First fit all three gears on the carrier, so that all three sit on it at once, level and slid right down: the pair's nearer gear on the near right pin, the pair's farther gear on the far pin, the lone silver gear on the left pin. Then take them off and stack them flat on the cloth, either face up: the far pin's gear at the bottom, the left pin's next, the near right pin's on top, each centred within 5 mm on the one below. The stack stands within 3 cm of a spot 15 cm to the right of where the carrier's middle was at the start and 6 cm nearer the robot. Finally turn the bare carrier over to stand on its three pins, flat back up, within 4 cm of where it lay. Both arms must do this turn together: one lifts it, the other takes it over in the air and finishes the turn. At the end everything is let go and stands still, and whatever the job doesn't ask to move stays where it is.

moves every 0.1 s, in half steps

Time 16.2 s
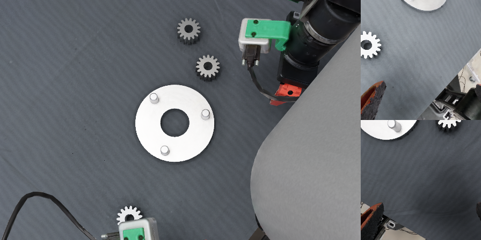C578 R538667301480597489521515597089 L498668235528584547592462513088

L495504504503506503476
L492504506504514505476
L483510511508520509486
L477512517510526512500
L475516516510528512500
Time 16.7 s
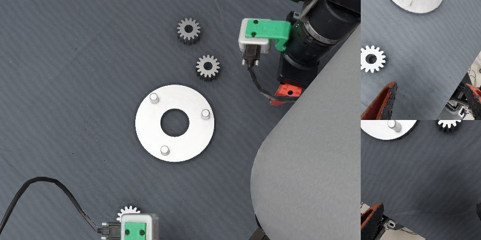C578 R538667301480597489521515597089 L495670237530583547595469494065

L471516519510530512500
L472516516510530512500
L471514519510528512500
L474514519510528512500
L473514520513530512500
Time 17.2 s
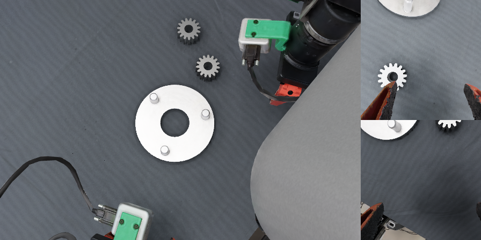C578 R538667301480597489521515597089 L488675240533583545592483466065

L476514521512530511500
L474516522510528512500
L475514523510530512500
L480512520511528509500
L486506517508516506500
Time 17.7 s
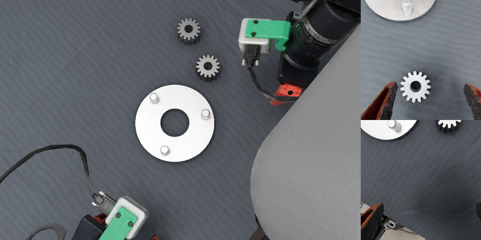C578 R538667301480597489521515597089 L482679243535583543582495442065

L492508512504510505500
L496510511505510503500
L495512510504508502500
L496510508504508502500
L502506506503506500500
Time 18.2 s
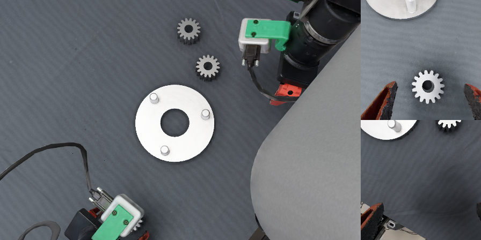C578 R538667301480597489521515597089 L479681245535583544577500437065

L505508506
L505510503
L505506503
L504502505
L504498505
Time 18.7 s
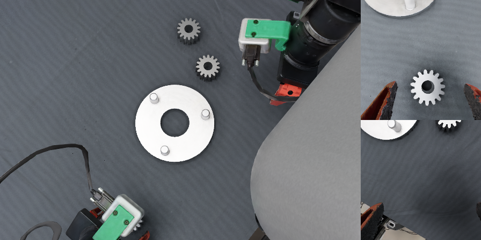C578 R538667301480597489521515597089 L479683245536583543577500436065

L504498505
L505498506
L504498505
L504498505
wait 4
L500514500500492500500
L498528501500486500500
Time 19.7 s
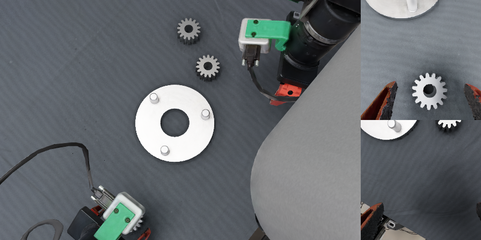C578 R538667301480597489521515597089 L479684246535582545579500439065

L502542499498488501500
L502546499498492501500
L504534499
L502522499
L498510501500500500465
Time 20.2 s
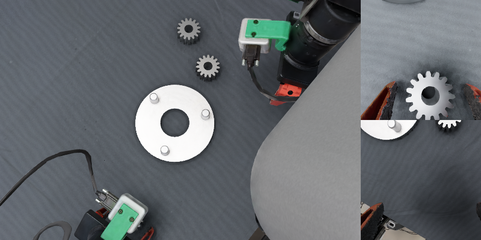C578 R538667301480597489521515597089 L480692246532583546582500443059

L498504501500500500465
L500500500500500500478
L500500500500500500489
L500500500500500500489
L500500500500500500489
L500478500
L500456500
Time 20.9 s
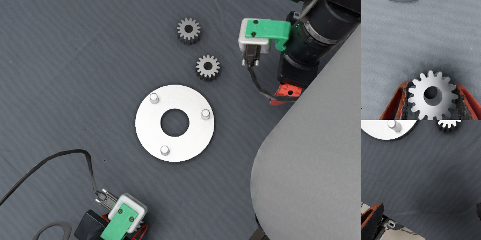C578 R538667301480597489521515597089 L480691246532583545582500442042

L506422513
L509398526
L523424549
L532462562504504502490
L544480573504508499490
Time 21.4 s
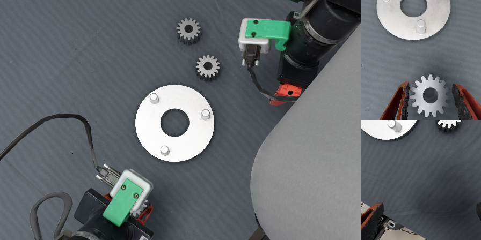C578 R538667301480597489521515597089 L484677254532583546582499443037

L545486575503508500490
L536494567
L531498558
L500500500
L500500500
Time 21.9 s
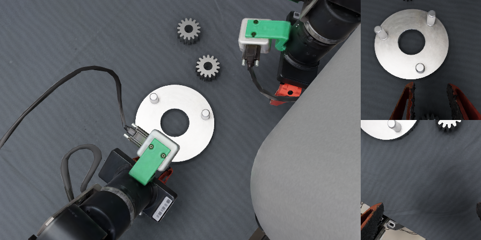C578 R538667301480597489521515597089 L490675265534582546580501440031

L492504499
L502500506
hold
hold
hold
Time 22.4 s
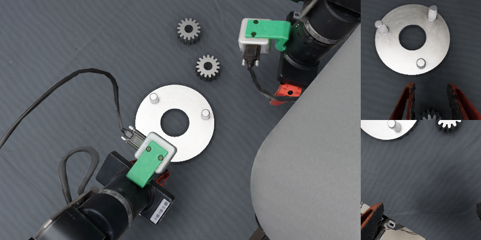C578 R538667301480597489521515597089 L490675265533583546580500441031

L494504487499500498534
L487508475499502498534
L476514460500504500521
L471518454
L473518455497500500500
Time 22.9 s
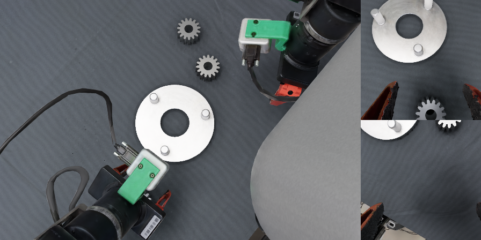C578 R538667301480597489521515597089 L487677259535582545578501437063

L480512464
L485514473497500500500
L488516479
L491514484499502498500
L491512486
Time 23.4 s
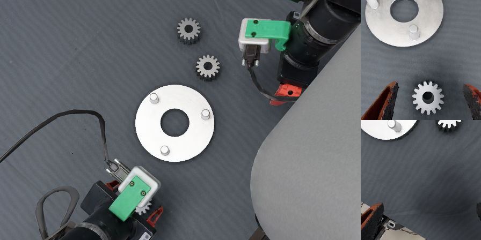C578 R538667301480597489521515597089 L484680254536582544577501436063

L491512486
L494510490
L496512493
L497514497
L497510497
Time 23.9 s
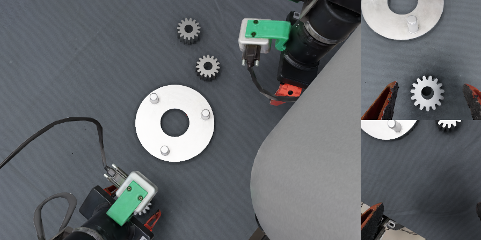C578 R538667301480597489521515597089 L484682253537582544577500436063

L499504498
hold
hold
L499518498500506500500
L499532496500512500500
L499544496499508498500
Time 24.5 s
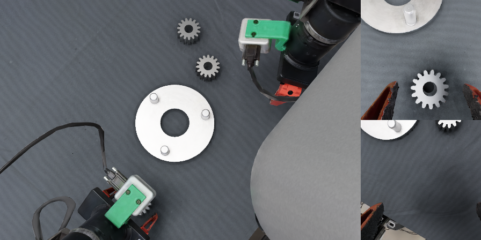C578 R538667301480597489521515597089 L482687252538583542574501432063

L503544500499506498500
L506532500
L504518502
L503508503500500500467
L503504500500500500467
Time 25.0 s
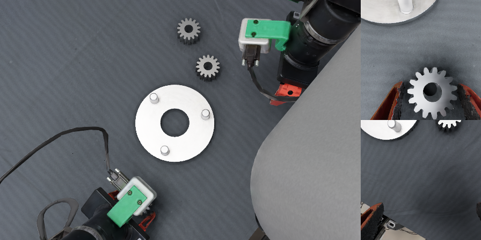C578 R538667301480597489521515597089 L482692252539583541572500431047

L503500500500500500479
L503500500500500500490
L504500499500500500489
L503502500499500498489
L502484499
L503466500
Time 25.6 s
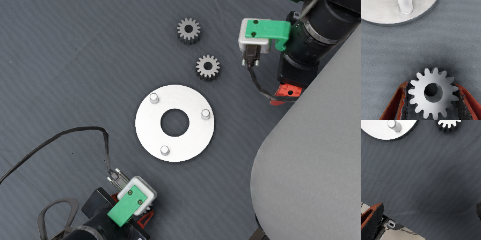C578 R538667301480597489521515597089 L483692252539583540572499431042

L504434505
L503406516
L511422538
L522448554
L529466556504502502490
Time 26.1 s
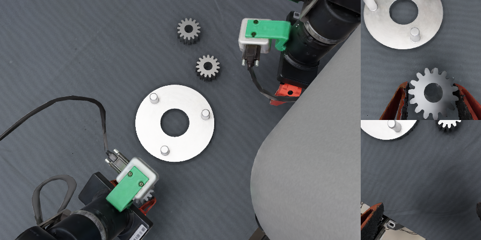C578 R538667301480597489521515597089 L485678258538584540574498433042

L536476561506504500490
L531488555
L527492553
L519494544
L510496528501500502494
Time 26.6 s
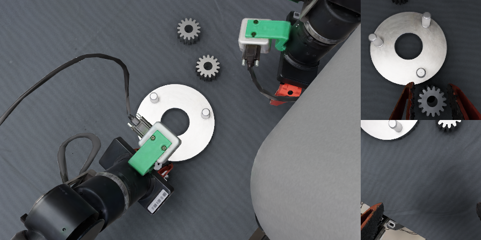C578 R538667301480597489521515597089 L492676269539582541573499432031

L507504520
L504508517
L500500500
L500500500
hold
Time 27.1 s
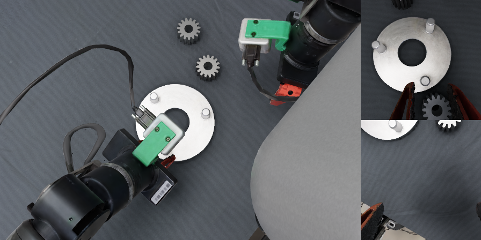C578 R538667301480597489521515597089 L493676272539582542573500432031

hold
L497506490500494500533
L492512481500486500533
L493516470499482498521
L490516467499482498505
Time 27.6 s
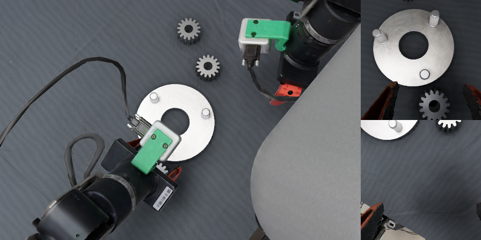C578 R538667301480597489521515597089 L491678269535582545579500439063

L491514471500484500500
L492510475500488500500
L496506483500494500500
L495508488500496500500
L498510491500496500500
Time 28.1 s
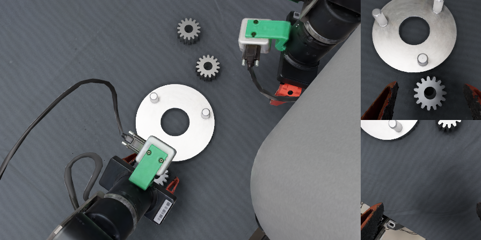C578 R538667301480597489521515597089 L490681265531582548584501445064

L498512491499494498500
L498512491
L496512493500496500500
L496508495
L499502496
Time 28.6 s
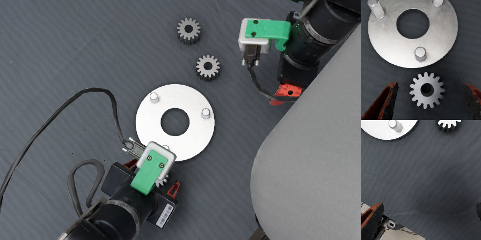C578 R538667301480597489521515597089 L490684264530582548585500447064

hold
hold
hold
hold
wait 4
L501514504
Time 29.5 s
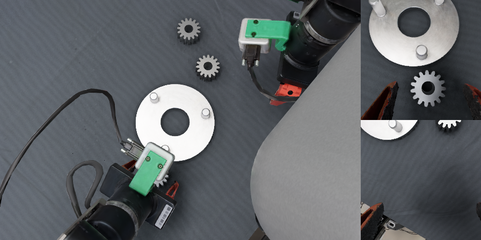C578 R538667301480597489521515597089 L490684263529582549585500448064

L502528506
L505536503
L505532503
L505526503
L504514502
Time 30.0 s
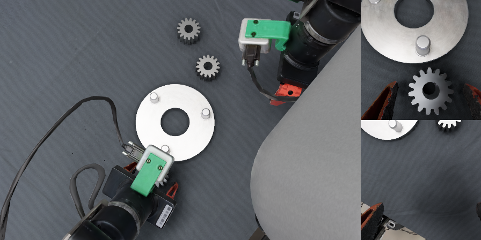C578 R538667301480597489521515597089 L490690263529583549586500449064

L504510502
L503512503
L503510503500504500460
L504504502500504500460
L503500503500502500474
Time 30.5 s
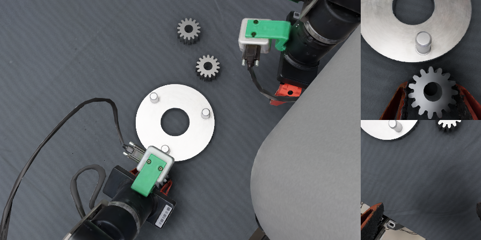C578 R538667301480597489521515597089 L489692263529583549585501448042

L505500503500500500483
L504500502500500500483
L505498503500502500483
L504500502
L503500503
L501496502
L500492500
L500486500
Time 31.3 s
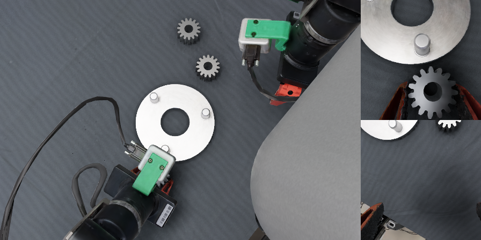C578 R538667301480597489521515597089 L490692264529583548585501448042

L500482500
L500484500
L498490501
L500494500
L498496501
L498496501
L498496501
hold
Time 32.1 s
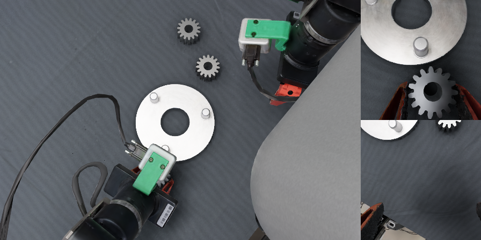C578 R538667301480597489521515597089 L490690264529583548585501447042

hold
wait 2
L500482500
L500466500
L500448503
L497440503
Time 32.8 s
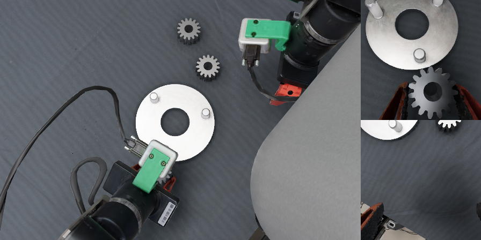C578 R538667301480597489521515597089 L491683264530583548585500447042

L501450520
L503468531501498502490
L507482533
L511490522
L506502519
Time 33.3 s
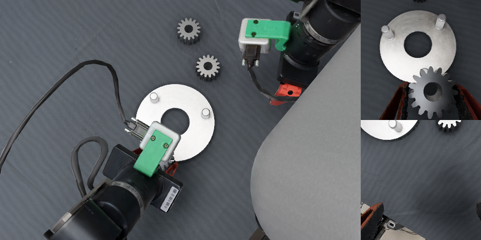C578 R538667301480597489521515597089 L492676269529582549586501448042

L503512519
L503512519
L506512516
L504512515497498500490
L503510510
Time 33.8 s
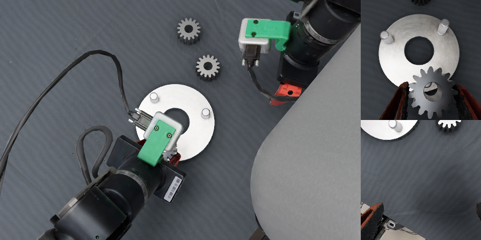C578 R538667301480597489521515597089 L493677273529583548586500449042

L502512506
L498516501
L498514501
L498508501
L500504503
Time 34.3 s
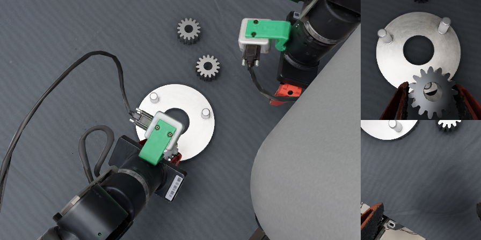C578 R538667301480597489521515597089 L493679273529583548586499449042

L500504503
L498504504
L497504503
hold
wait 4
L501504502
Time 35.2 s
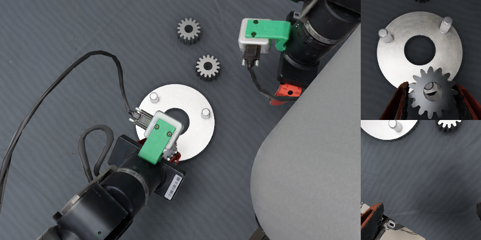C578 R538667301480597489521515597089 L493680273529583548586499449042

L501508502
L500516500
L500518500
L500516500
L500512500
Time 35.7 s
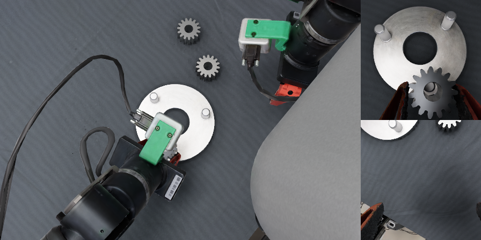C578 R538667301480597489521515597089 L493683273529583548586499449042

L500514500
L500510500
L502510499
L500514497
L500510497
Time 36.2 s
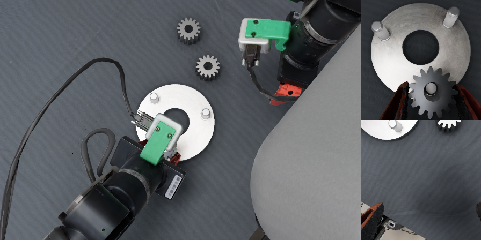C578 R538667301480597489521515597089 L493686274529583548586500449042

L500504497
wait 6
L497508500
L498516501
L500520500
L498518501
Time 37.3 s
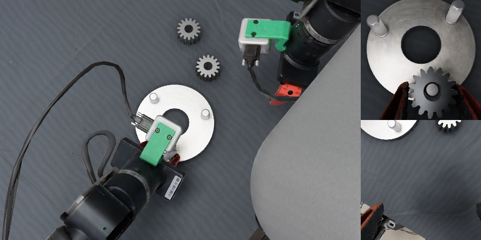C578 R538667301480597489521515597089 L493689273529583548586499449042

L501512502
L503508500
L501504502502500499514
L503502503502500499512
L501500502501500502509
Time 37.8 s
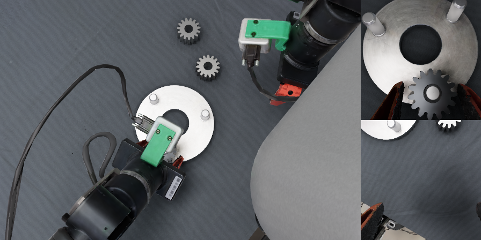C578 R538667301480597489521515597089 L493690274529583549586499449052

hold
hold
hold
L500480500500500500512
L500456500500500500512
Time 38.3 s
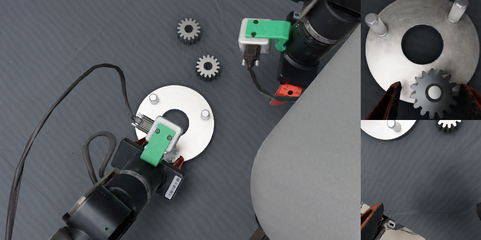C578 R538667301480597489521515597089 L493688274528583549586500450060

L485428482502496499507
L469414463500490500500
L444420440500482503500
L435428429500478503500
L433434421498476501500
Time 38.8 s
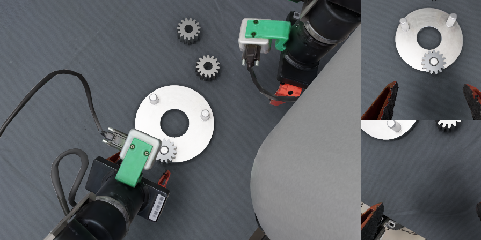C578 R538667301480597489521515597089 L485669264523582552591500460064

L433434423500476503500
L446446439501482502500
L460460453501486502500
L478480474500492500500
L494492490
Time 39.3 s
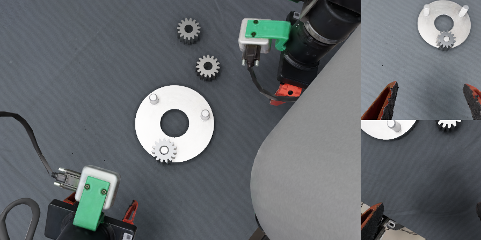C578 R538667301480597489521515597089 L475660253516582555596501471064

hold
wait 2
R499500498
R494504500498494501500
R487508498498488504500
R479510500495484507500
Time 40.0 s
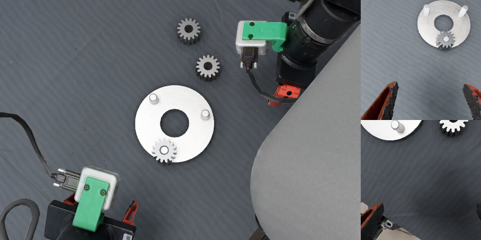C578 R536668300479597487513516598089 L475659253517582555596500471064

R475514498494480508500
R470518502495478510500
R467520504495474512500
R464520510496472517500
R460522515499472517500
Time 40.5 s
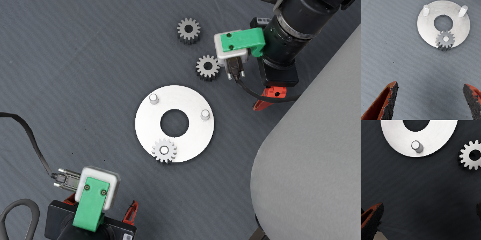C578 R527671300472593476485521597089 L475659253517582555596500470064

R463522518500474518500
R461522519500474521500
R463522524502474521500
R464520528505476522500
R468518527505476522500
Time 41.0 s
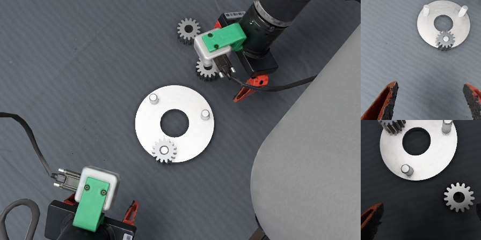C578 R517675304461586469456512589089 L475659253517582555596500470064

R474518528507480520500
R476516528507484518500
R482512523506486513500
R487510519505490509500
R493508514502496506500
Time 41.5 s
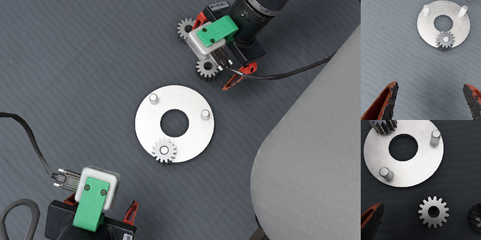C578 R511678309454582467443501582089 L475659253517582555596500470064

R498504507
R503504503
hold
hold
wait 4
R498510501500500500469
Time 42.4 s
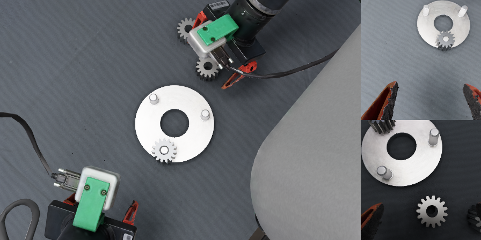C578 R512678310453582467444501583082 L475659253517582555596500470064

R498522501500500500469
R500530503500500500482
R500530500
R500532500
R499532498
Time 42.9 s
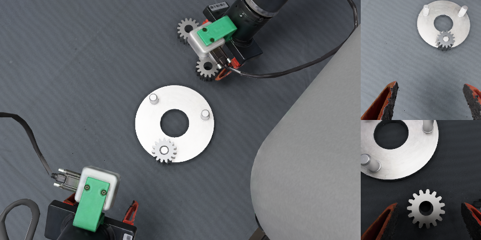C578 R512685312453582468444500583059 L475659253517582555596500470064

R499532496
R499530493
R499524493
R499516493
R499508493500500500465
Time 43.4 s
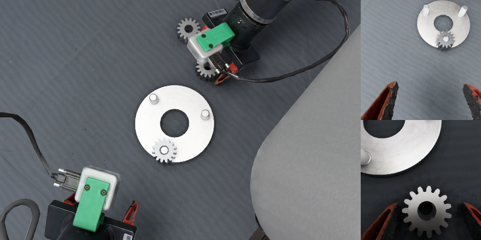C578 R512691312453582468444500583052 L475659253517582555596500470064

R498502494500500500465
R498500494499500498478
R498498494499500498483
R496498495500500500483
R496498495500500500483
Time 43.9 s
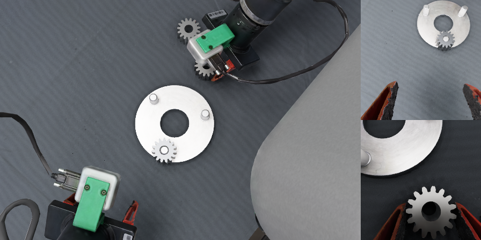C578 R512691312453582468444500583041 L475659253517582555596500470064

R499486496
R500474497
R501474502
R496466501
R494462502
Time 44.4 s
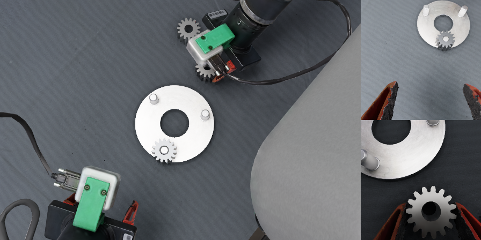C578 R512688310454583468444501583041 L475659253517582555596500470064

R496460501
R495460504
R495468504
R495470497500498503490
R498470488500496503490
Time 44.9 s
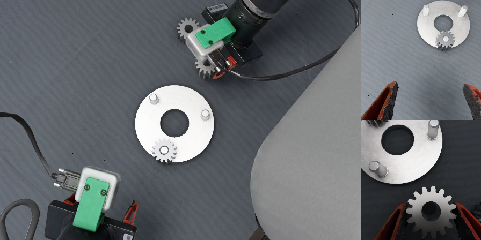C578 R512681310454583468444501583041 L475659253517582555596500470064

R497468484
R496468483500496503490
R495474488
R494482484501494502490
R495488475501492502490
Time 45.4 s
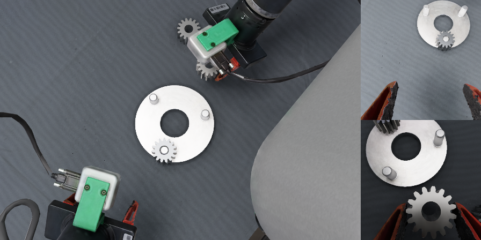C578 R512678307455583467442501581041 L475659253517582555596500470064

R494488465500492503490
R493486464498492504490
R495490473500492503490
R496494474498494501490
R496494474498494501490
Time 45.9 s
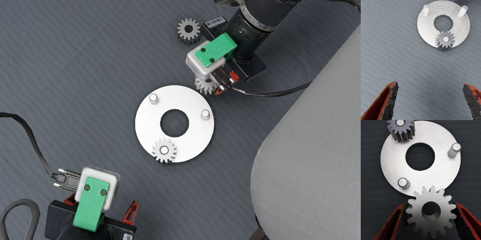C578 R511676301457583464438501578041 L475659253517582555596500470064

R497494471500492503490
R498494473500494503490
R499496474498494501490
R499496477
R499496480500496500490
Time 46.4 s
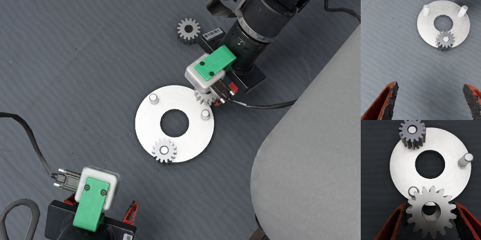C578 R511676296458583463435501576041 L475659253517582555596500470064

R498496486
R497496487500496503490
R497498487
R498500486498496501490
R500500484
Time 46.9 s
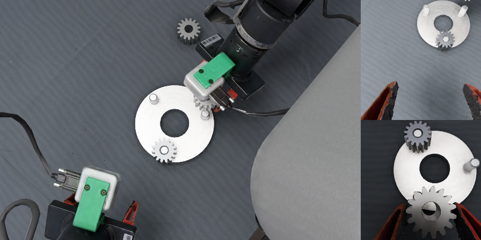C578 R511677294459583462433501575041 L475659253517582555596500470064

R500502487
R500502487498496501490
R499502490
R497502490
R498502488
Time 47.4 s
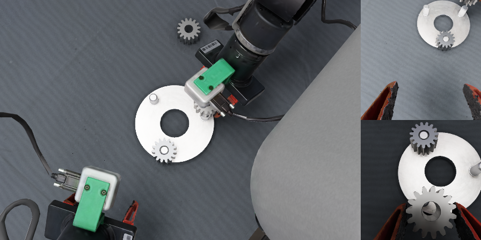C578 R511678292460583461432502574041 L475659253517582555596500470064

R499500490501496502490
R499502493
R499504496
R499506498
R499504498
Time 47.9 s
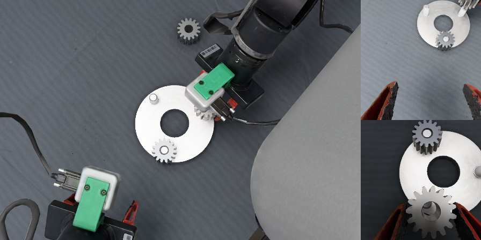C578 R511679291460583461432501573041 L475659253517582555596500470064

hold
R497498497
R497496497
R497496497
R497496497
R499498498
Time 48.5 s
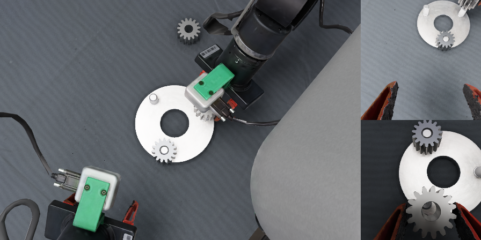C578 R511680291460583461431501573041 L475659253517582555596500470064

hold
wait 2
R500502497
R502504493
R504508492
R505510493
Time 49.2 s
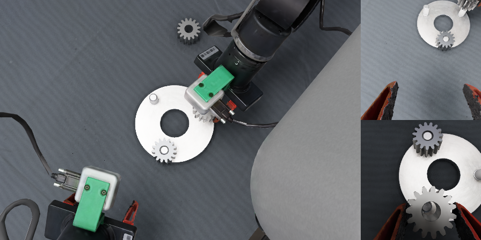C578 R511680290459582461431500572041 L475659253517582555596500470064

R503512497
R503512500
R501512502
R501512502
R501512502
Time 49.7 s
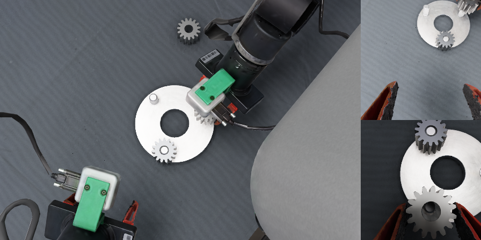C578 R511682290460583461431501572041 L475659253517582555596500470064

R500510500
R500510500
R500512500
R500512500
R501512502
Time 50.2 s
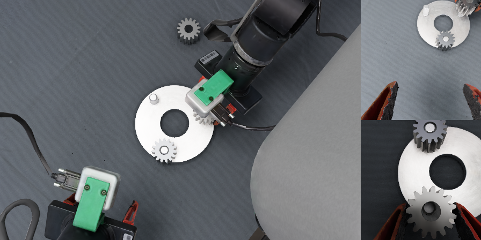C578 R511684290459583461431500572041 L475659253517582555596500470064

R502508499
R502504499
hold
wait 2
R500510500
R500518500
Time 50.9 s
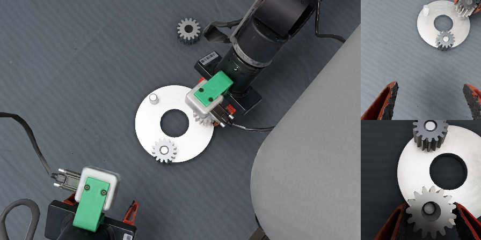C578 R511685290459583461431500572041 L475659253517582555596500470064

R500522500
R500522500
R500516500
R500510500
R500506500500500500514
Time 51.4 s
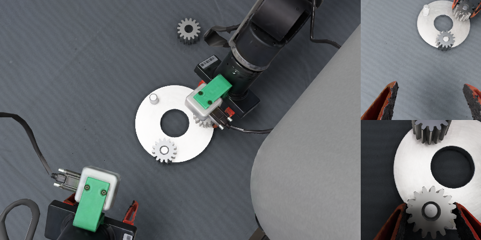C578 R511689290460583461431501573042 L475659253517582555596500470064

R500502500498500501512
R500500500500500500509
R501502504
R501504504
R503502503
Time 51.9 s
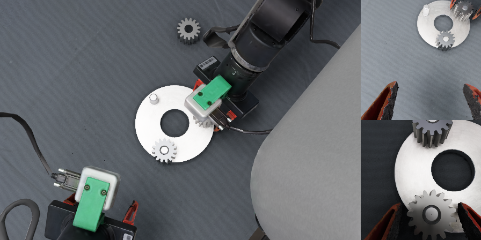C578 R510689289459582460431501572052 L475659253517582555596500470064

R503492503500502500511
R501482502500502500511
R501476502500500500506
R498472504
R497472505
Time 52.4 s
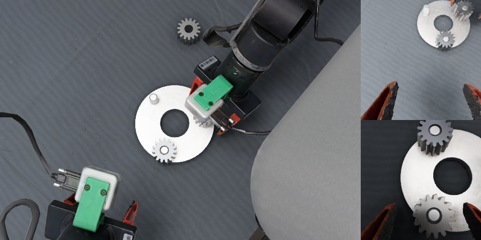C578 R510684288459582459430501572062 L475659253517582555596500470064

R498472504
R500472506
R500470506
R498472507
R498472507
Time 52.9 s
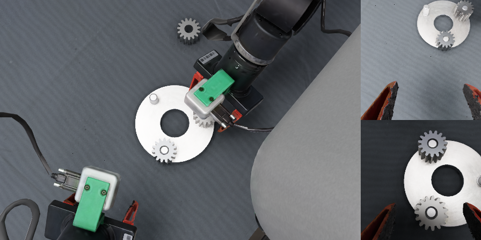C578 R510678288459582459430501572062 L475659253517582555596500470064

R500472506
R500472506
R500484506
R500494506
R502498506
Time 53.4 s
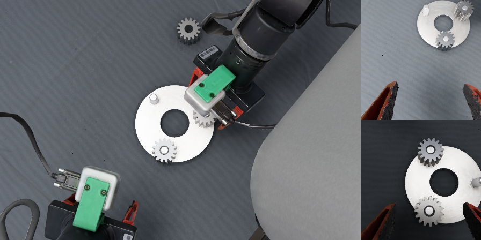C578 R510674288459582460430500572062 L475659253517582555596500470064

R501498504
R501500504
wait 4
R500502506
R497510521502498496500
R491520542503496495500
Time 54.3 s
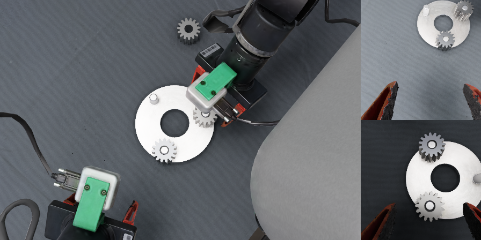C578 R511675290462583459429502570062 L475659253517582555596500470064

R483526564505498496500
R482530581502498496500
R481528595
R478522607
R477516609500506503500
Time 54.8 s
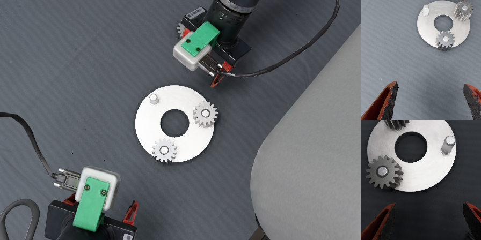C578 R507681310465584458427503568062 L475659253517582555596500470064

R478510605498508504500
R481506595500510506500
R485500578501508507500
R490498550501506504500
R495500525
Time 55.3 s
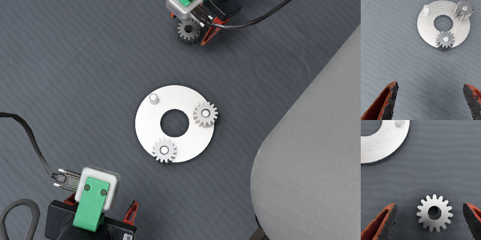C578 R504682327460583460430501572062 L475659253517582555596500470064

R495500507
hold
hold
hold
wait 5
R499508498500494500500
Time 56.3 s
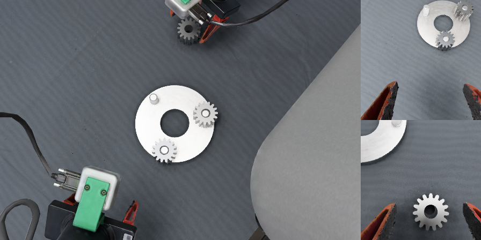C578 R503682328460582460430501571062 L475659253517582555596500470064

R499514498500486500500
R499524498499486498500
R498530494499488498500
R499522493499494498500
R502524490
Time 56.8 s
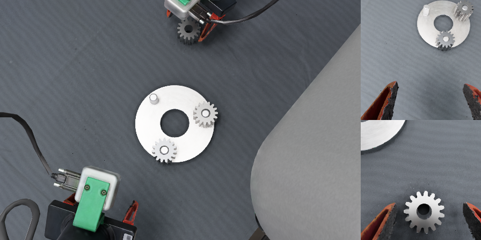C578 R502686329462582457424499565062 L475659253517582555596500470064

R502528493
R505524493
R504518492
R500514494
R500512494499498498461
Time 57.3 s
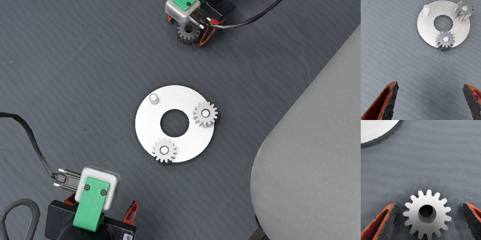C578 R503690329463582457424500565056 L475659253517582555596500470064

R502506493499498498461
R502504496500500500474
R502504496500500500483
R502504496500500500483
R502504496500500500483
R502492496
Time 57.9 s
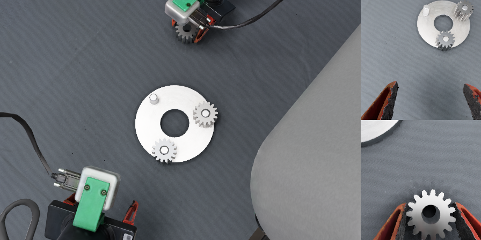C578 R502690329463582457424500565041 L475659253517582555596500470064

R503480497
R503472500
R500466497
R494458502
R493456504
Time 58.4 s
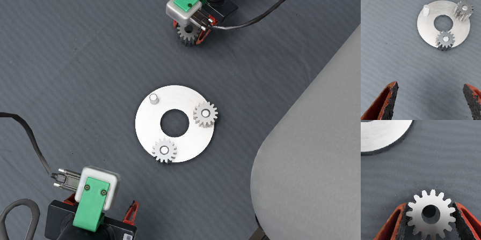C578 R503686327464582456423501564041 L475659253517582555596500470064

R493456504
R495462504
R492464496
R489466491
R487464485
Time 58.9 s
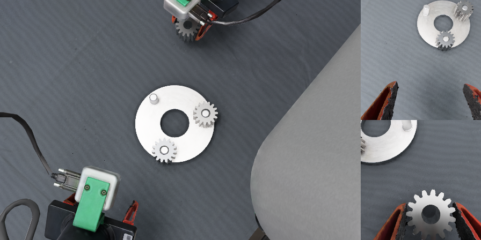C578 R503680326464582456424501565041 L475659253517582555596500470064

R487464485
R488470489
R487478485
R485484479
R481486469
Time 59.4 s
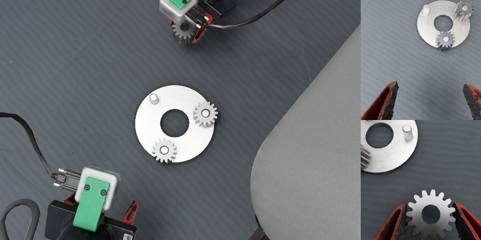C578 R501677323464583457425501566041 L475659253517582555596500470064

R480486467
R484486472
R485488473
R482488473
R481488469
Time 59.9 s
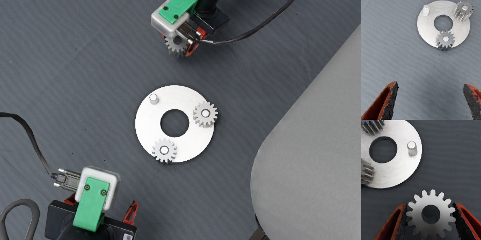C578 R498676317464583457425501566041 L475659253517582555596500470064

R482490466
R485490470
R485492470
R486492468
R484492466
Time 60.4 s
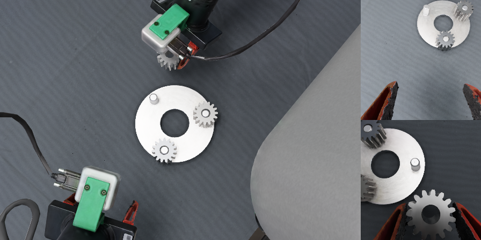C578 R495676311463583457425501566042 L475659253517582555596500470064

R485492463
R487494469
R488494471
R488494471
R488494471
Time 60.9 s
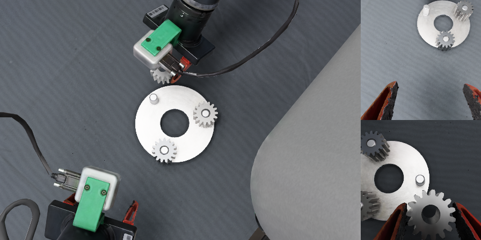C578 R492676305463583457425501566042 L475659253517582555596500470064

R490494472
R489494475
R492492478
R492492481
R493496482
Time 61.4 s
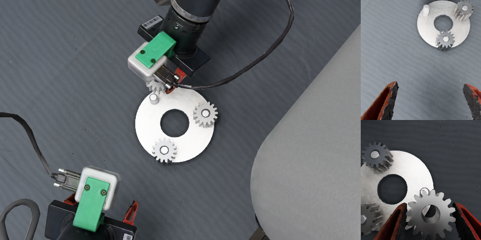C578 R491676301463583457425501566042 L475659253517582555596500470064

R493498482
R494500484
R494498487
R494498490
R494500490
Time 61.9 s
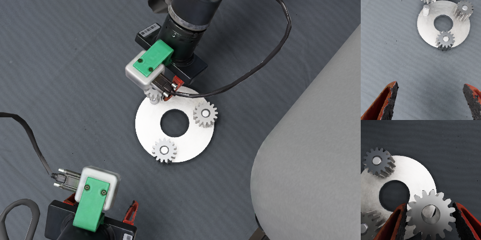C578 R490676298464582457424501565042 L475659253517582555596500470064

R494500490
R494500490
R494498490
R495498491
R495500494
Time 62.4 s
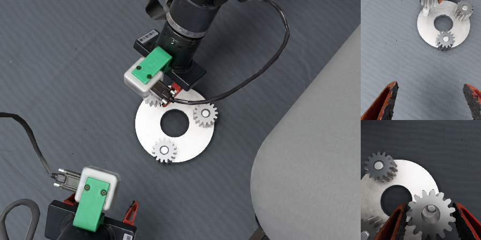C578 R489677296464582456424501565042 L475659253517582555596500470064

R496504498
R496506498
R497502497
R497498497
R496496498
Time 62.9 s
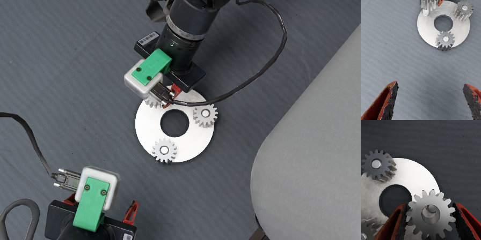C578 R489679296464583457424501565042 L475659253517582555596500470064

R496494498
R496494498
R496494498
R496494498
R496494498
R497496500
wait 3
R498504504
R497506505
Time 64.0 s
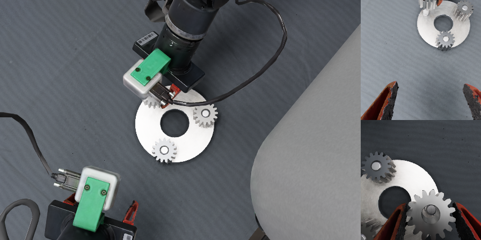C578 R489678296463582457424500565042 L475659253517582555596500470064

R498508504
R501510502
R503512497
R505512496
R505514496
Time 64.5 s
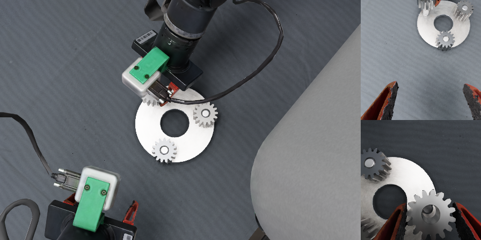C578 R488680297463582457424500565042 L475659253517582555596500470064

R503514497
R503514497
R503514497
R505512496
R505512496
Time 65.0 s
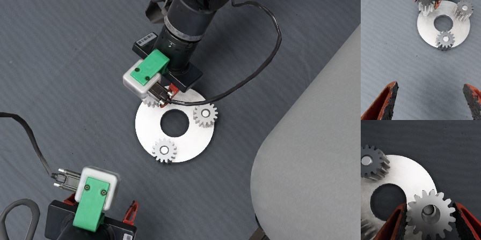C578 R488682297463582457424500565042 L475659253517582555596500470064

R503512497
R502512496
R503512495
R505508496
R505506496
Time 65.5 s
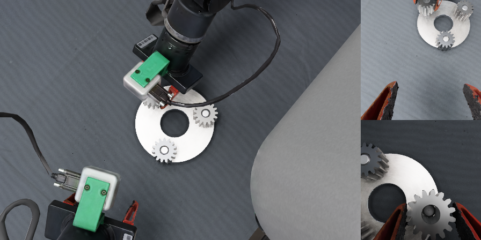C578 R488684296463582457424501565042 L475659253517582555596500470064

R503504497
R503504497
R503504497
R503504497
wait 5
R501508502
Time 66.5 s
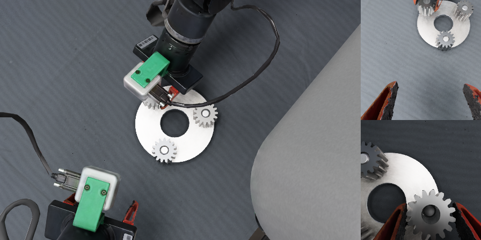C578 R488684296463582457424501565042 L475659253517582555596500470064

R498516501
R500518500
R499518498
R499512498
R500508497
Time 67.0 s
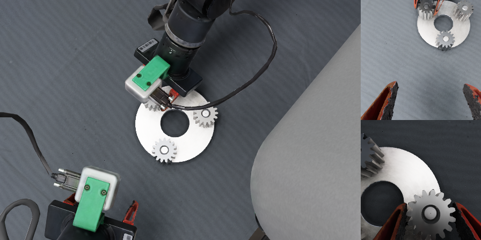C578 R488688297463582457424500565042 L475659253517582555596500470064

R499504498500500500514
R499502498500498500512
R500500500500498500509
hold
hold
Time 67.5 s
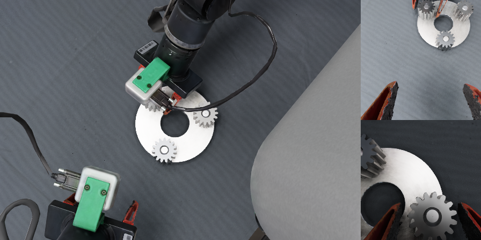C578 R488688296464582456423500564052 L475659253517582555596500470064

hold
R500490503500502500511
R500480503500502500511
R500474503500500500506
R501472502
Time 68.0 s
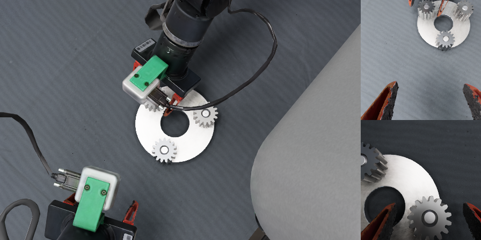C578 R487685295463582456423500564062 L475659253517582555596500470064

R500472503
R501472504
R501472504
R501472504
R501484504
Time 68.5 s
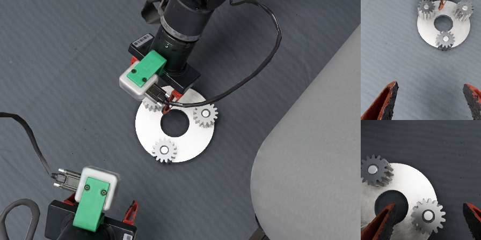C578 R487679295463582455423500564062 L475659253517582555596500470064

R502494506
R504500505
R504500505
R504500502
R504500502
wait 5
R500512500
R500524500
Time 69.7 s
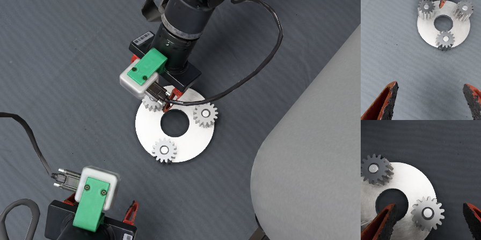C578 R487678296463582456423500564062 L475659253517582555596500470064

R502532499499502498500
R502528496
R500526494
R499530496
R499536496
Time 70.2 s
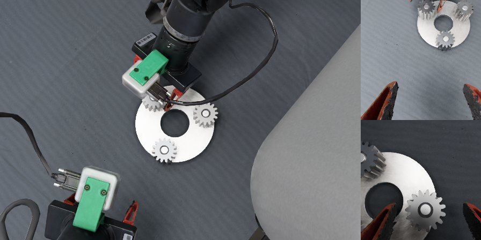C578 R488685297463583457425501566062 L475659253517582555596500470064

R501530492
R501522492
R501516492
R499510493498500501461
R499506493498500501461
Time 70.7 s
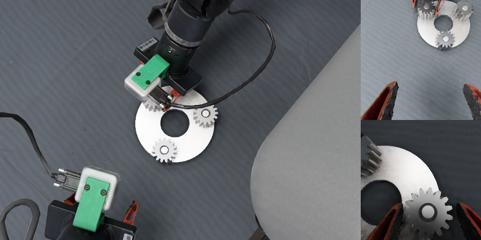C578 R488688297463582457425501566045 L475659253517582555596500470064

R498504494498500501474
R499504496500500500483
R499504496500500500483
R499504496500500503483
R497498497
R496492498
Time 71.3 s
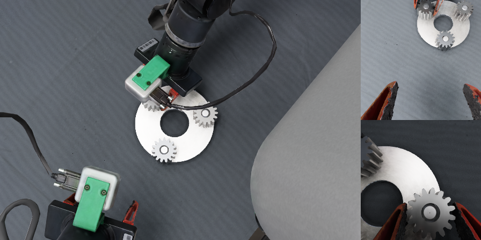C578 R488688297463582457425500566041 L475659253517582555596500470064

R496482498
R494472500
R496470501
R494464502
R494462502
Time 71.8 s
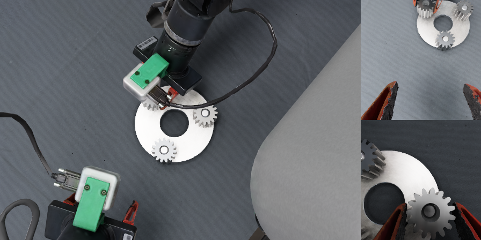C578 R488685297463583457425501566041 L475659253517582555596500470064

R494460502
R496460501
R496462501
R496472501
R497484503
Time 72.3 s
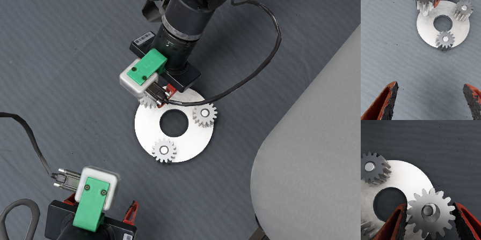C578 R487679296463582457425500566041 L475659253517582555596500470064

R498490501
R500490500
R500490500
R498490501
R498494501
R498496501
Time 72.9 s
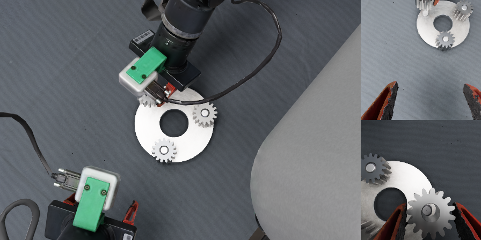C578 R487678296463582457425500566041 L475659253517582555596500470064

hold
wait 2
R512502505
R544506518
R588512533
R628518546499500498490
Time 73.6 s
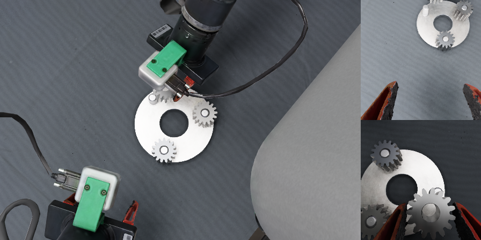C578 R497678299462581456423499564041 L475659253517582555596500470064

R653516548
R661508542
R651500530502502496490
R623494519
R581496512
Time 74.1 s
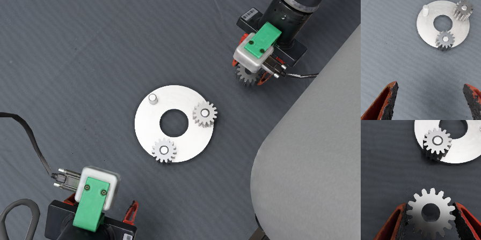C578 R530678306464583456424501565041 L475659253517582555596500470064

R538500507
R511502501
R503502497
R502502496
R502502496
R500502494
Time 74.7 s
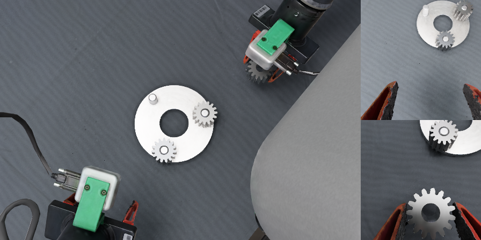C578 R532677306464583457424501565041 L475659253517582555596500470064

R500502497
hold
hold
hold
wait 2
R500512500
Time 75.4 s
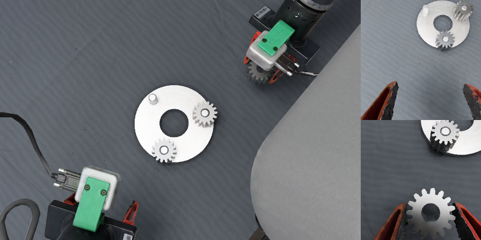C578 R533678306464582457424501565041 L475659253517582555596500470064

R500524503
R501530502
R500532500
R500532497
R500530497
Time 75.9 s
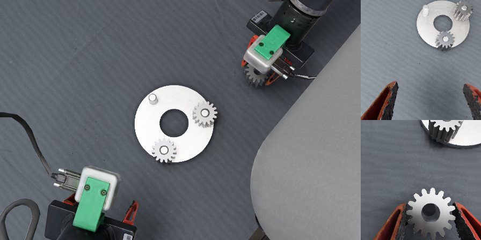C578 R533684307464583457424501565041 L475659253517582555596500470064

R500532497
R500532500
R500526497
R500522497
R500512497498500501514
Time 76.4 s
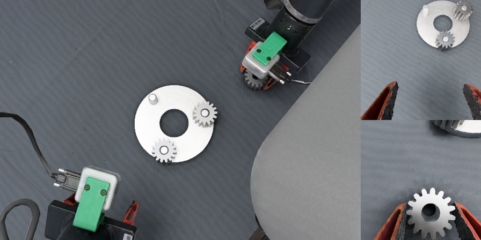C578 R533690307464582457424501565042 L475659253517582555596500470064

R500506497500500500512
R500504500502500499509
hold
hold
R503502503
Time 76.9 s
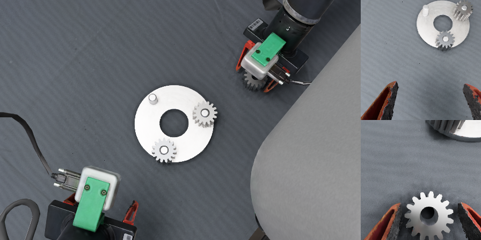C578 R532690307463582456424500565052 L475659253517582555596500470064

R503492503500500497511
R501480502499500498511
R500472500500500500506
R500468503
R500468506
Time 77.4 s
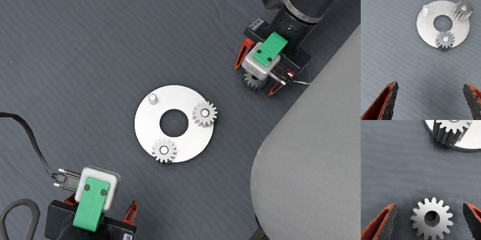C578 R532685305464582455423501564062 L475659253517582555596500470064

R501468507
R499468508
R500468506
R500470506
R501470507
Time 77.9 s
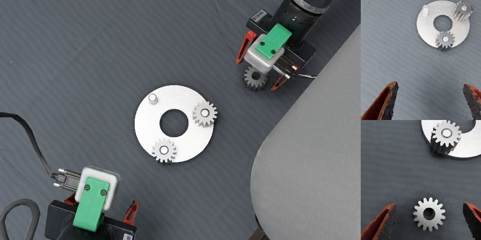C578 R532678305464582455423501564062 L475659253517582555596500470064

R501482507
R501492507
R501498504
R503500503
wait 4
R492502496
R467508483
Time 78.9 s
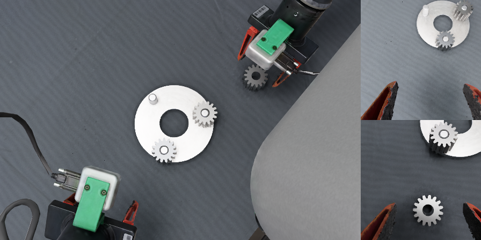C578 R532677306464582456424501565062 L475659253517582555596500470064

R432516463499498498500
R399518433
R376514409500494503500
R370506387498492504500
R373498374497492505500
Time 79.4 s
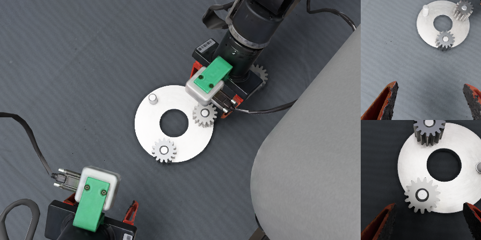C578 R509681291465583457425502567062 L475659253517582555596500470064

R389490374497492505500
R414486389500494506500
R444486422500496506500
R474490457498494504500
R491498486
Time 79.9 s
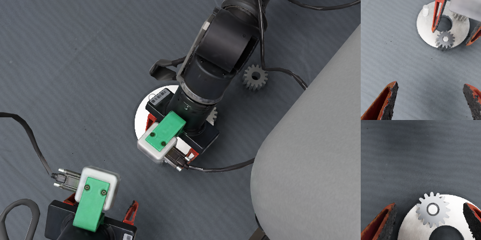C578 R494679273464582455423501564062 L475659253517582555596500470064

R496500501
hold
hold
hold
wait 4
R497512497500502500500
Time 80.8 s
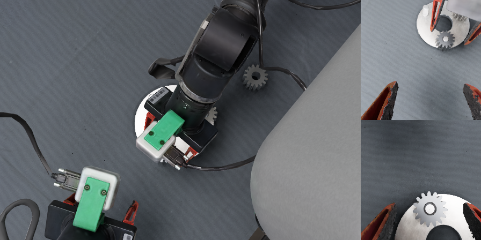C578 R493679274463582456423500564062 L475659253517582555596500470064

R496524495500504500500
R498530494499506498500
R504534492
R504534489
R504532489
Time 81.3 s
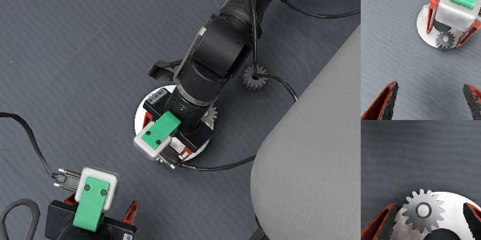C578 R492686275462582458426499567062 L475659253517582555596500470064

R505526490
R504520492
R502510493499502498461
R502504493499500498461
R504502492497500500474
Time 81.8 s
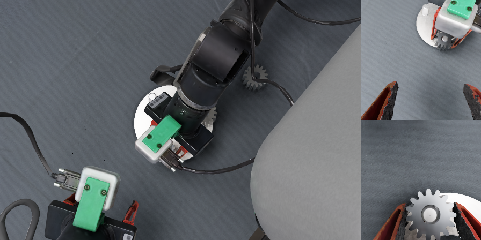C578 R492689274462582458426500567042 L475659253517582555596500470064

R502502496498500501483
R502502496500500500483
R502502496500500500483
R500496497
R499490498
R497478500
R497470500
R496462501
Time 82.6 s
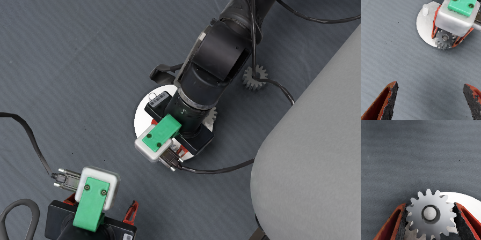C578 R493687274463583458426501568042 L475659253517582555596500470064

R496458501
R496458501
R497460503
R497460503
R496460501
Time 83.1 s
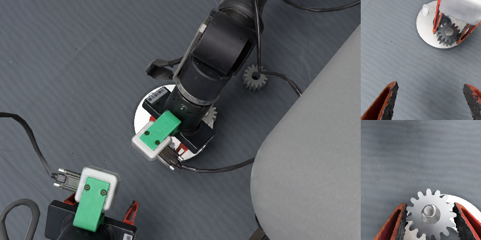C578 R492679274463583458426501567042 L475659253517582555596500470064

R496472501
R497484503
R498492501
R500492500
R500492500
R500492500
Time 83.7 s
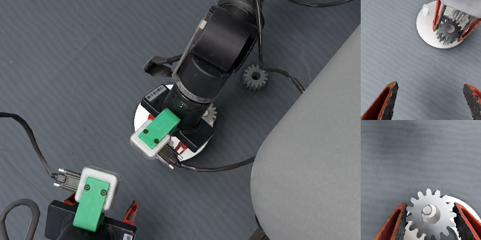C578 R492677274462583458426500567042 L475659253517582555596500470064

R498494501
hold
hold
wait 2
R508504509
R530510535
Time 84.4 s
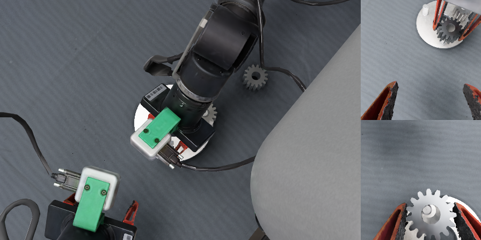C578 R493676274462582457425500566042 L475659253517582555596500470064

R561518569499498498490
R592526600499498496490
R615526618500502494490
R629520619500504494490
R633510608502506496490
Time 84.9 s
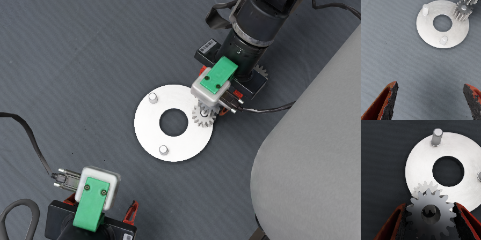C578 R515679295464582455422500562042 L475659253517582555596500470064

R622502591502508496490
R601498569502506499490
R567500545
R534502518
R513502502
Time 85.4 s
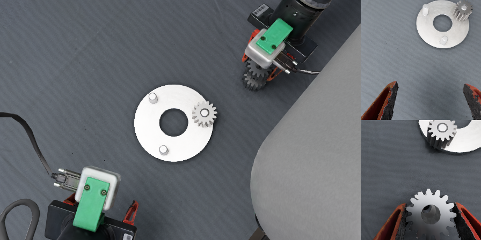C578 R532678307464583457424500565042 L475659253517582555596500470064

R503500497
R503502497
R502502496
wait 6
R498510501
R497520503
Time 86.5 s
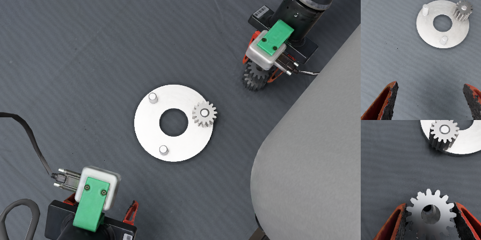C578 R532679307463582456424500564042 L475659253517582555596500470064

R497528503
R497530503
R499518498
R499514498
R499514498
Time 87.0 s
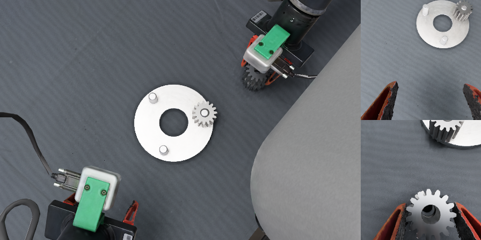C578 R532684307464582456424501565042 L475659253517582555596500470064

R497512500500500500514
R500506500500500500512
R500504500500500500509
R500504503
R501504504
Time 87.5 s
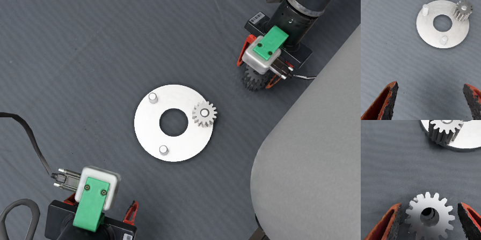C578 R532684307463582456424500565052 L475659253517582555596500470064

R501504504
R500492503502500499511
R501482502502500499511
R501476502502500499506
R500472503
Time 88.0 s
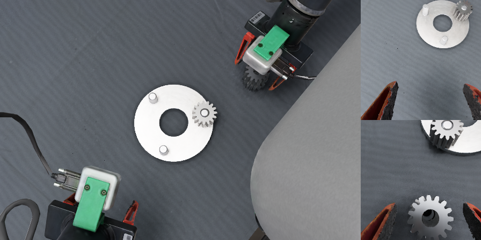C578 R531682306463582456423500564062 L475659253517582555596500470064

R498472504
R500472506
R501472507
R502474506
R501484507
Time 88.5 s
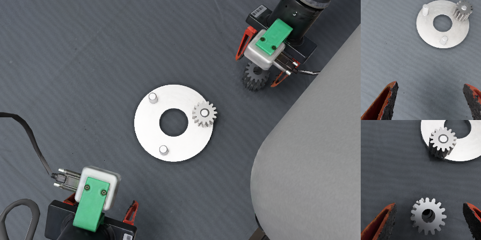C578 R531676306463582455423500564062 L475659253517582555596500470064

R501494507
R502498506
R504500505
R503500503
R503500503
hold
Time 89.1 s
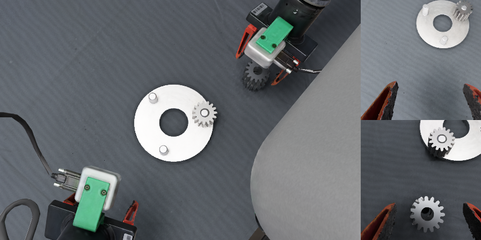C578 R531675306463582456423500564062 L475659253517582555596500470064

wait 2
R488502492
R454508471
R418512441
R391508411497494503500
R393500402498492504500
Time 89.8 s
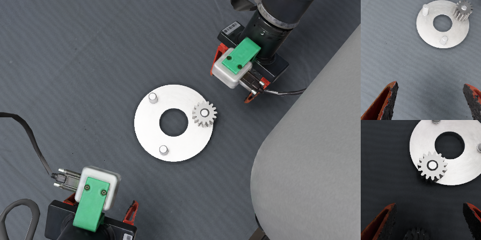C578 R518677297464583457425502567062 L475659253517582555596500470064

R422494420498494504500
R462494451498494504500
R486498480
R496502501
R496502501
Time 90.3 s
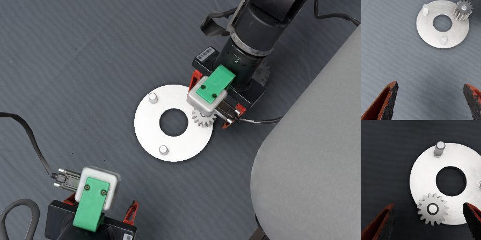C578 R511676289464582455423501564062 L475659253517582555596500470064

R496502501
hold
hold
hold
R497512500500496500500
R497524500500492500500
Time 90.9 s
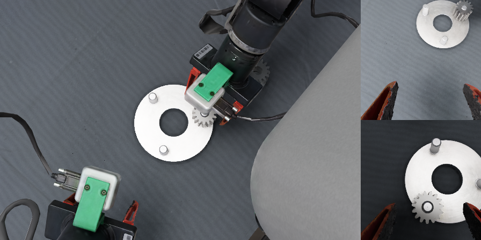C578 R510678291464583457423499563062 L475659253517582555596500470064

R500522497
R501522489497494500500
R500526487497492500500
R499532490496492498500
R501522489496494498500
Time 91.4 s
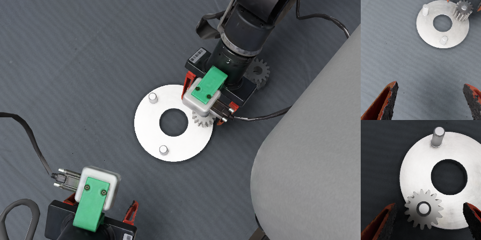C578 R509684291466583455419499559062 L475659253517582555596500470064

R501522492
R501524492
R504526492497498500500
R504520489
R502514490
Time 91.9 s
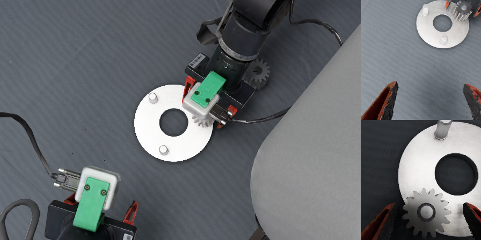C578 R509688290467583454419501558062 L475659253517582555596500470064

R501508492498498501461
R502504493498498501461
R500502494498498501474
R499500496498498501483
R500500494500500500483
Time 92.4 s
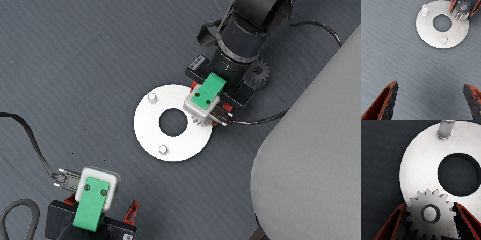C578 R510689290468582454418500558042 L475659253517582555596500470064

R499500496500500500483
R499494496
R497488497
R497478500
R497472500
R496464501
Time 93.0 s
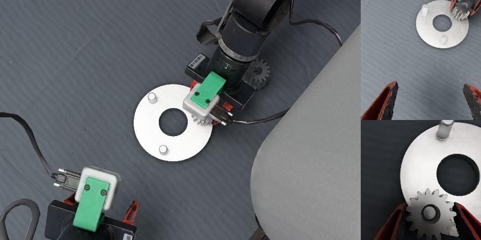C578 R510687290468583454418501558042 L475659253517582555596500470064

R496462501
R496462501
R496462501
R497460500
R498462501
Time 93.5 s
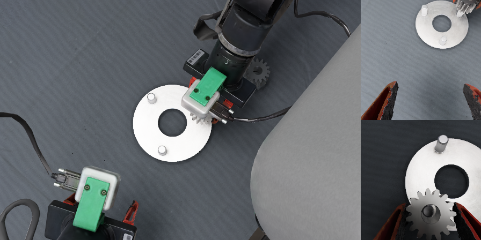C578 R509680289468582453418501557042 L475659253517582555596500470064

R498462501
R498464504
R498474504
R500486503
R501492502
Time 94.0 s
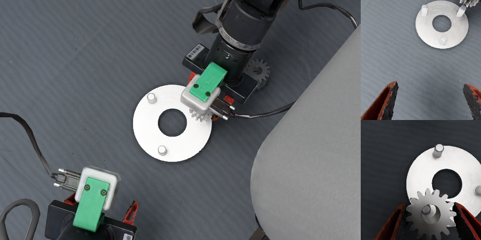C578 R509675289468582454418500557042 L475659253517582555596500470064

R500494500
R500494500
R500494500
R500494500
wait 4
R513502512
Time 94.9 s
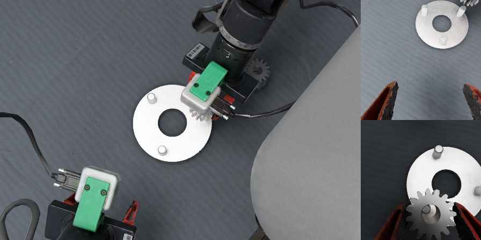C578 R509674290468582454418500557042 L475659253517582555596500470064

R548506541499498498490
R586508571
R612510592
R612508586500506497490
R583504561500506497490
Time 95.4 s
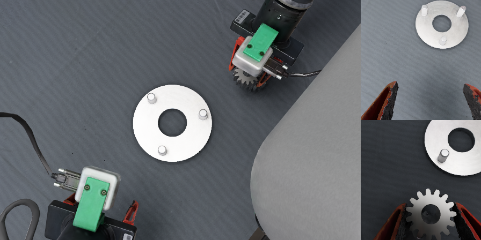C578 R529675305469582453417500555042 L475659253517582555596500470064

R541504530
R511502507
R502500496
R500500494
R500500494
hold
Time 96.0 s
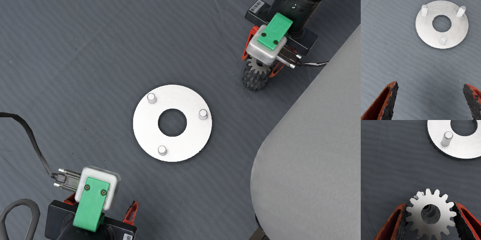C578 R532675307468583453418501557042 L475659253517582555596500470064

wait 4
R498510501
R497520503
R497522503
R498520501
R498512501500500500514
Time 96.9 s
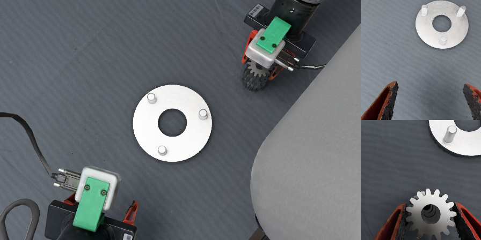C578 R532678307469582452418501557042 L475659253517582555596500470064

R497506500500500500512
R497504503503500500509
R500504503
R501504504
R501504504
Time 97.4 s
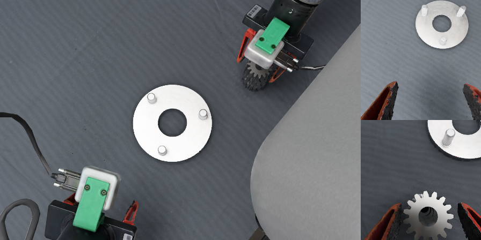C578 R531678307468582452417500556052 L475659253517582555596500470064

R500492503500500500511
R501482502500500500511
R500476503502500499506
R500472506
R500472506
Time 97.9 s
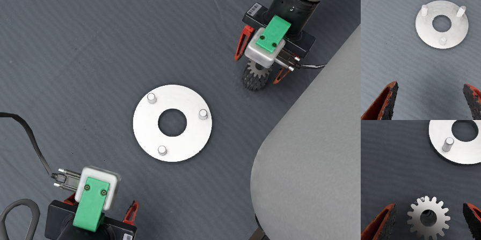C578 R531674306469582452417501556062 L475659253517582555596500470064

R498472504
R501474507
R501474507
R501484507
R500492506
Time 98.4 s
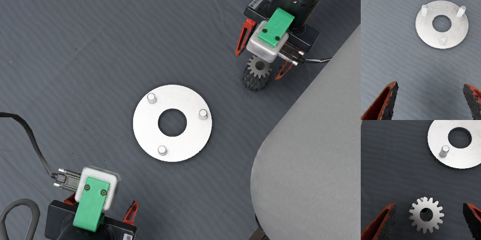C578 R531669306468582452417500555062 L475659253517582555596500470064

R501498504
R503500503
R503500503
R503500503
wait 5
L501508504496500501500
L504526517490500501500
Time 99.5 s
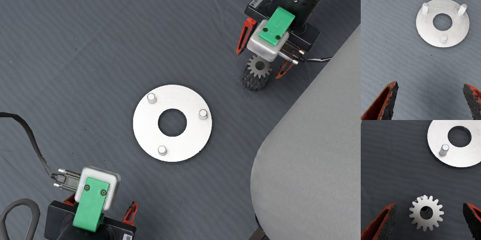C578 R531669306468582452417500556062 L475660253516583553596500471064

L515546537483500501500
L528562555477502504500
L550570568474506504500
L563568575474506506500
L573558574475504508500
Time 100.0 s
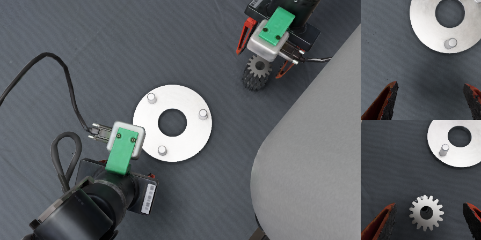C578 R531669306468582452417500556062 L481675265510594533596499472064

L579544569481506508500
L571530556487506506500
L549518537493504504500
L524506519
L505502506
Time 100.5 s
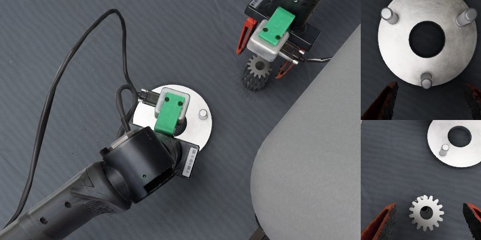C578 R531669306468582452417500556062 L493681274507597525595501469064

hold
hold
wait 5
L497512497500500500478
L496524495499500498478
L499520496499500498487
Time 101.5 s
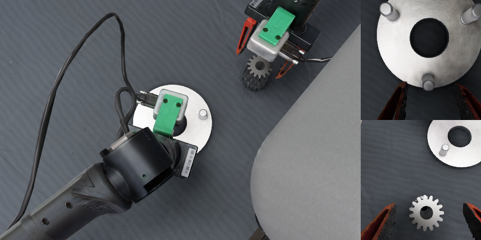C578 R531669306468582452417500556062 L492683274507597524595501470044

L496522495
L497526497
L499524496
R497492500497500503500 L500522497
R494486500 L500526500
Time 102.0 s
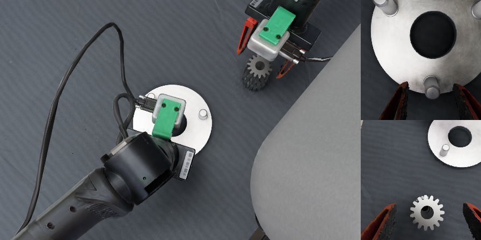C578 R531668306469582452417501556062 L491689274507597524595501470043

R493488501 L502520499
R492486499495498504500 L502514499
R490482498494498505500 L500510500
R482484500492498506500 L500508500502502499460
R476486499489498509500 L502504499502502499460
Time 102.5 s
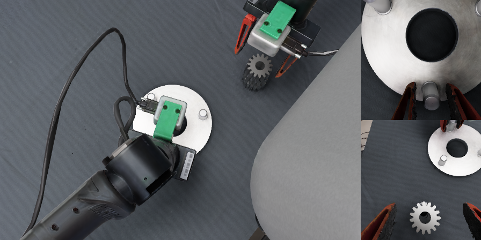C578 R529664305467578447416501554062 L492691274508596525595500469022

R472488500486498512500 L497504497500500500472
R473488499486498512500 L499504496497500500487
R473488499486498509500 L498504494497500500487
R472490498485498510500 L497502497498500501487
R473492499488498510500 L497490497500502500490
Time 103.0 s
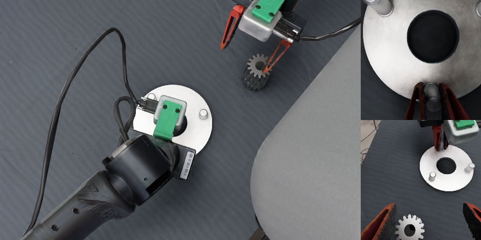C578 R524661306461568438415500552062 L492691274508596525595501469014

R477494498490498506500 L497478497503502497490
R481492496490498506500 L497470500503504497490
R475490495486500509500 L497464505514512491490
R472490495485500510500 L500456516524522485490
R471490496485500510500 L499458517529526481490
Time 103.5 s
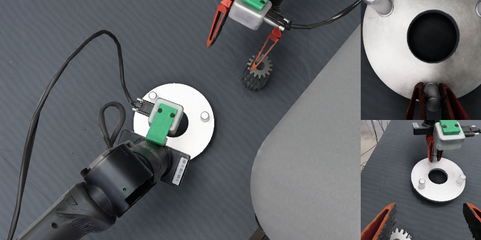C578 R518658305458558430414499551062 L492687274518593531591495459015

R472492495485500510500 L494464515528524484490
R472492495484500509500 L493468514527520482490
R472494495484500509500 L493468514527520480490
R472492495484500509500 L492466515529518478490
R471492493484500509500 L493466516529516478490
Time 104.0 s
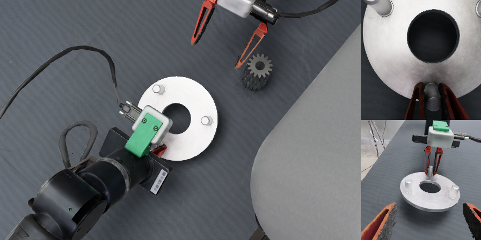C578 R512654304454544423414498551062 L490682275541580545580492441015

R469492495484502509500 L494464518527516477490
R471494493485502507500 L494464518528516474490
R472494495485502507500 L494462521528512474490
R472494495485504510500 L491462521528508474490
R472494495484504509500 L496462519528506471490
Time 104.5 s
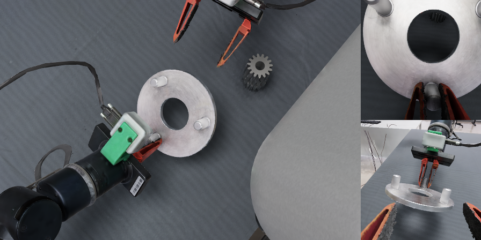C578 R505651304449529419415498552062 L489675277563557553568492427014

R474494494484504509500 L496464519527502470490
R472494495485504507500 L494464521527500470490
R474496494485504507500 L494464521525498471490
R472494492486504509500 L494464521525494471490
R472494492485504507500 L496464519526492472490
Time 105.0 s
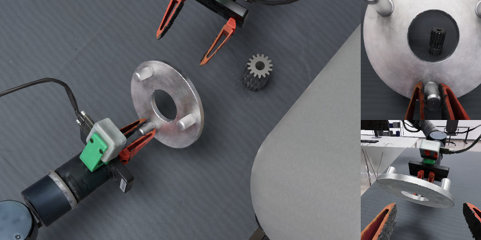C578 R499647303445514418417498555062 L488668280573526563566495425014

R474494494485506507500 L499466517526492472490
R476496494485506507500 L503468516525492474490
R484502493490502503500 L508474512516496481490
R485502494493502504500 L510474512516498484490
R485498494491504508500 L509466514520498483490
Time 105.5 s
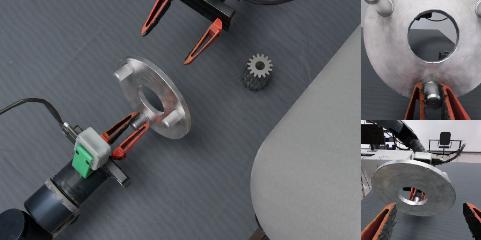C578 R494645303441503419419498559062 L485664283570503572572498430014

R485498494490504506500 L509468511520496480490
R486500493490502503500 L509468511520496483490
R486500493493502504500 L509470511517498483490
R486500493493502504500 L509468511517498486490
R488500495493502504500 L511470509515498487490
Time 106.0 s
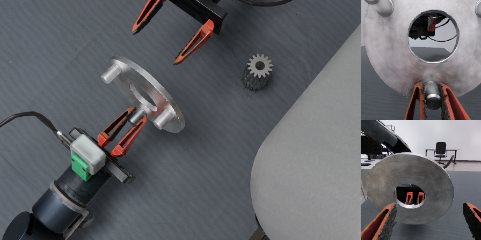C578 R491644303439494421421499561062 L485661284564486575576499435014

R492502494 L512474508512500490490
R493504495497502503500 L511476507509502492490
R492502496497502503500 L509474508509502492490
R492502496494502502500 L508472506509502492490
R490500495495502504500 L509474508509502492490
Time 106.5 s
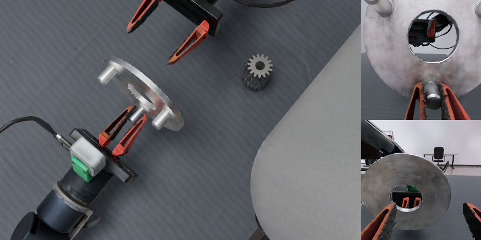C578 R489643303438490422422499563062 L485660284562481576577499437014

R490502495494502502500 L509474508509502492490
R493502495 L509474508509502492490
R493502495497500503500 L510476505508504494490
R492502496495502504500 L510478505505504496490
R492502496 L510478505506504498490
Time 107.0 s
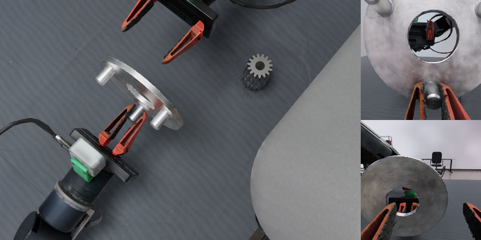C578 R488642302437486424423500564062 L485660285561478576578499437014

R492502494496500501500 L510478505506504498490
R490500495495502504500 L508478504505504496490
R492502496 L505486503
R496504495 L503492500
R497504497
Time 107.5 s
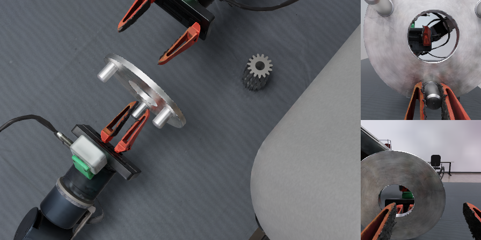C578 R486641302437483425424500564062 L486657285562476574577500436014

R497504497
R497504497
R499504498
hold
hold
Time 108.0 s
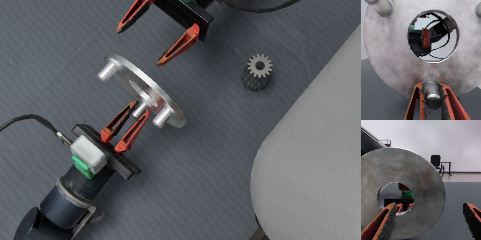C578 R486642302436483425424500565062 L486657285562475574577500436014

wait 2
R494504492498500501500
R488508486
R485508482496500501500
R486508483
R491506489
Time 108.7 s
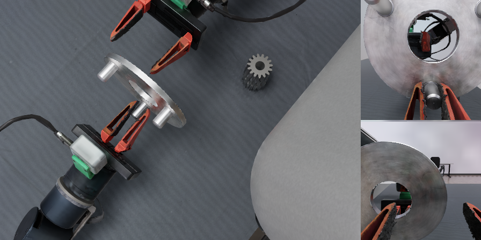C578 R484643299436481425424500565062 L486657285562475574577500436014

R491504489
R489502491
R490504488498502501500
R491504489
R491506489
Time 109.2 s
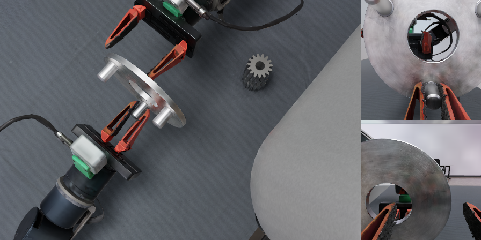C578 R482644297436479426424500565062 L486657285562475574577500436014

R491504492
R491504492
R492504494
R495504497
R493502495
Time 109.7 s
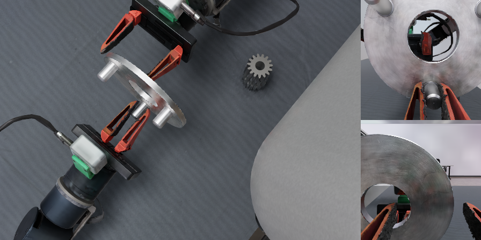C578 R480644295436479426424500565062 L486657285562475574577500436014

R493502495
R492502494
R492502494
R492502494
R492500494
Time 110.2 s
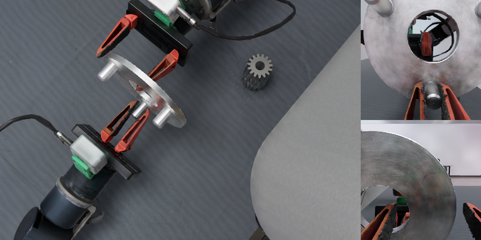C578 R479644294436479426424500565062 L486657285562475574577500436014

R492500494
R494500492
R495500497500500500461
R496500498500500500461
R497500500500500500474
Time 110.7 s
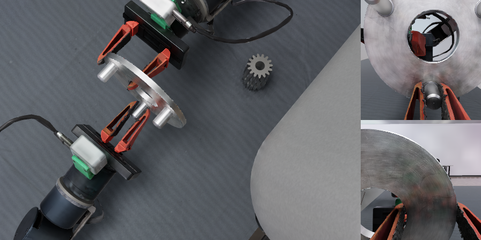C578 R478644293436479426424501565045 L486657285562475574577500436015

R500500500500500500479
R500502500500500500479
R498502501502502499479
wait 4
L501502502500500500521
L501500502500500500521
L501504502500500503516
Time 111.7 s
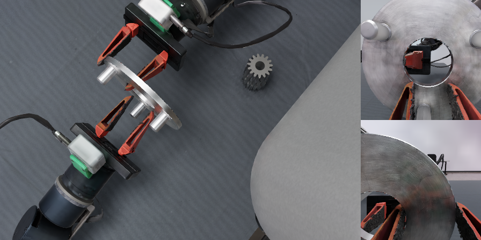C578 R477648294433483427426500568044 L486655285562473574576500435032

R506482495494494505490 L500512500
R504480492495494504490 L499512498
R499488496 L497510500
R497492497 L497506500
R500496497 L489504491498498501508
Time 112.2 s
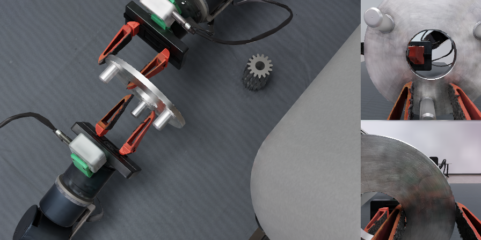C578 R478646294435481426425500566044 L486656286562474574576500435035

L483502480500500500509
R502504499505496496490 L479502476500500500505
R504510499509494492490 L477502475
R501506502509498495490 L482502481
R502512506518496490490 L482502481
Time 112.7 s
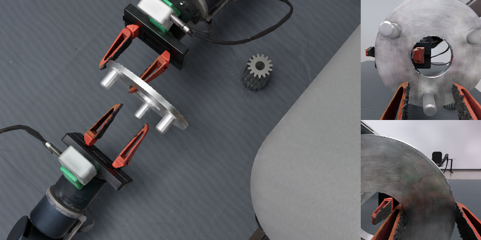C578 R478648292438488423422501563044 L483655281563474573576500435041

R505522506525490484490 L479500478
R502514512521494490490 L481502484
R500512513522494489490 L480502483
R505524509527492482490 L480500480
R503524510533492483490 L478496477
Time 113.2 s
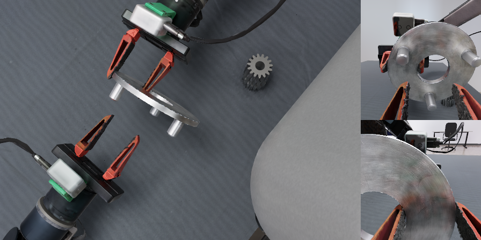C578 R481654292446514417416501554044 L480655277563474573576500435041

R502524512533492483490 L475496477
R501522510534492484490 L478492477
R499522508535492486490 L479490478
R498518504535494486490 L480490480
R497518503535498486490 L482488481
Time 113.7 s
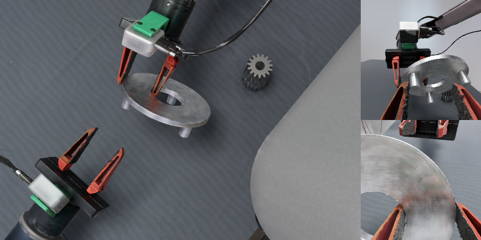C578 R484662293459548422412503548044 L475653272562474574577500436041

R497516503534500487490 L483488480
R497516503532500489490 L483488480
R496518501532502489490 L482486479
R496518498531504487490 L482486479
R498516494531506487490 L483488480
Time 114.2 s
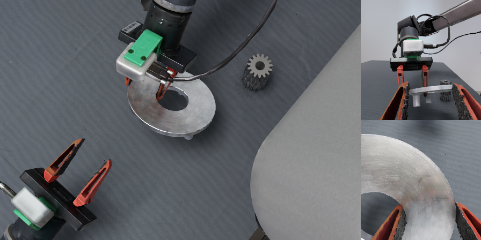C578 R486669295469576443414503551044 L471651268562474574577500436041

R496516493531506487490 L485488482
R496516493528506487490 L490492488
R495518491527508485490 L495496494
R494508490515504493490
R494508487513504494490
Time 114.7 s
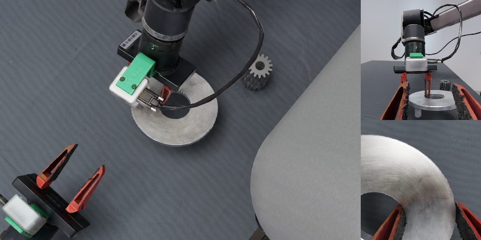C578 R488674295478591465418502557044 L469650266562474574577500436041

R496514495518510490490
R495512494515506493490
R492512488509504495490
R495518494509504495490
R496520493508504494490
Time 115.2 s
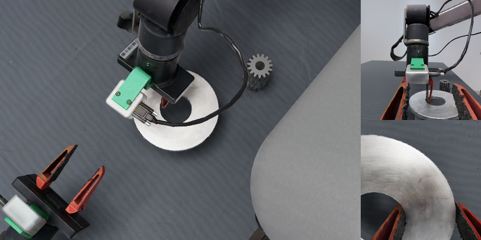C578 R489677295485597479421501561044 L469650266562474574577500436041

R496520493506506495490
R496518493506506495490
R498516494505504496490
R495514494
R495514494
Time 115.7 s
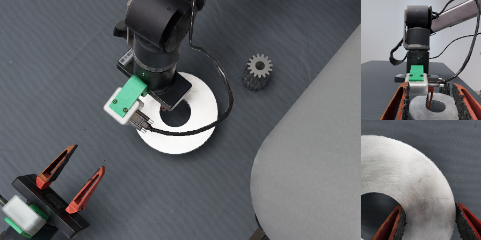C578 R489680295488598485423500564044 L469650266562474574577500436041

R496514498500502500490
R496516498
R495514497
R496514495
R496514498
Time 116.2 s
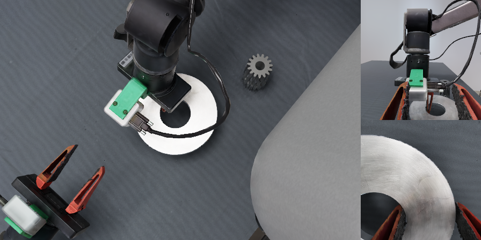C578 R489682296489599487423500564044 L469650266562474574577500436041

R496516498500502500490
R496516498
R496514495
R496514495
R496512498
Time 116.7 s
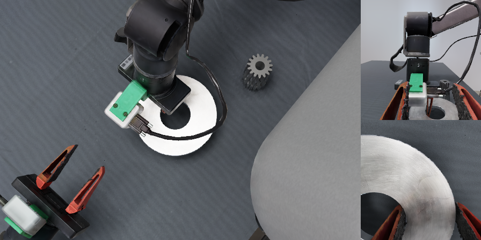C578 R489684296490599488424500565044 L469650266562474574577500436041

R496508498
R496506498
R496506498
R496506498
R496504498
hold
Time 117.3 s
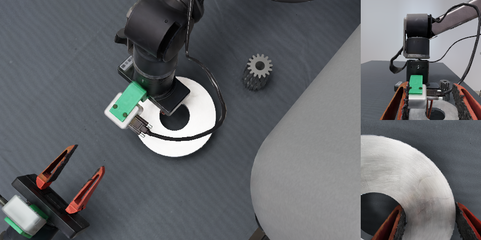C578 R488685295489599487424500565044 L469650266562474574577500436041

hold
hold
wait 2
R500508500
R499518498
R500520497
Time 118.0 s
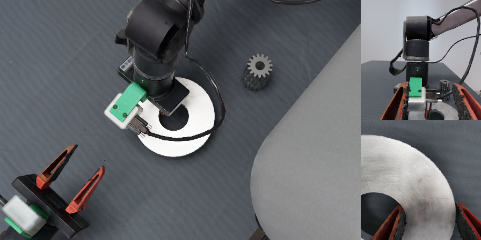C578 R488687296489599487424500565044 L469650266562474574577500436041

R502516496
R500510494500500500514
R500504494500500500513
R502504493499500498509
R503504497
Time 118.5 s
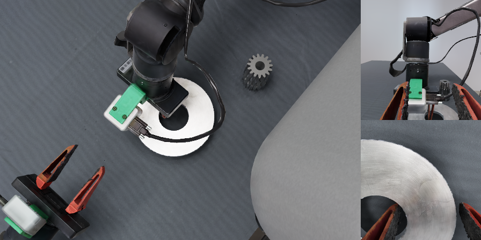C578 R488687295488598487424500564055 L469650266562474574577500436041

R503504497
R503504500
R503492500
R503480500
R500470500
R498476504
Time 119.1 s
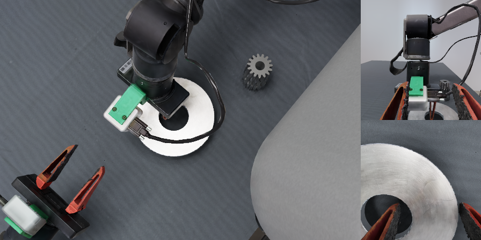C578 R488685294489598486424501565055 L469650266562474574577500436041

R499474508503500500508
R505472509503500500508
R503466510501500502505
R505466512
R504466515
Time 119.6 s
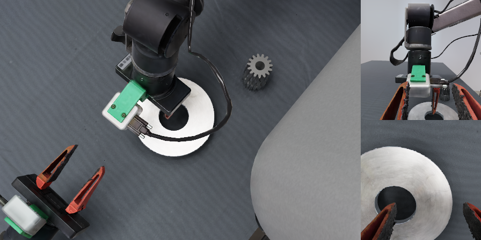C578 R489679294489598485423501564063 L469650266562474574577500436041

R504466515
R503476513
R504476515
R507472515
R506470516
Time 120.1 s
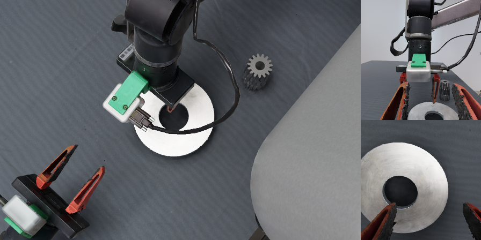C578 R490673295489598485423501564063 L469650266562474574577500436041

R503480513
R502490509
R502496506
R502498506
R502498506
R501498504
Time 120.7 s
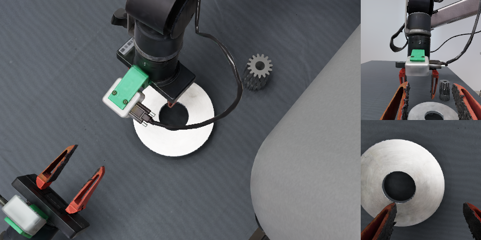C578 R490671296489598486423500564063 L469650266562474574577500436041

hold
hold
hold
hold
hold
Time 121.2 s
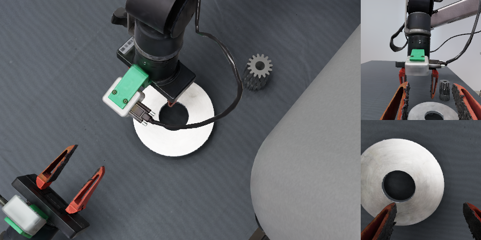C578 R490671296489598486423500564063 L469650266562474574577500436041

hold
hold
hold
hold
hold
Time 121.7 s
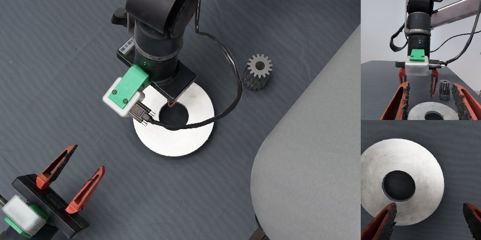C578 R490671296489598486423500564063 L469650266562474574577500436041

hold
hold
hold
hold
hold
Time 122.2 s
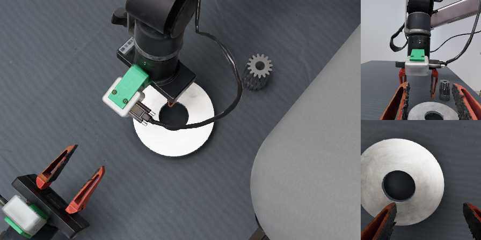C578 R490671296489598486423500564063 L469650266562474574577500436041

done
